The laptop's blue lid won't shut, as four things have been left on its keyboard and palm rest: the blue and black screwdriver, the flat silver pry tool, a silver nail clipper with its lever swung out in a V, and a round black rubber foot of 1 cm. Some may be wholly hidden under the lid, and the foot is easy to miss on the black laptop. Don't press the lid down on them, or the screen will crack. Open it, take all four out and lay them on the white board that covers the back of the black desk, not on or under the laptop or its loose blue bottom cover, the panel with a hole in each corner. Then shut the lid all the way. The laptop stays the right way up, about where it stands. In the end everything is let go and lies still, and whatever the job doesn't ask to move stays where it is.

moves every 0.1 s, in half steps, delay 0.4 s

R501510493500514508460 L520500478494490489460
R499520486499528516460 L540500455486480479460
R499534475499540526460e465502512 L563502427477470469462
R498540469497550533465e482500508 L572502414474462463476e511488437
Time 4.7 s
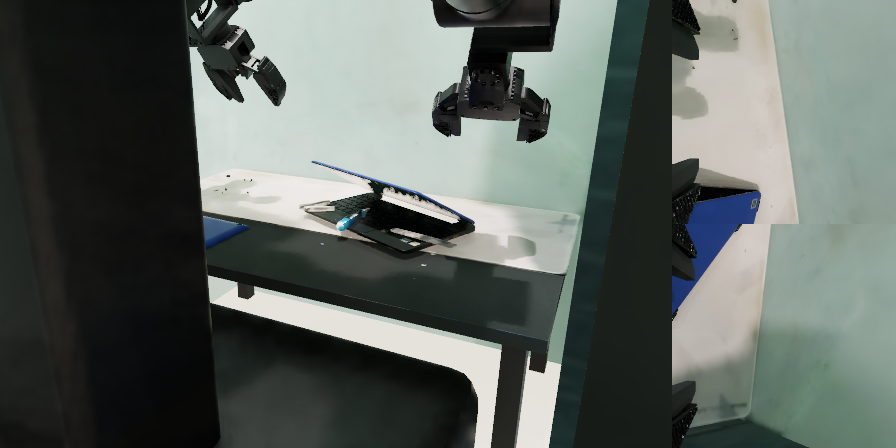C520 R557543471523560577595503469083e510468351 L465538524536580548580499441083e400475427

R497540465496552531481 L577502405472460459492
R491536468497550533491 L574508400471462460500
R488532468497552533500e506500500 L578510395471462460500
R490530467499552531500e508502500 L581508398471462460500e479476452
R484526470499548531500 L578516393470464459500e484478458
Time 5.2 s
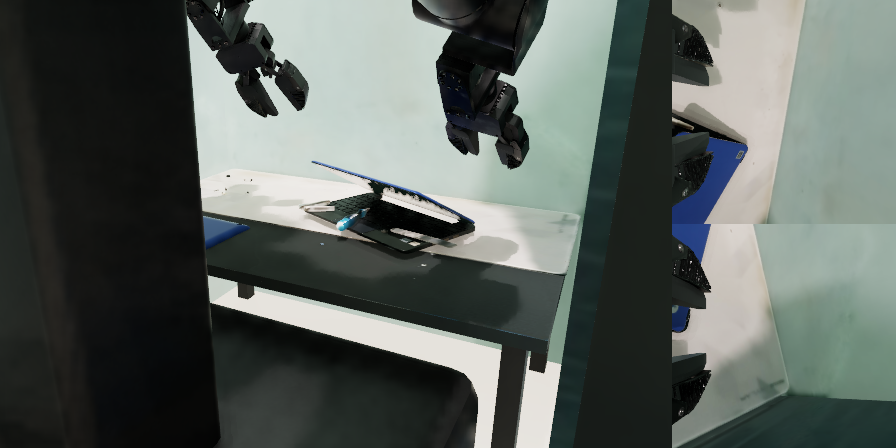C520 R557550465536567565573523435034e505469353 L481537509546576546588466468041e405473415

R482528463497550533500 L575522390471466460500
R480522463499552531500e503500500 L549538404471466463500
R478520461499552531500e507500498 L530546422471464460500e496490483
R473518462499550531500 L499554450476468470500e493496496
R474514460499550531500 L485556463482478478500
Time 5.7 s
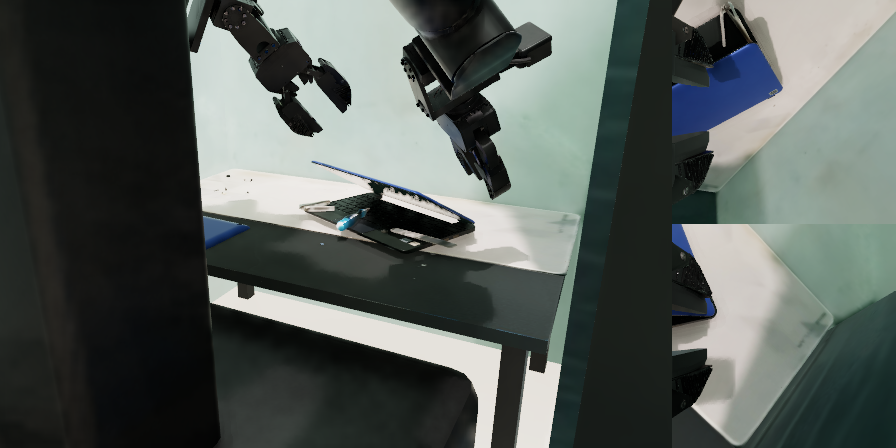C520 R554557456540580544524537410032e503469354 L500539486556568547573432510041e402468404

R476510467499542526500e503500497 L486532482491490489500
R483506474500532518500e508500497 L491516492
R491502489500514508500 Le483508522
Le483508522
hold
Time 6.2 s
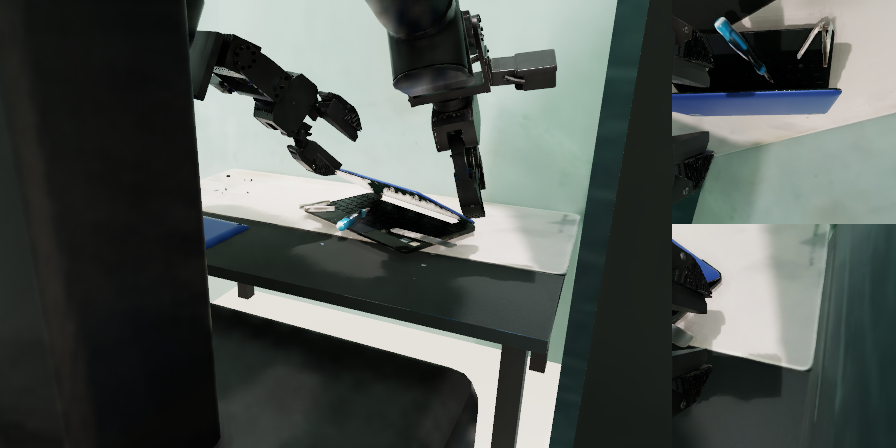C520 R548562445532591526471535411032e502469354 L502549474562561549548421538041e401466400

hold
hold
hold
L518516513
L534530528
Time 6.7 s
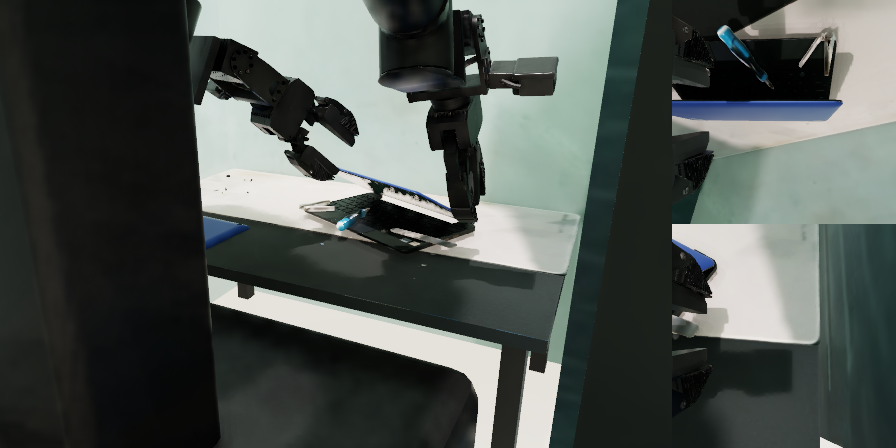C520 R547562444530592524464534413032e503469354 L502549474562561549548421538041e401467403

L543528536
L541528535e529530558
L533524527e516526557
L526516518
L516508509
L507502504
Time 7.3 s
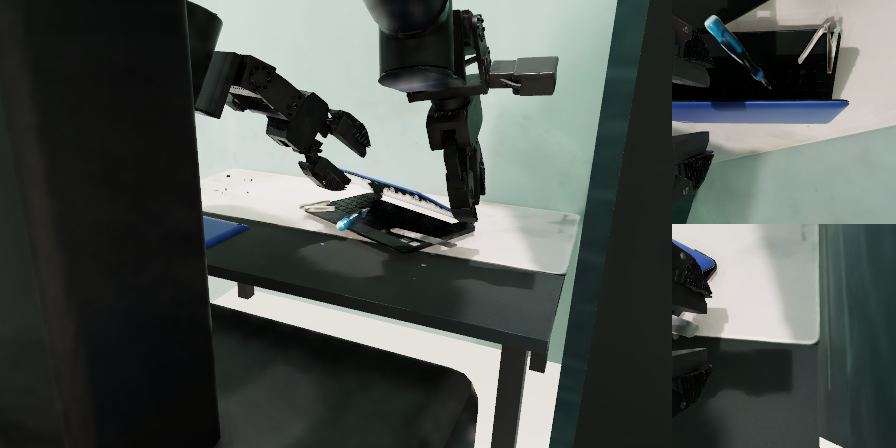C520 R547562444530592524464534413032e503469354 L508556479561562549548422539041e406470408

L510486507e486506530
L516472509e482508538
L525456514501500499500
L529450515500500500500
L538446523497500503500e503508535
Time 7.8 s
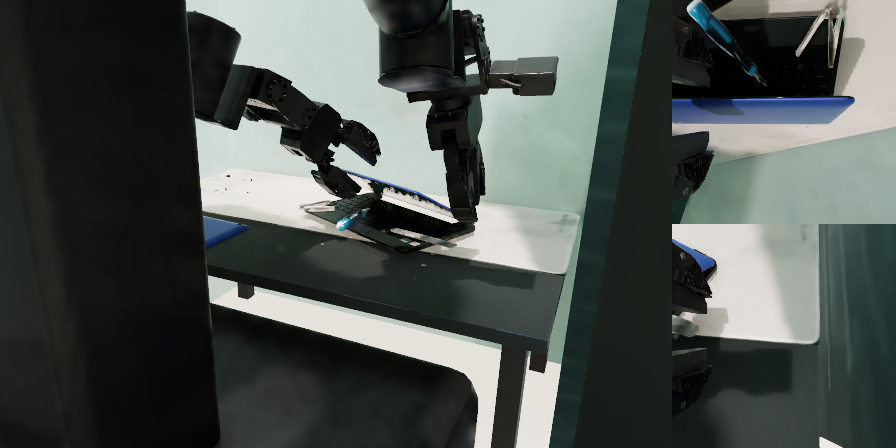C520 R547562444530592524464534413032e503469354 L511559482561562549548422539041e408474416

L544442529493500507500e511512550
L550440534493502507500
L553442537495502506500
L553448540493500507500
L558446544493500507500e549508568
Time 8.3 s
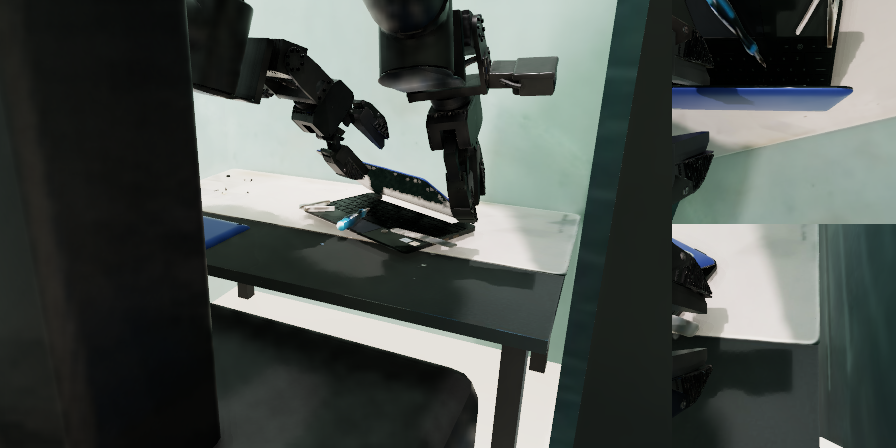C520 R547562444530592524464534413032e503469354 L516550486556569546553427543041e408475424

L560450546493500507500e552504579
L562456545495502509500
L560464546495502509500
L560470546493500507500
L556476545493500507500e563480576
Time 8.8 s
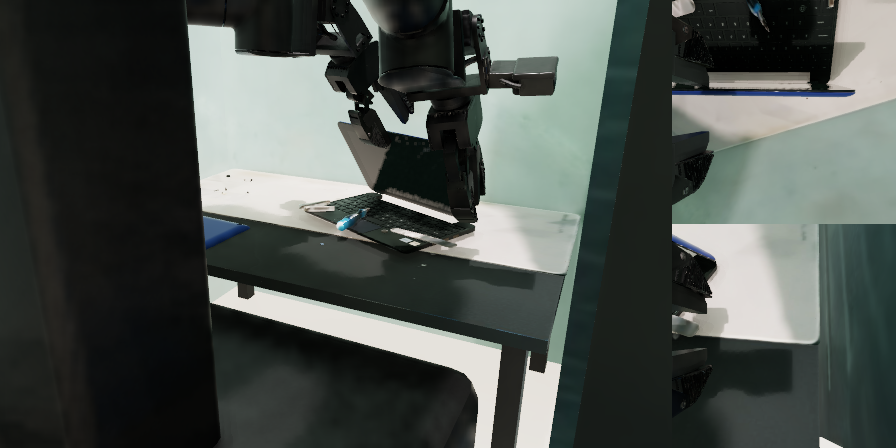C520 R547562444530592524464534413032e503469354 L527541494548578539561438549041e418477436

L553480543495500506500e557472592
L546484536497502506500
L537488531500502506500
L522490517
L513490509
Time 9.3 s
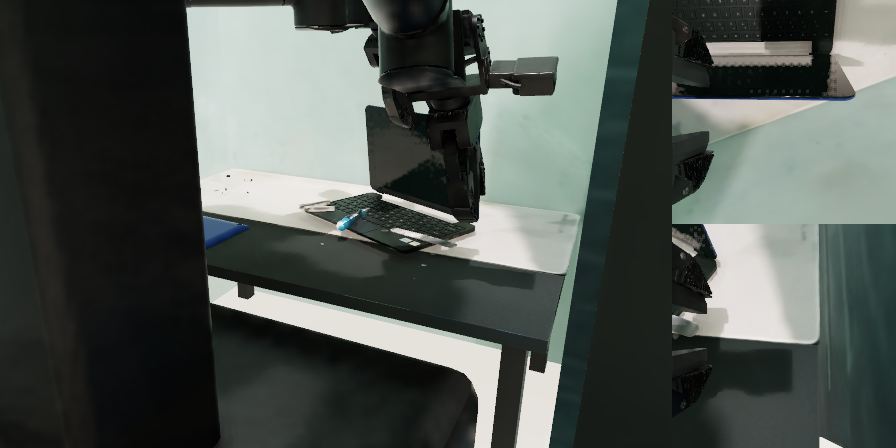C520 R547562444530592524464534413032e503469354 L539537503541586532566448554041e432474451

L507494501
L506496500
L506496500
L506496500
L506496500
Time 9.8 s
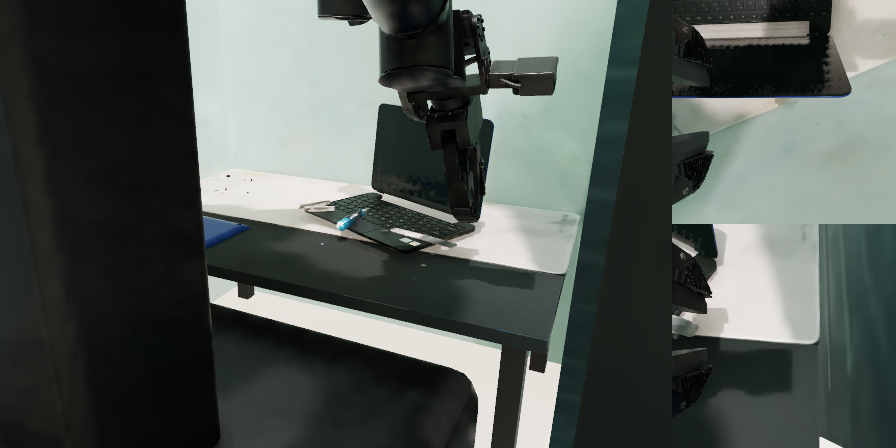C520 R547562444530592524464534413032e503469354 L543536507538587532568450554041e438470461

L506496500
L506496500
L504496498
L503496500
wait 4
L478488480497508503500
L454478461499514507500
L429504450499530516500
L420528439497542521500e421496542
L420558452496548526500e436486550
L433574464497552527500
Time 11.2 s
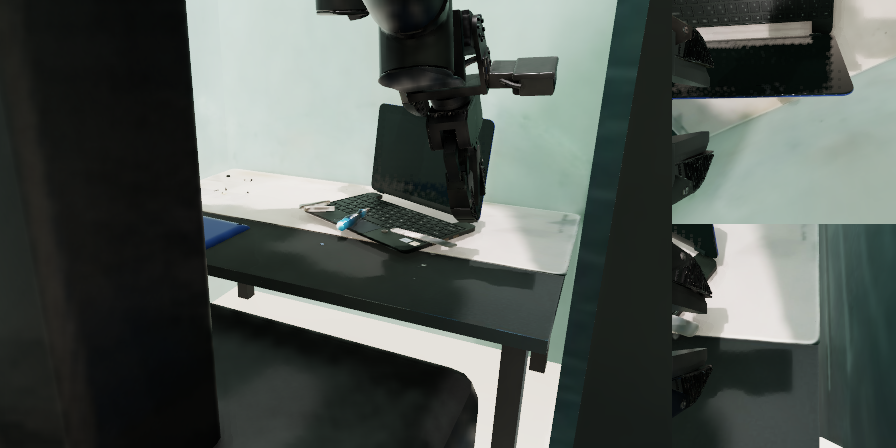C520 R547562444530592524464534413032e503469354 L540532504538587530571451551041e434470464

L435588471499550528500
L435594474499550528500
L438592471497550527500
L441586473499550526500
L446576476499550528500
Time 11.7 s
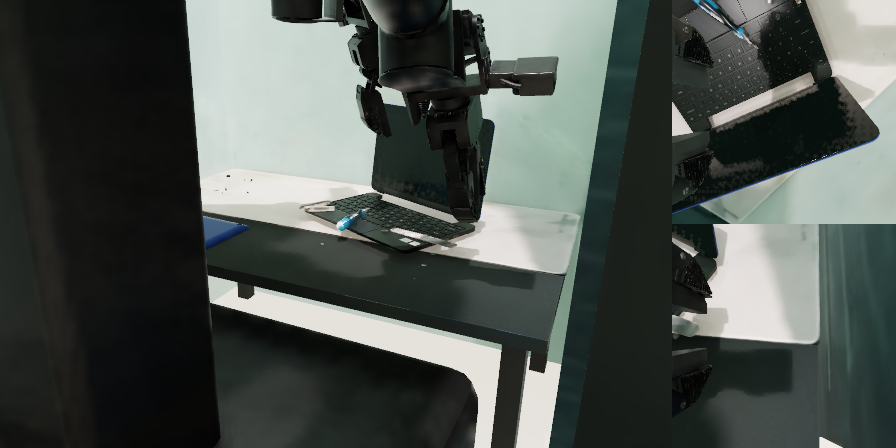C520 R547562444530592524464534413032e503469354 L522549489526596510596473510041e423468473

L455566473499550528500
L466550478500540521500
L469542483498532517500
L481524494499516510500
L493508502
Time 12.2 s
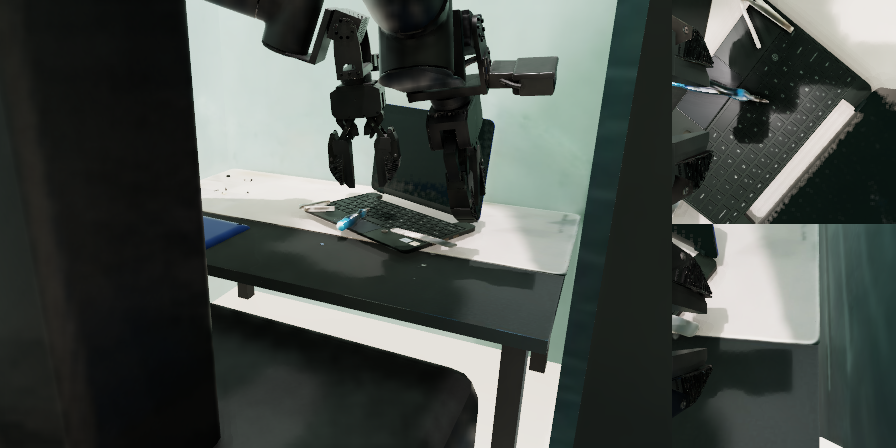C520 R547562444530592524464534413032e503469354 L510567482508600501595493470041e428464478

L496502502
L494502500
L494502500
L494504500
L494504500
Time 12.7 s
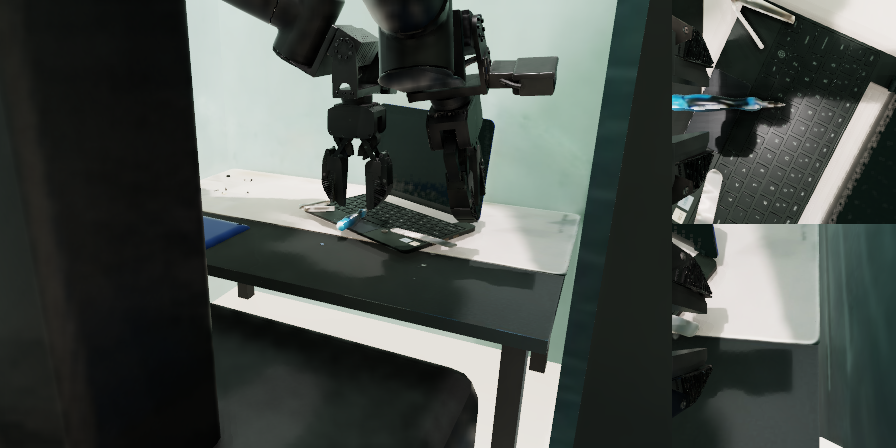C520 R547562444530592524464534413032e503469354 L507572480501600500590499457041e435462478

L494504500
L493504502
L494504500
L494504500
L494504500
L494504500
L494504500
L494502500
L496502499
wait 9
L497508503500504500500
L493516507501508499500
L495522509503508500500
L499524507
L503516503
L504508501
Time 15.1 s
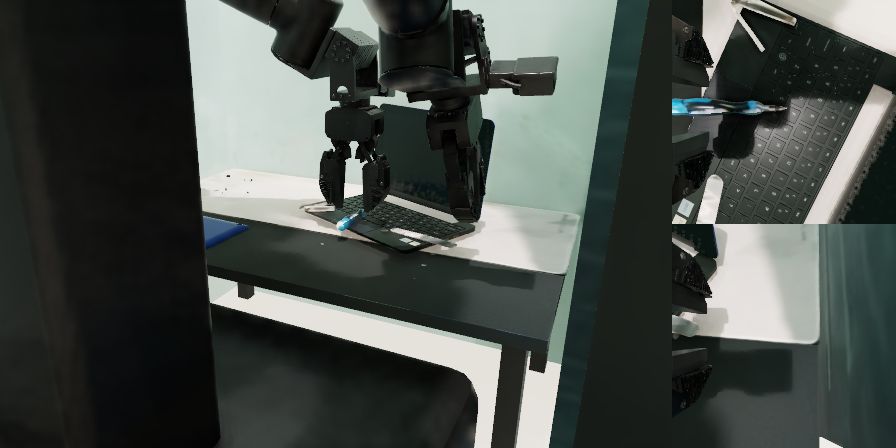C520 R547562444530592524464534413032e503469354 L505574480500600500589500455041e436463478

L504502501500502500460
L504498501500502500460
L506496503500500500470
L504498504500500500485
L506498503500500500485
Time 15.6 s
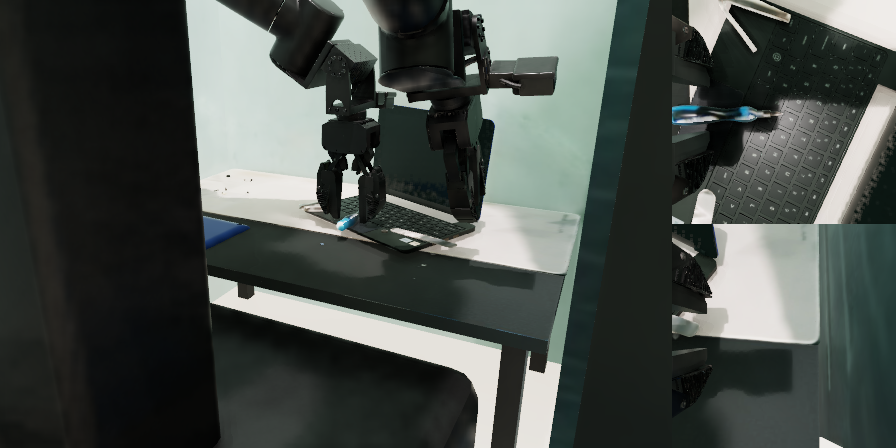C520 R547562444530592524464534413032e503469354 L504578480500600501588501453031e438462477

L506498503500500497485
L506498503
L503498503
hold
hold
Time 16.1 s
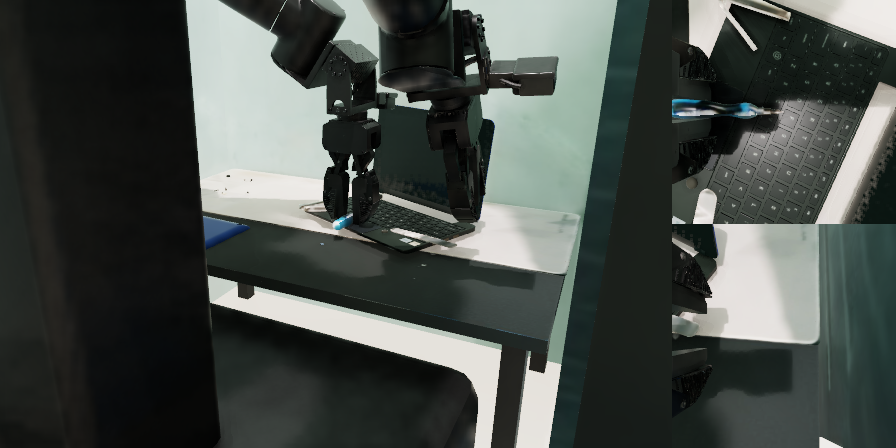C520 R547562444530592524464534413032e503469354 L505578481500600500588500453017e438462477

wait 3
L500474503500500503490
L499450504
L464452534499508510490
L421464564500514521490
L402486597502514513490
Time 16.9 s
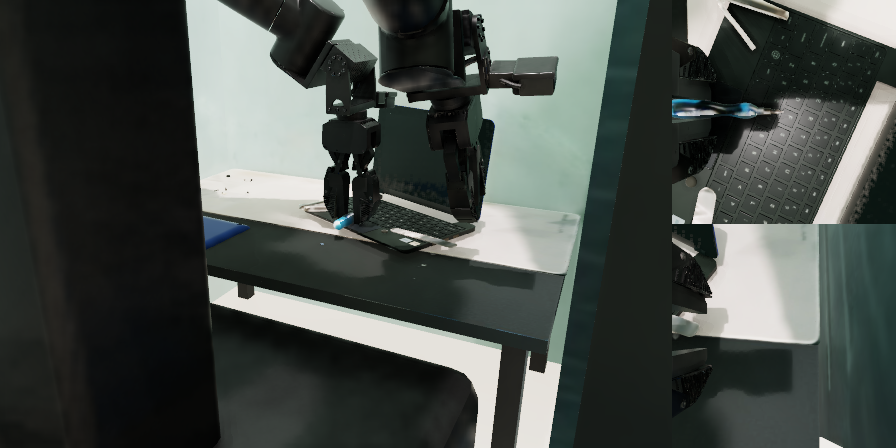C520 R547562444530592524464534413032e503469354 L504577481499600501588501453017e436461479

L405502603501514499490
L398510613501514496490
L407508613501514493490
L428528594504512493490e480486517
L440550573504512496490e507500498
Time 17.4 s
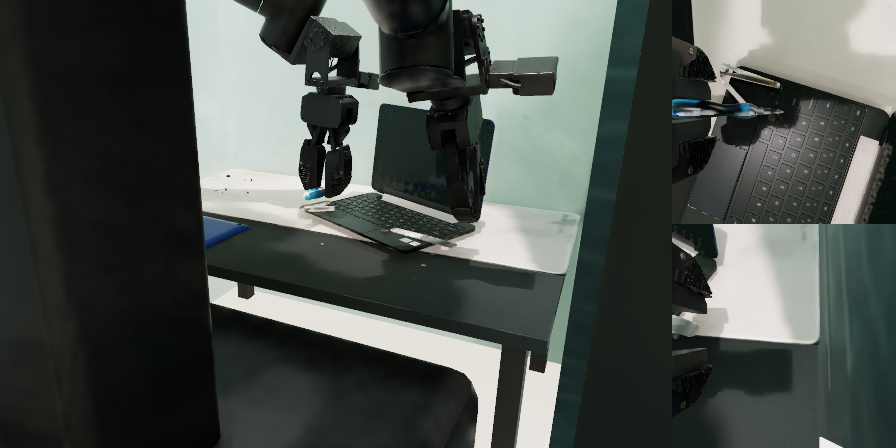C520 R547562444530592524464534413032e503469354 L487570496492600500582506443017e429457487

L472548526500506497490
L490536505500504500490
L504520496499502499514
L498508496499500501512
L499502499499500501510
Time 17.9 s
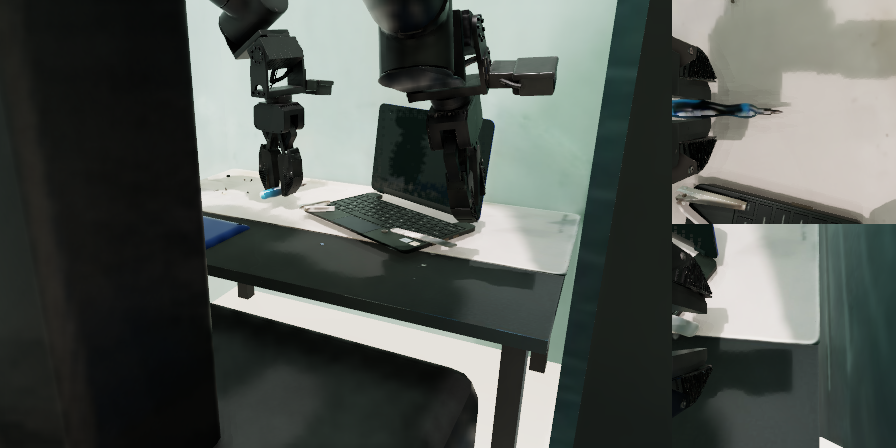C520 R547562444530592524464534413032e503469354 L470578516499600502576502435017e423453492

hold
hold
hold
hold
hold
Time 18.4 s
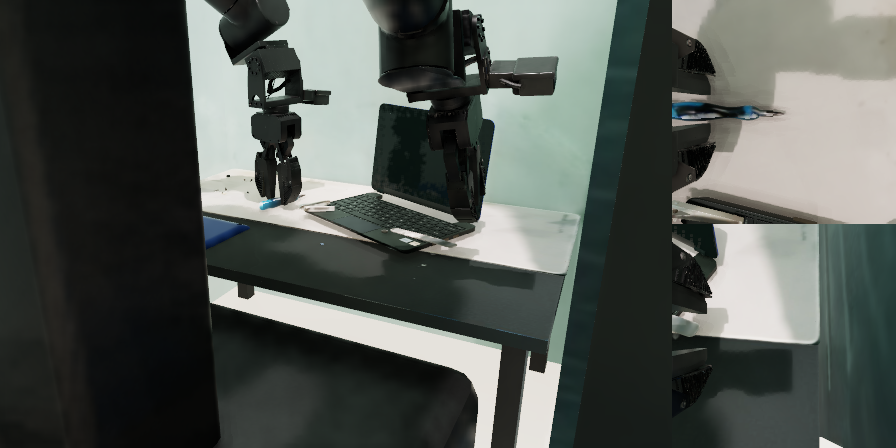C520 R547562444530592524464534413032e503469354 L471581516499600501576501435027e425454492

L500480500500502500500
L500460500
L522454485501516499519
L542456465500530497519
L569478438497544497514
L577502432499554499506
L574508432499548499500
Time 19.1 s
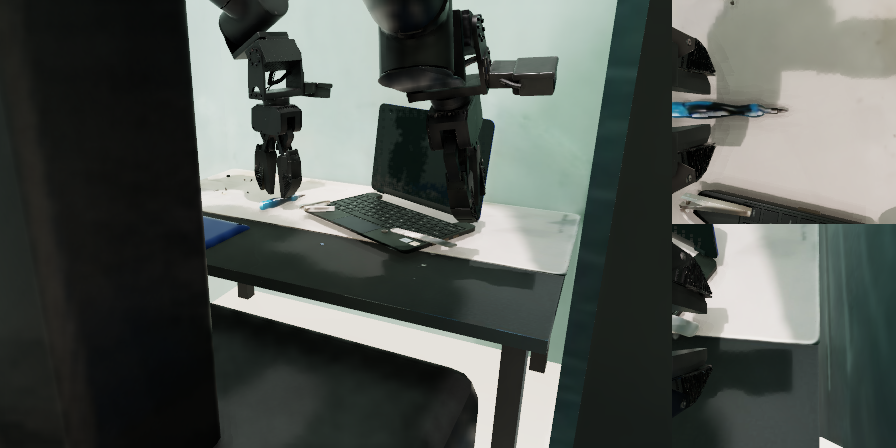C520 R547562444530592524464534413032e503469354 L472575515498600502572502431032e425452493

L551506452500534500500
L522504482501516501500
L507502495e505508491
L497502503e496506496
L500502494
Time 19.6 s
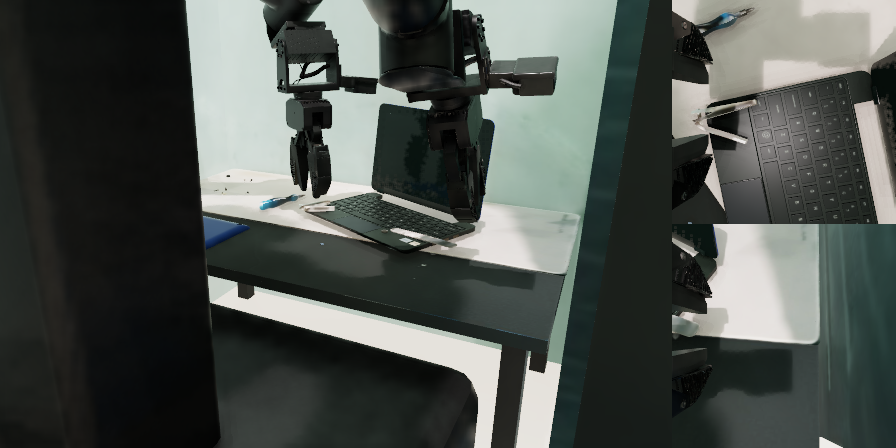C520 R547562444530592524464534413032e503469354 L489573499501600500540499409046e433451492

L497502494
L497502497
hold
L497502497
L497502497
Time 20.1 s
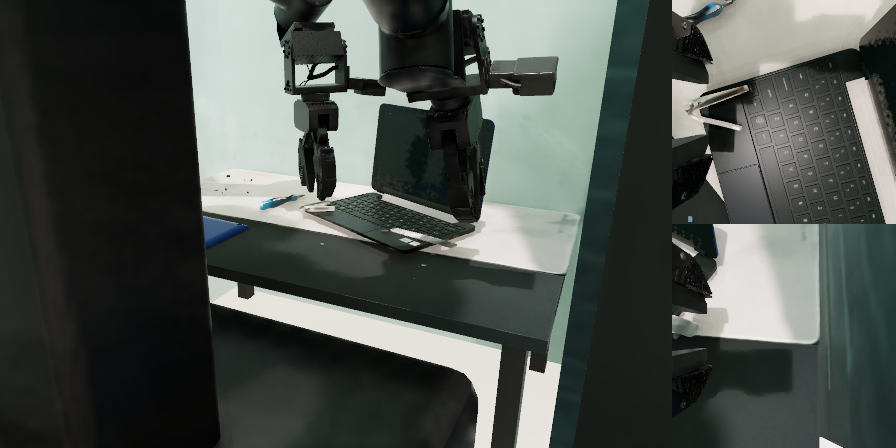C520 R547562444530592524464534413032e503469354 L490573499500600500538500408046e436452491

L497502497
L497502497
L497502497
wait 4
L499504501
L496510502
L496520502
L499526499
L501518496
L500510497
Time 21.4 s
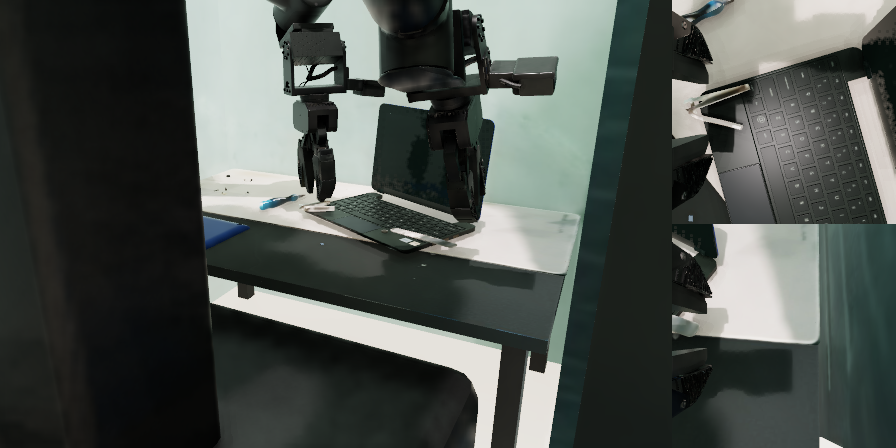C520 R547562444530592524464534413032e503469354 L489574499500600500539500408046e436452490

L503504500500500500460
L503502500500500500460
L503500500500502500464
L503500500499502499474
L503500500500500500474
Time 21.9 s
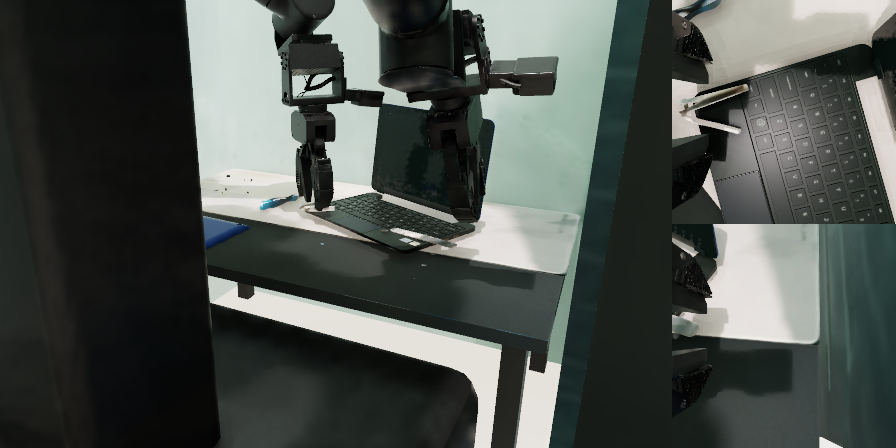C520 R547562444530592524464534413032e503469354 L489578498500600500539500408037e437453489

L503500500501500499474
hold
L501478501
L499454501499500501490
L479450541499504507490
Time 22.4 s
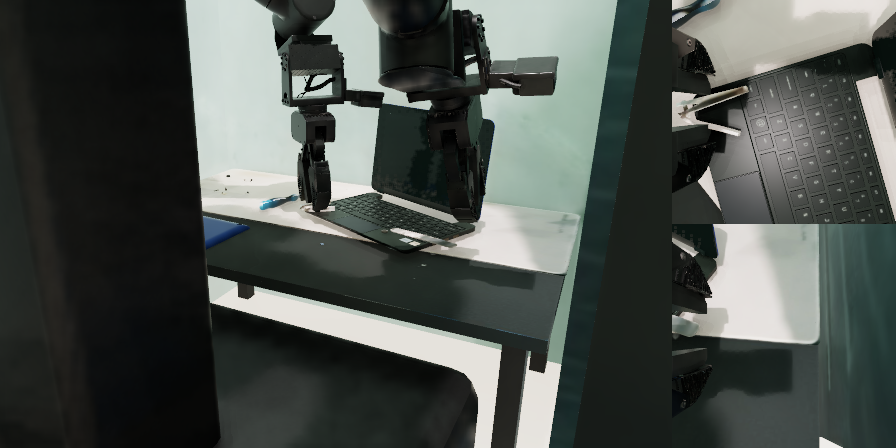C520 R547562444530592524464534413032e503469354 L489578498501600500538500408027e437453490

L461456576502508513490
L438478605508506510490
L427498611509504502490
L413510615510502501490
L417512611510502498490
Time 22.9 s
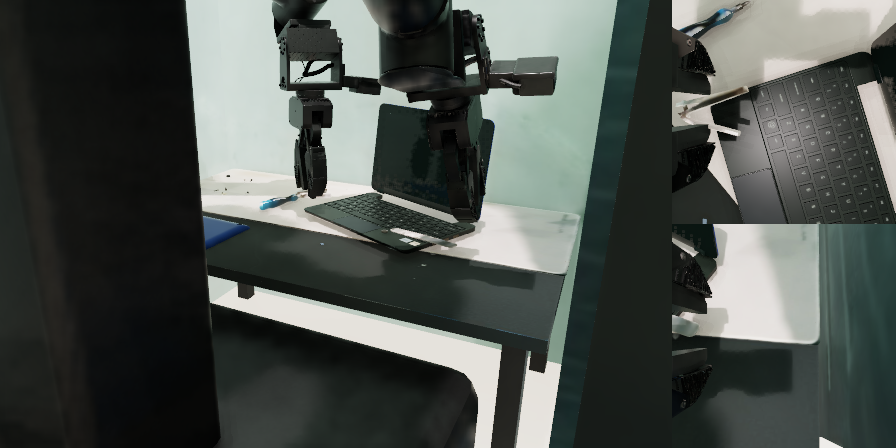C520 R547562444530592524464534413032e503469354 L483570506495600500535501406027e433449494

L438530584508502497490e476510497
L455548559508502497490e500528479
L481548518
L496536499
L504518498500502500514
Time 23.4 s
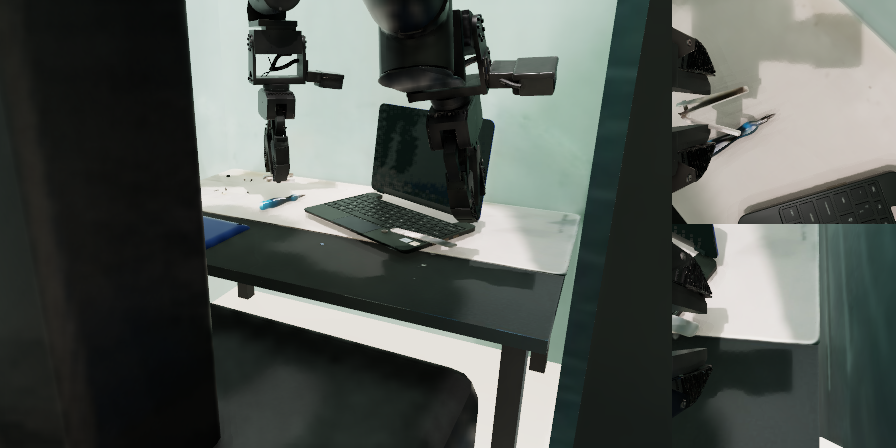C520 R547562444530592524464534413032e503469354 L465575531497600507533508406027e429447497

L501506499500502500512
L500500503500500500510
hold
hold
hold
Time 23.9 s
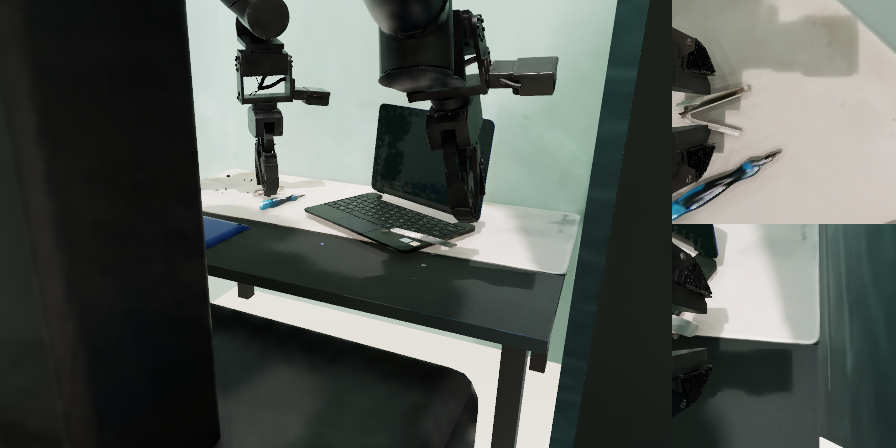C520 R547562444530592524464534413032e503469354 L463581532498600508532508406034e431450494

hold
hold
hold
R483512519492510512500 L500480500
R468526538487520523500 L500462500502500504500
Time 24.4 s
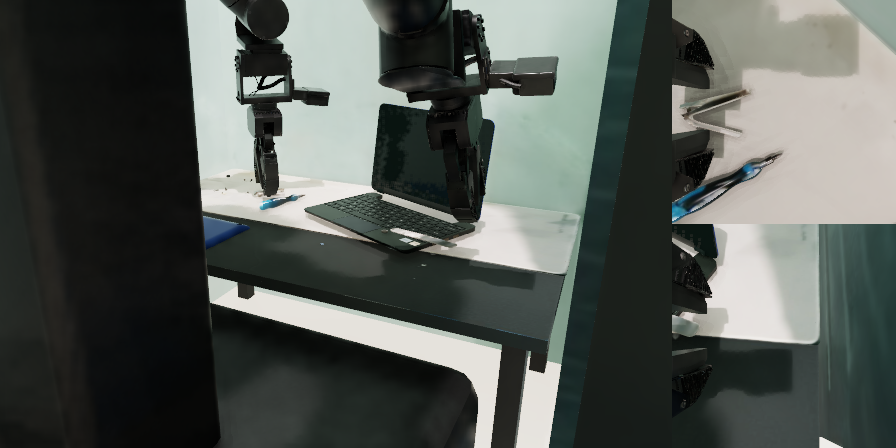C520 R547562444530592524464534413032e504470356 L463581532498600508532508406038e430450494

R450534576485530532500e548544608 L499440507508500512500
R441544584479534538500e567542638 L505428507512500522500
R449536583483526531500 L509436502511500521500
R465528566486520522500 L513450501511500518500
R481516534491510513500 L507474498505500510500
R498502514 L507490498
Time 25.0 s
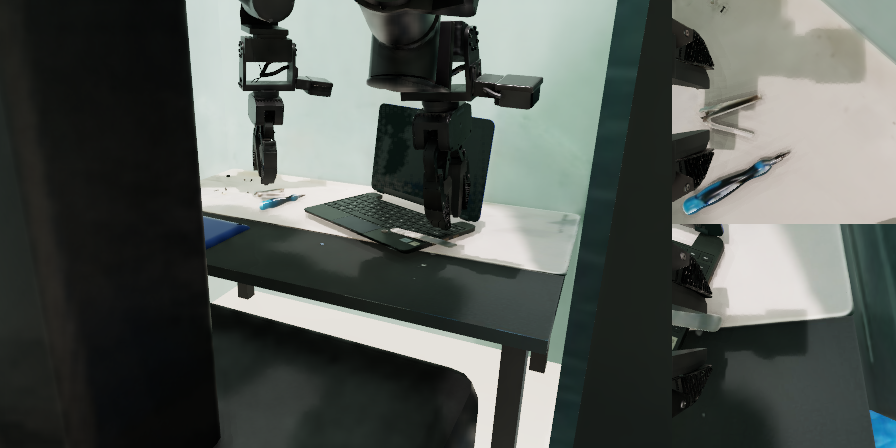C520 R536570454509599507440511420032e509474370 L461571532487598513531516406038e428446497

L499496504
L499498504
L497498503
hold
hold
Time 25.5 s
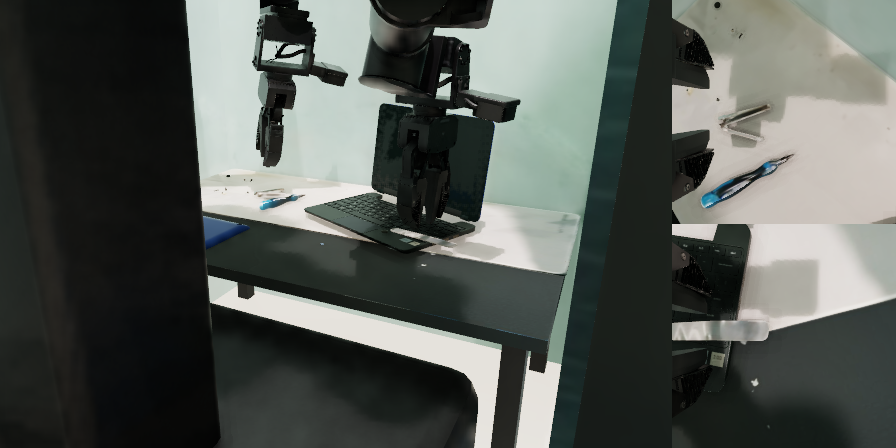C520 R532574462499600500433499426032e516477387 L463565532480597517529522407038e432444498

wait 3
R500506500
R500512500
R503510500
R501510501e530500500
R501514501e536500502
R508508500
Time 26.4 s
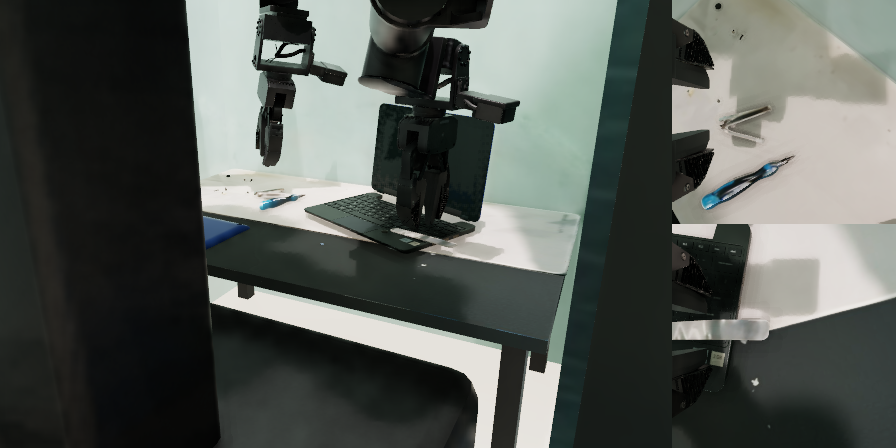C520 R531575461499600499433499426032e517477388 L463565532480596517529523407038e432444498

R501506501
R503506500
R501506501e531498501
R500504503e536498502
R510502504
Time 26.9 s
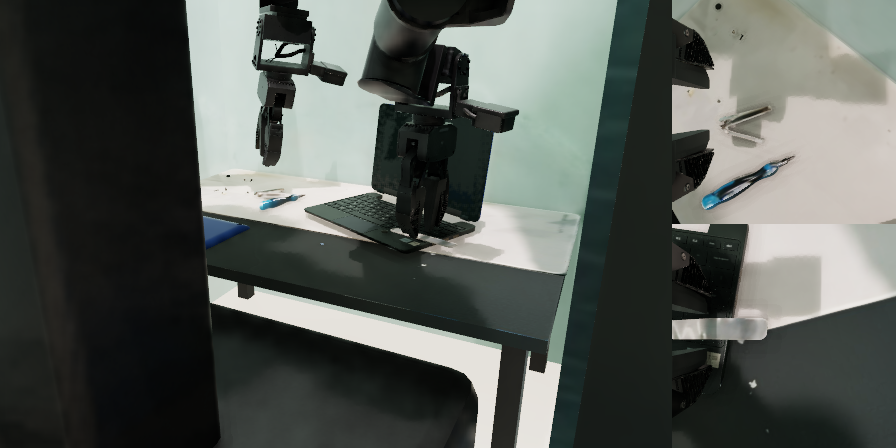C520 R532577461499600499433499426032e521477389 L463564532480596517529523407038e432444498

R501504501
R503504500
R501504501e524498503
R500500500
R500500500500500500500
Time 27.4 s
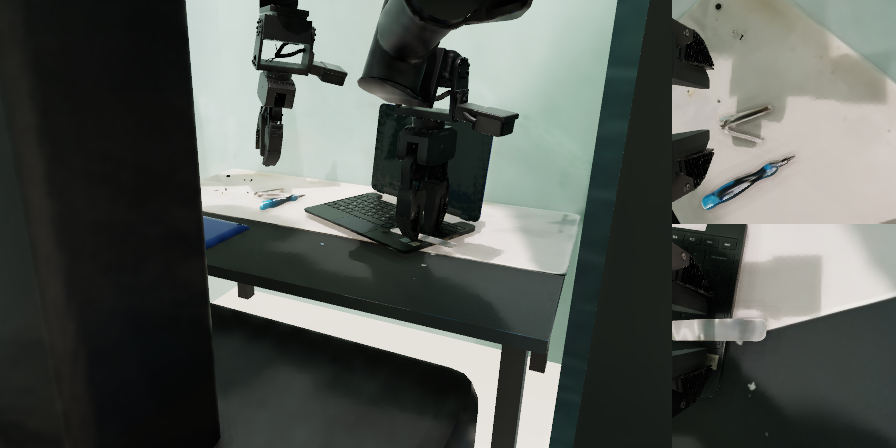C520 R532579462499600499433499426032e525477390 L463564532480596517529523407038e432444498

R500498500
hold
hold
R500500500500500500468
R500500500500500500468
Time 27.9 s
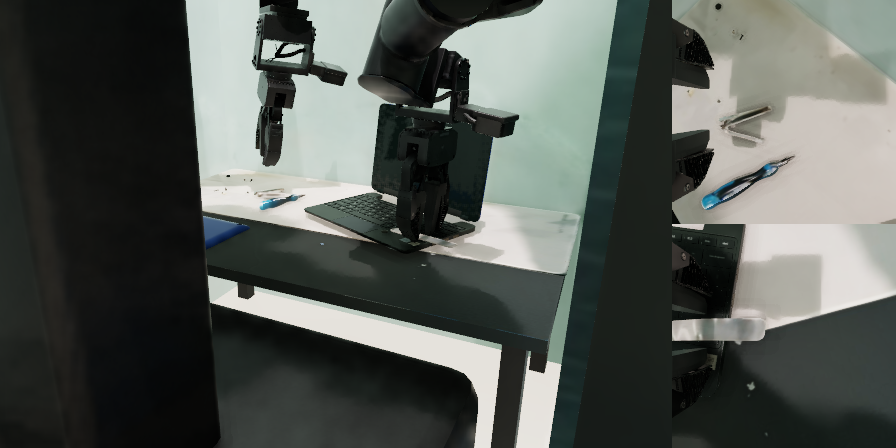C520 R531579461498600499432498426031e528477390 L463564532480596517529523407038e432444498

R500500497500500500477
R498502496500500500481e510498498
R498502496500500500481e510498501
R500502497500500500481
hold
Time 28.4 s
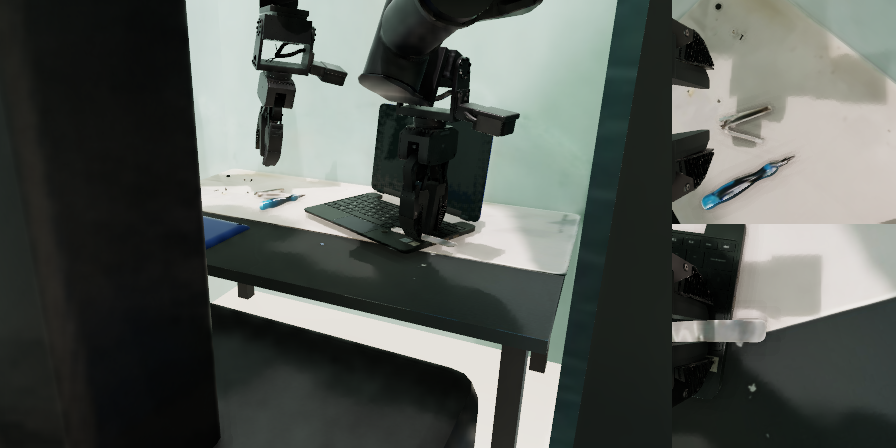C520 R532578462499600499432499426019e528476390 L463564532480596517529523407038e432444498

hold
hold
R500502497
R501478496500506497490
R504456496503510494490
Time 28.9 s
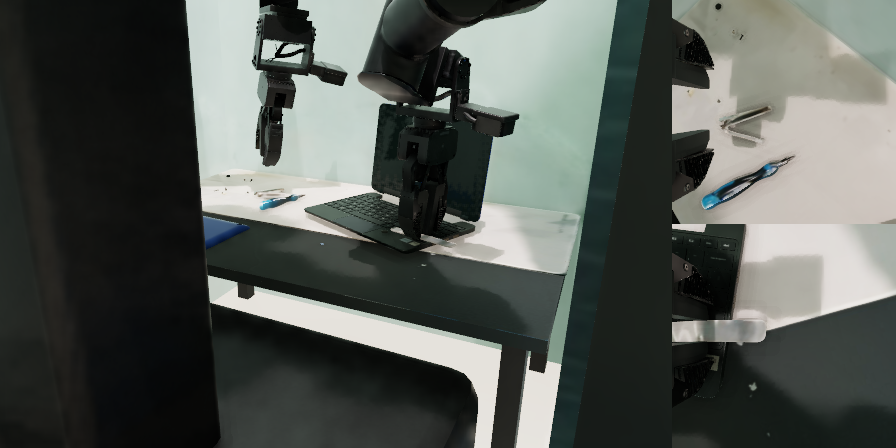C520 R532578462498600500432499427019e529476390 L463564532480596517529523407038e432444498

R526450489504528490490
R548456473502546489490
R569474462504556487490e496500483
R581488458505558486490e492500485
R590494463503556484490
R586498473504558487490
R587512508505552491490
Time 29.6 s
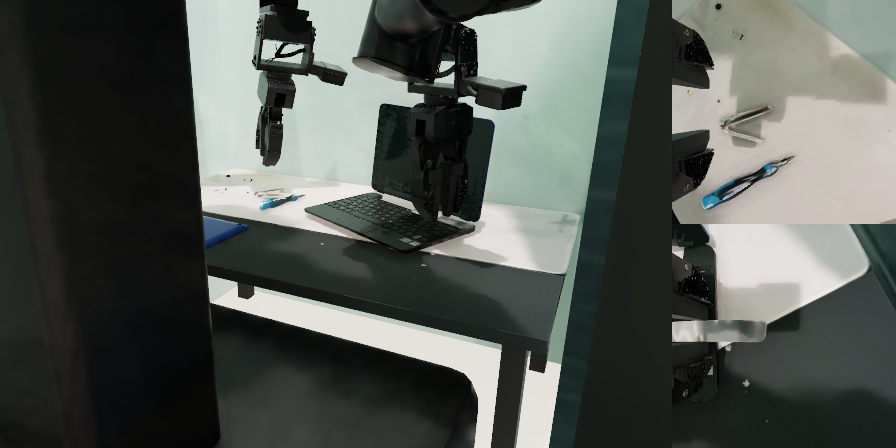C520 R541568457508600501413507451019e527477387 L463564532480596517529523407038e432444498

R593522540507544493490
R572540551507528495490
R545558540504518498490
R521550516501510499490
R512530505
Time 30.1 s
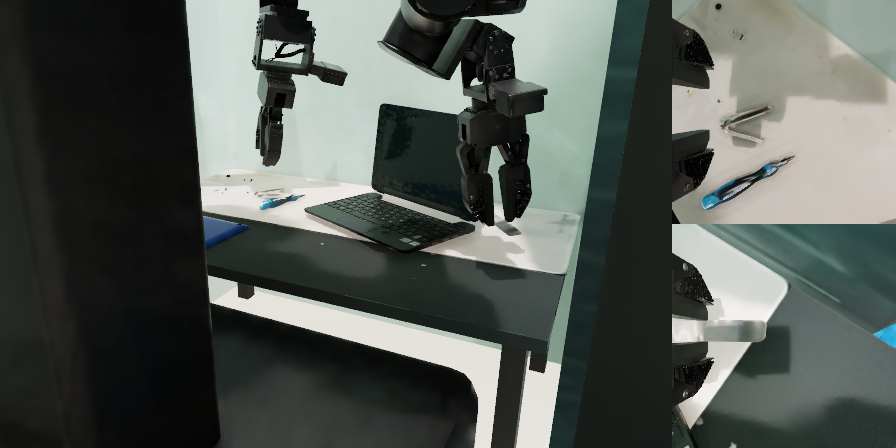C520 R564570456518598499402518496019e524476393 L463564532480596517529523407038e432444498

R501518499500502500514
R503504500499500499512
R503498503501500499509e515498498
Re514500496
R508496500
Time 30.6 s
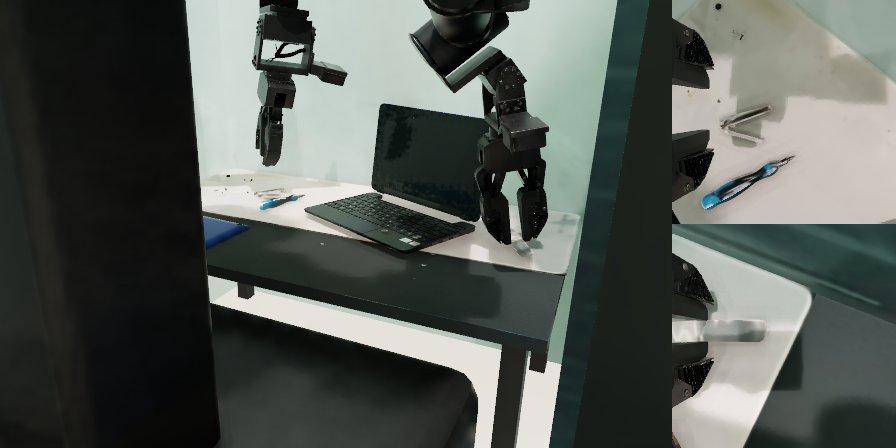C520 R569581460519598499402519505020e527474405 L463564532480596517529523407038e432444498

hold
hold
hold
R501480499497498500500
R500458500
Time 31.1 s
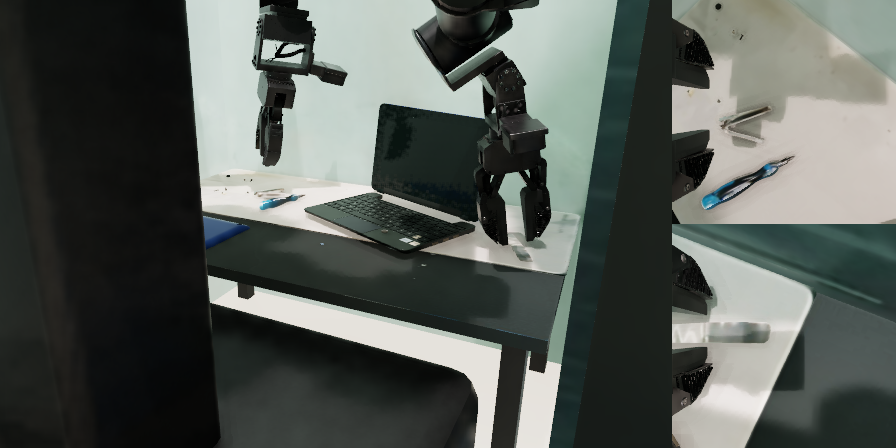C520 R569580461519598500402519505029e529474403 L463564532480596517529523407038e432444498

R472450510502488504494
R437452513500480508494
R402478514499474510495
R385498520499470510500
R376510515496470513500
R378508516498470514500
R381506519499472513500
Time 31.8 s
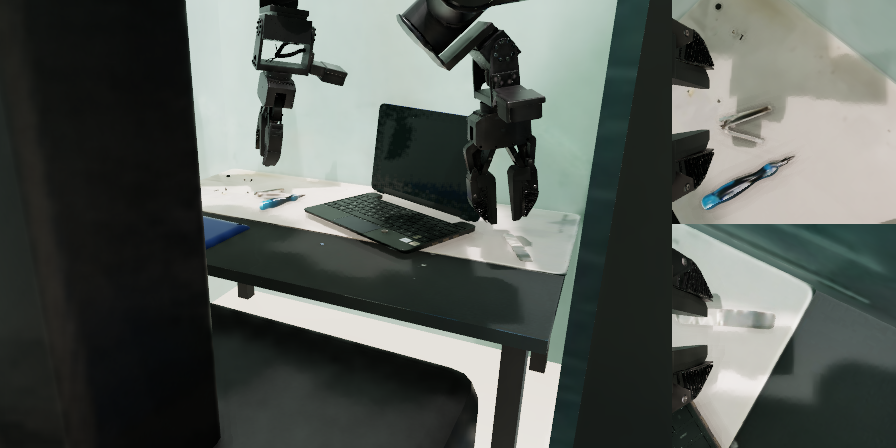C520 R558571462514599501401514493024e530475400 L463564532480596517529523407038e432444498

R379506520499472510500
R400506515499476510500
R426504511498482509500
R466502507499492504500
R486500506
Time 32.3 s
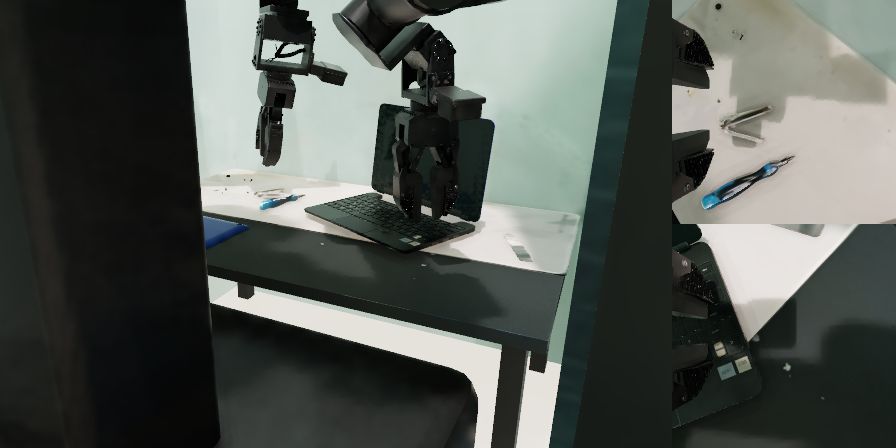C520 R527573466503600501405503468023e525476400 L463564532480596517529523407038e432444498

hold
hold
R503506503
R503512503
R501514501501498499500
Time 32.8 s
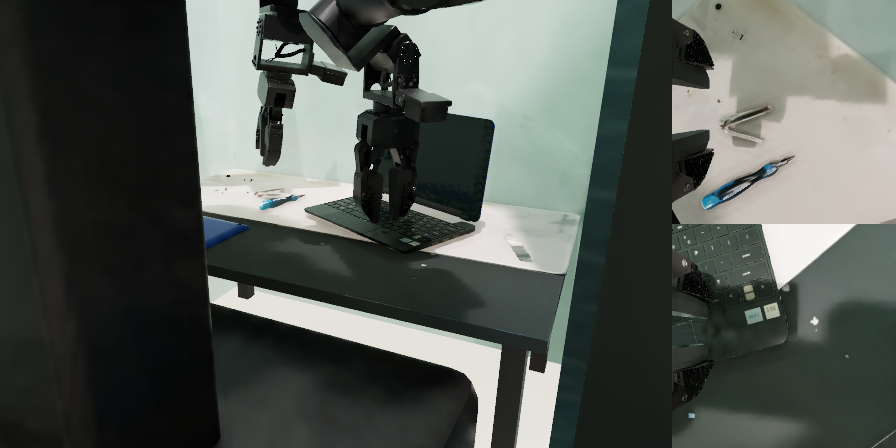C520 R517573467499600500408499461023e521475402 L463564532480596517529523407038e432444498

R501514501
R501514499
R499510499
R499508499
R497508500e510498509
R499506499e513498509
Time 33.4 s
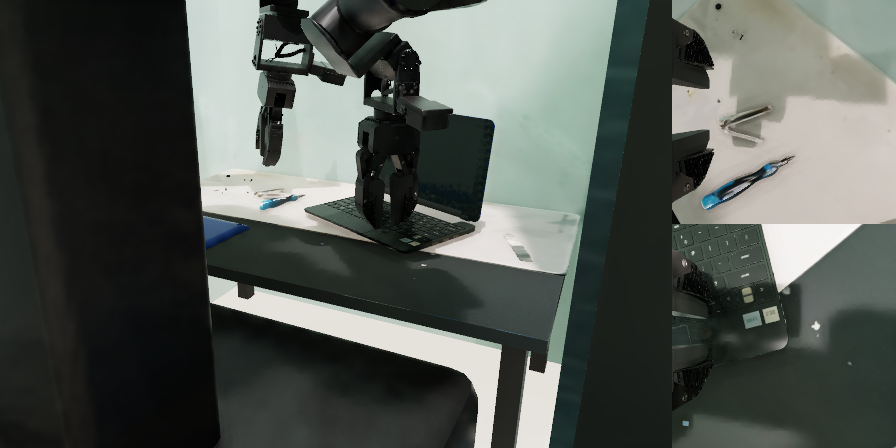C520 R518577468500600501408500460023e521475402 L463564532480596517529523407038e432444498

R509502505
R504502504
R500500500
hold
R500498500
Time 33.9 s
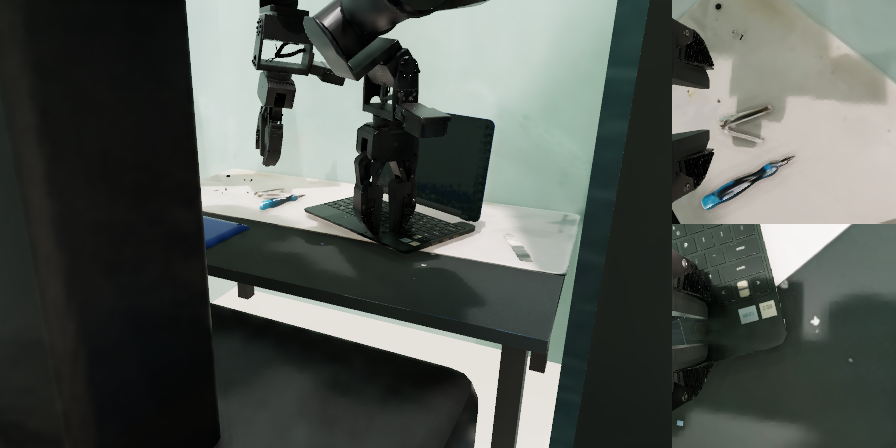C520 R518578467500600500408500460023e522475403 L463564532480596517529523407038e432444498

hold
hold
R500500497500500500476
R500500497500500500476
R501500499500500500484
R503500500500500500491
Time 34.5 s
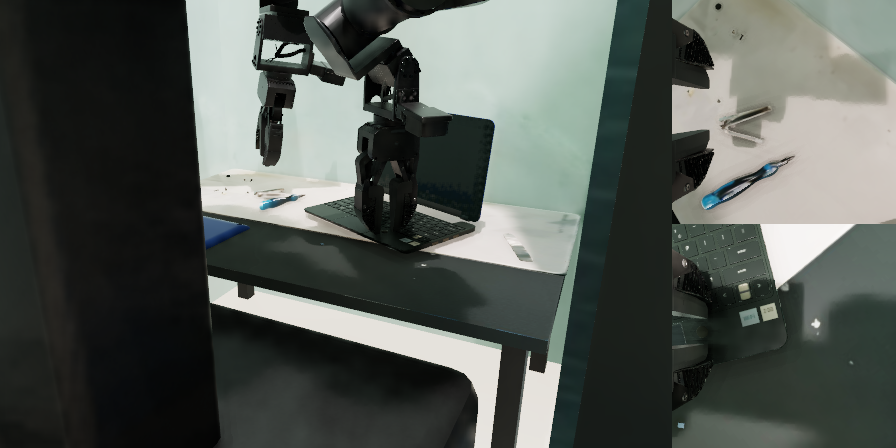C520 R518578468500600501408500460023e522475403 L463564532480596517529523407038e432444498

R503500500500500500491
R500500500500500500491
R500500500
R500480500
R500460500499502501491
R531452493507506507491
R564452485518508510491
R596478468513518506491
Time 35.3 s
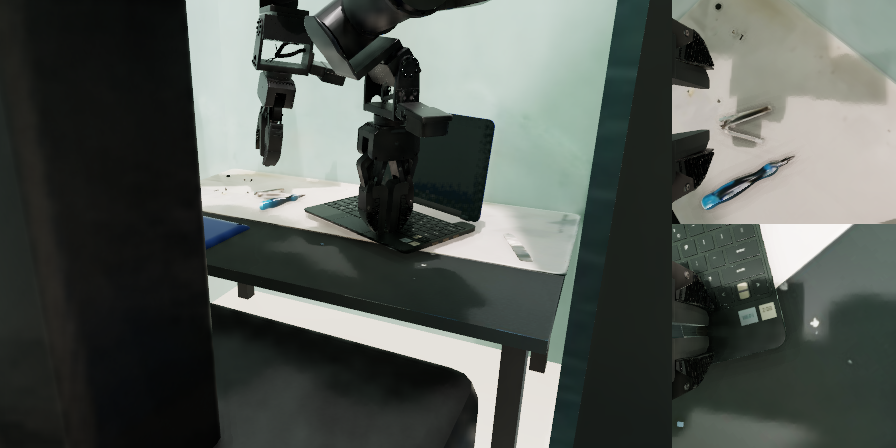C520 R518576466499600500408499461010e525475399 L463564532480596517529523407038e432444498

R602498471507524501491
R613514476500532492491
R619522478495538485491
R581538484495532488491
R551550492495524490491
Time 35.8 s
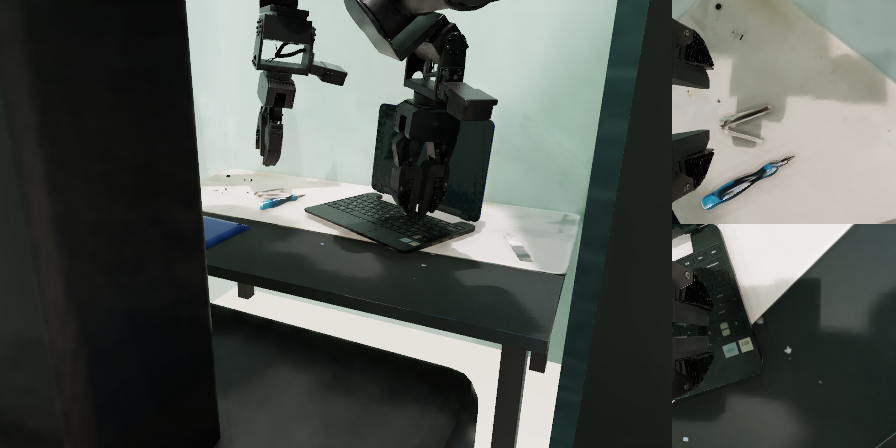C520 R535569462495600508404498471010e532476391 L463564532480596517529523407038e432444498

R520546496496514496491
R507532498499508499491
R501514501500504500514
R499504501500502500512
R502500504500500500509
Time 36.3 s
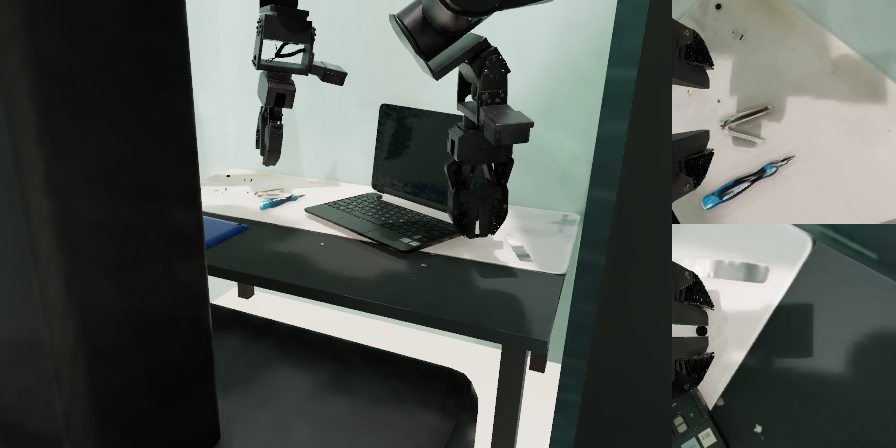C520 R553579458507600504400507494010e530476392 L463564532480596517529523407038e432444498

R502500504
R500498503
R500498503
hold
hold
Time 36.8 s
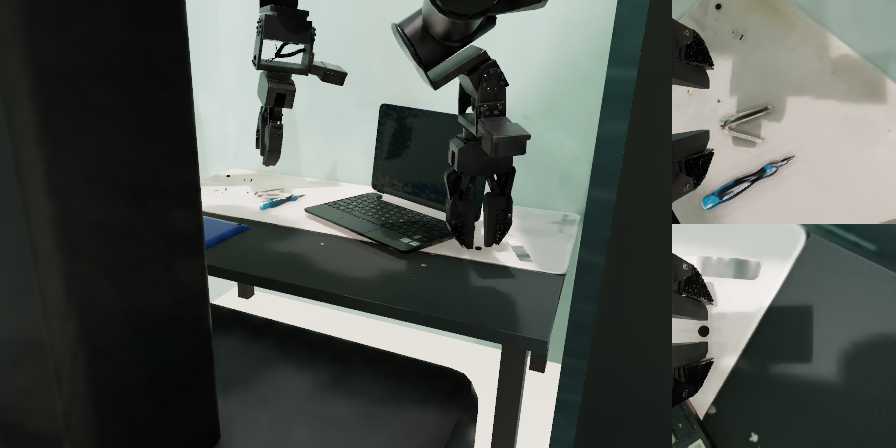C520 R553581458508600504400508495020e528476393 L463564532480596517529523407038e432444498

hold
R500480503507500501500
R500460503514502499500
R496430504523502499480
R490406508531502498480
R485388516537504498486
R480380519537504498500
R483374525541504496500
R487374526544504496500
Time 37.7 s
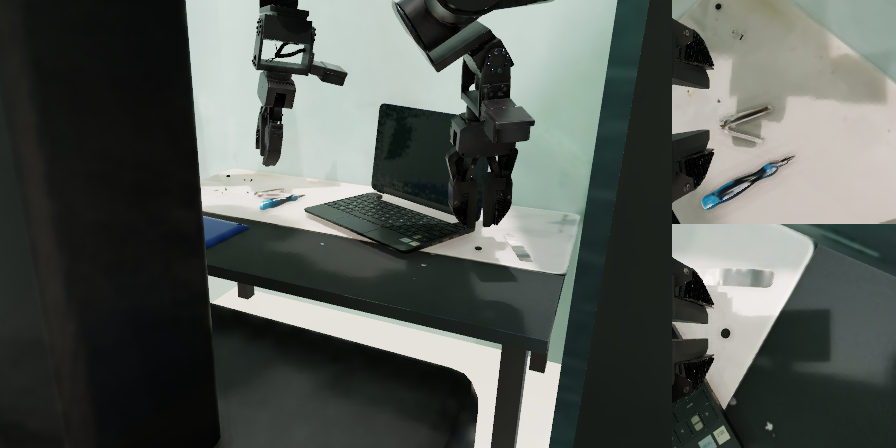C520 R552564460508597522400509498000e525476379 L463564532480596517529523407038e432444498

R508390542534504498500
R530402562523502499500
R553418588514502499500e560514568
R566432597507502498500e579514595
R572466605
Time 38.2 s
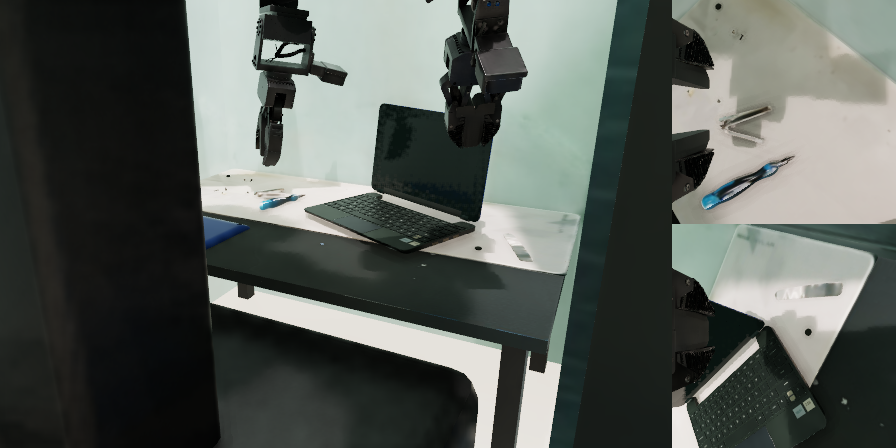C520 R550535469511585551401510504000e522474368 L463564532480596517529523407038e432444498

R560498613504500498500
R532550596504500501500
R513586579
R498594547
R499574534500502500500
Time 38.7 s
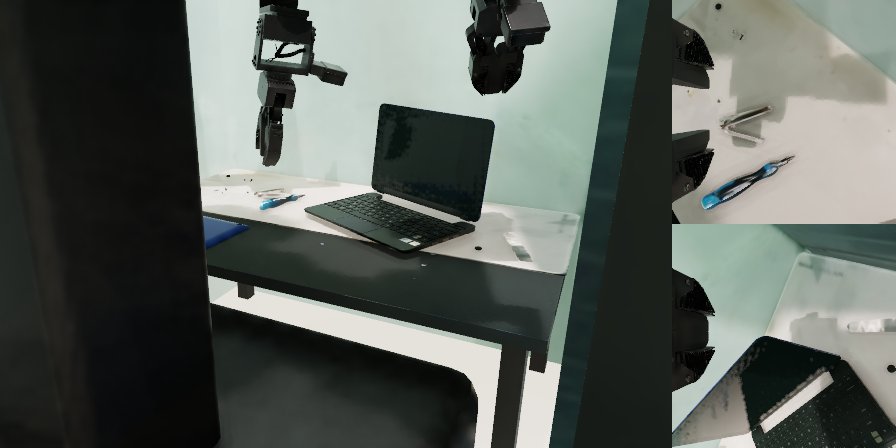C520 R563526491512582556401511505000e530476382 L463564532480596517529523407038e432444498

R501538517
R497514503e508498500
Re513498498
R504498501
hold
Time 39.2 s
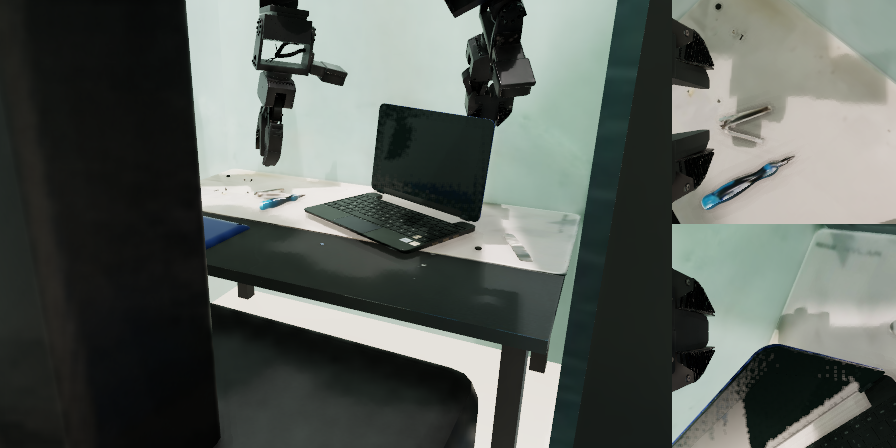C520 R564543504512581557401511505000e528476394 L463564532480596517529523407038e432444498

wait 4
R487496491
R475492480500498500500
R457488464497496503500
R448484456493496505500
R429484444489496506500
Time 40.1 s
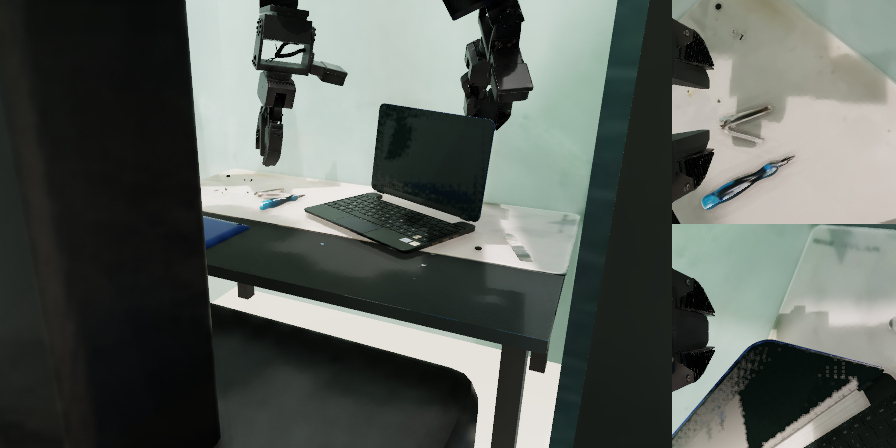C520 R563542504512581558401511506000e528476392 L463564532480596517529523407038e432444498

R409490431486496509500
R400506423485496511500
R400518423485494511500
R406536428485494511500
R413546432483494509500
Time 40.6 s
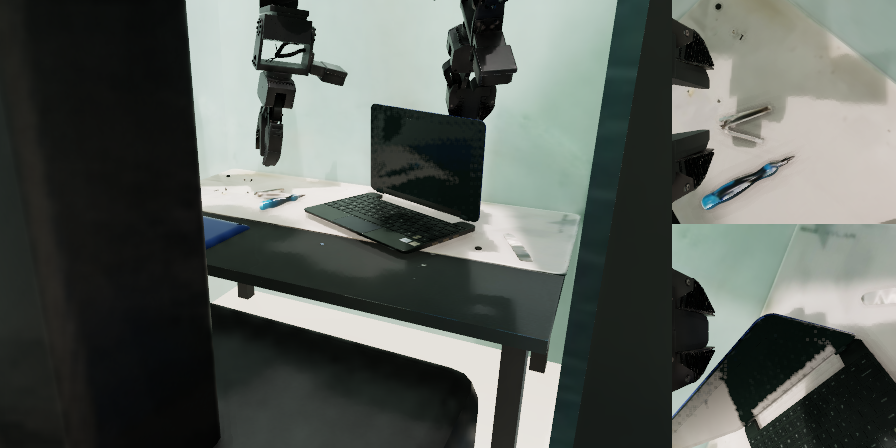C520 R550538492508585552400508503000e525477386 L463564532480596517529523407038e432444498

R425558437483496509500
R433566445485496511500
R445574453483496509500
R454576459485496508500
R463574469488496508500
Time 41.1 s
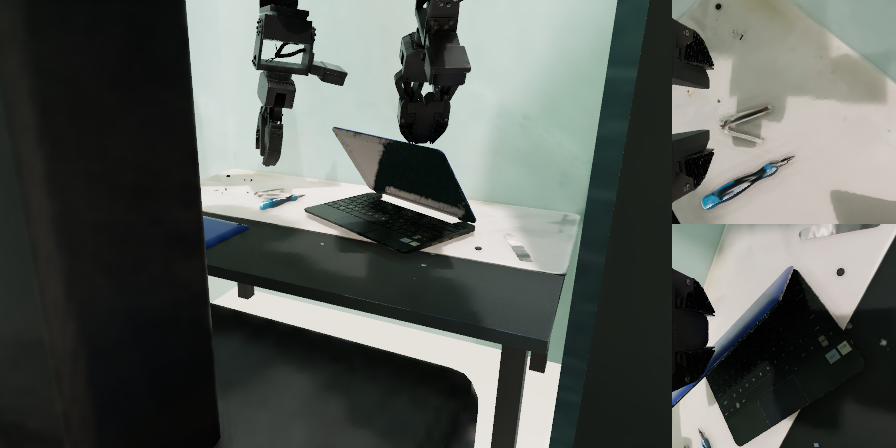C520 R528546476499591541400500498000e518477378 L463564532480596517529523407038e432444498

R472574472488498508500
R483564480490500505500
R491552489493500502500
R495542493
R497534494
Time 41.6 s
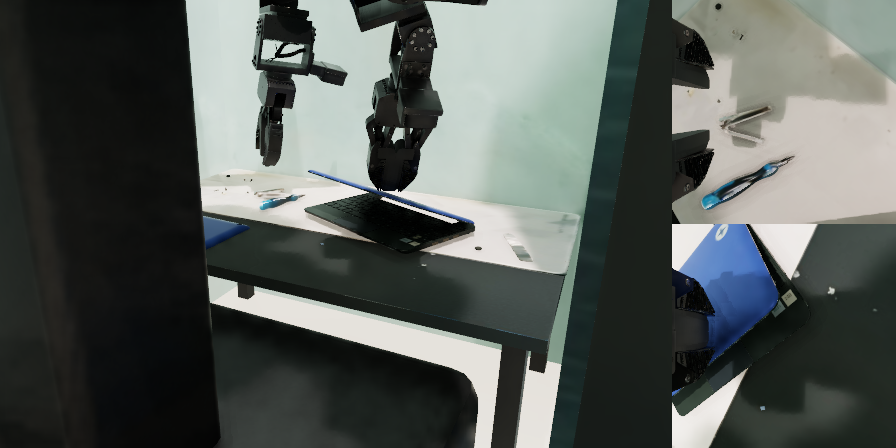C520 R517564467491595531400492495000e513477377 L463564532480596517529523407038e432444498

R498526496
R498518496
R500512497e511500502
R500510497e511500502
R504506498
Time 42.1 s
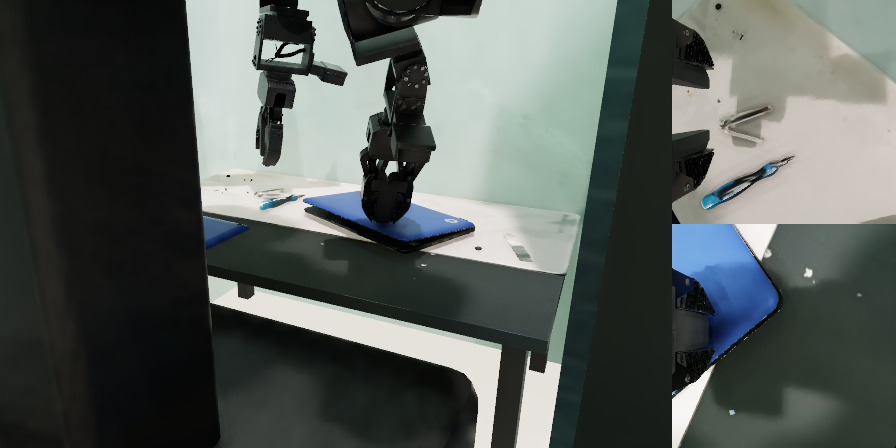C520 R516574466490596528401491495000e513477379 L463564532480596517529523407038e432444498

hold
hold
hold
hold
hold
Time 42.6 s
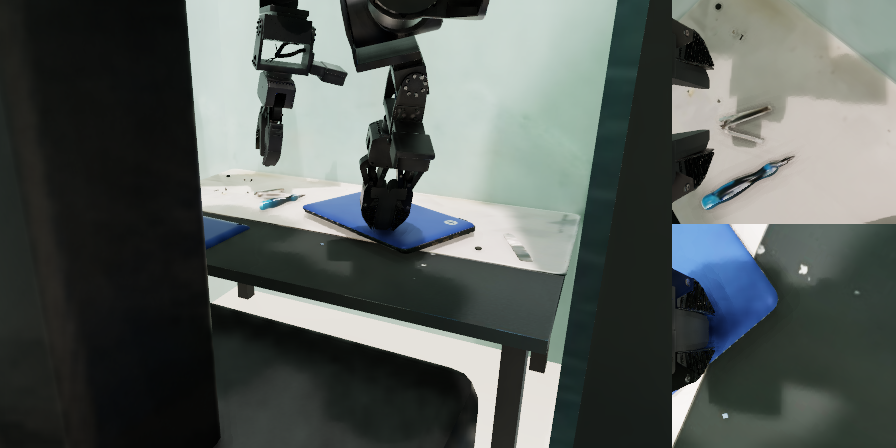C520 R516576466490596528400491495000e514477380 L463564532480596517529523407038e432444498

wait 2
R503480503499500501540
R509460505499500501540
R531442528503500500540
R546438541503500500535
R548446543501500499523
R539458535501500499514
R518480516501498499506
R505494507
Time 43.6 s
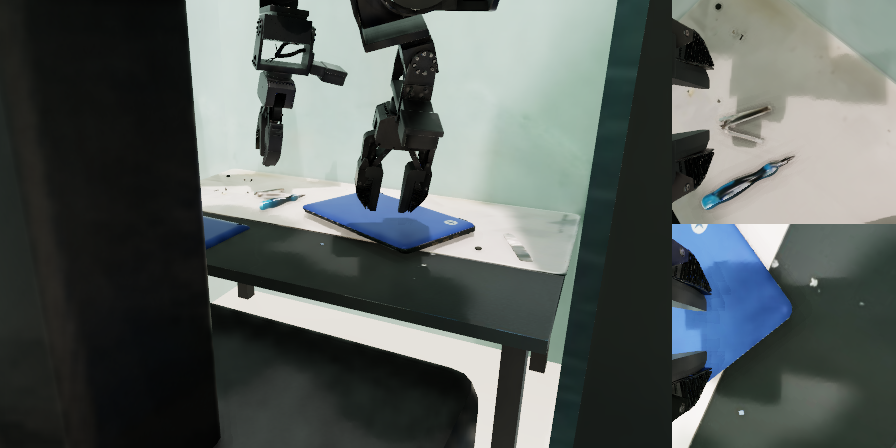C520 R521566469489596527401490495046e517477381 L463564532480596517529523407038e432444498

Re489500501
Re489500501
R496502496
R498502496
R498502496
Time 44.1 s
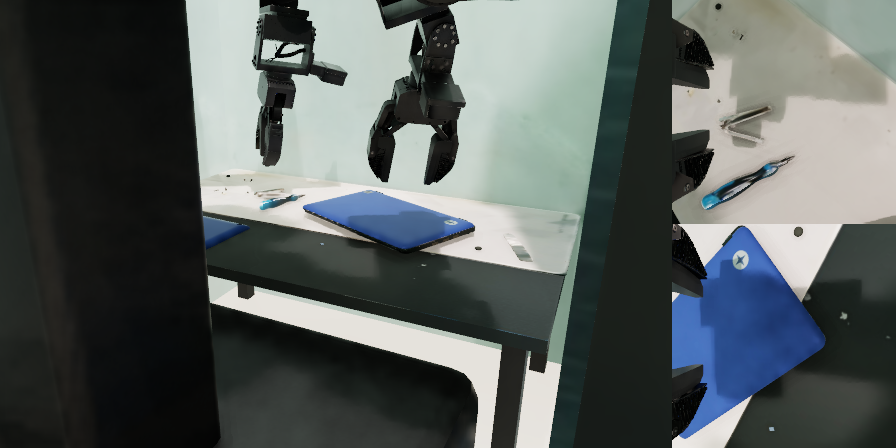C520 R526561474491596528401492494059e522477385 L463564532480596517529523407038e432444498

hold
hold
hold
hold
hold
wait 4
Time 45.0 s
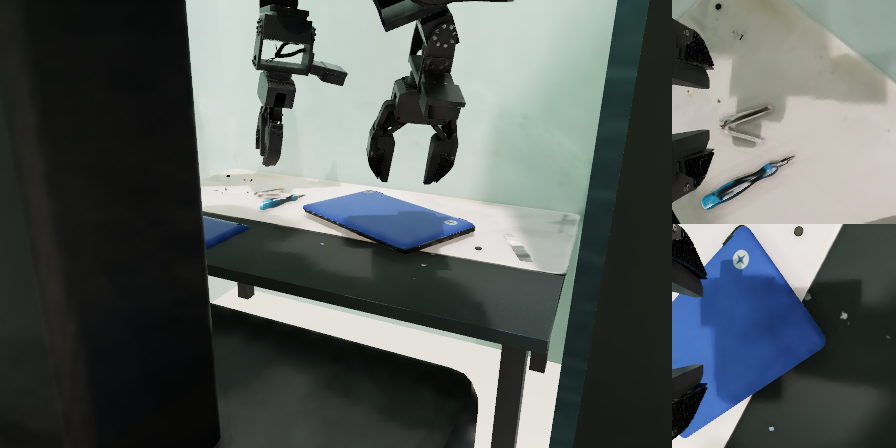C520 R525561473490596528401491494059e521477385 L463564532480596517529523407038e432444498

hold
hold
hold
hold
hold
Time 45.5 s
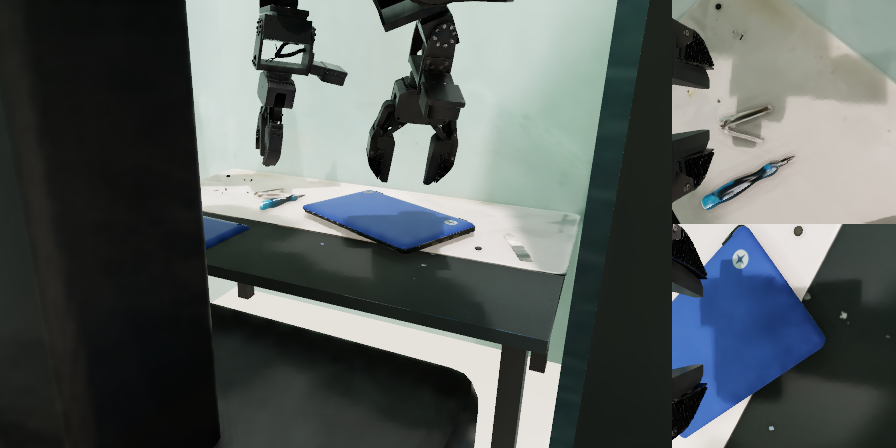C520 R525561473490596528401491494059e521477385 L463564532480596517529523407038e432444498

hold
hold
hold
hold
hold
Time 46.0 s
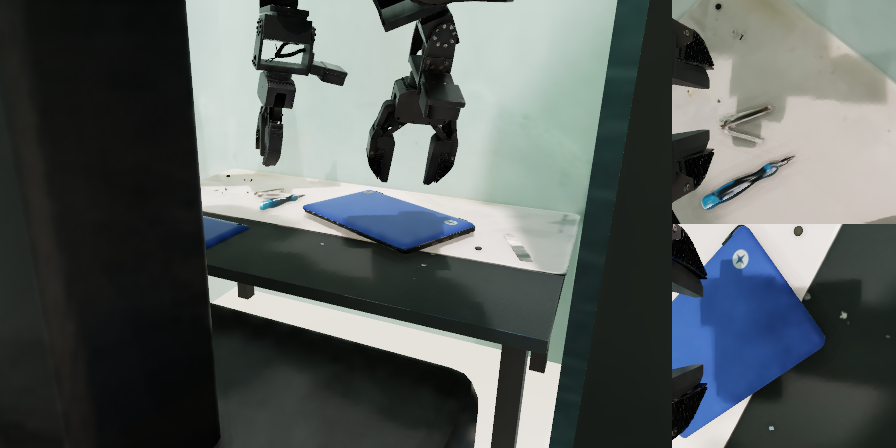C520 R525561473490596528401491494059e521477385 L463564532480596517529523407038e432444498

done
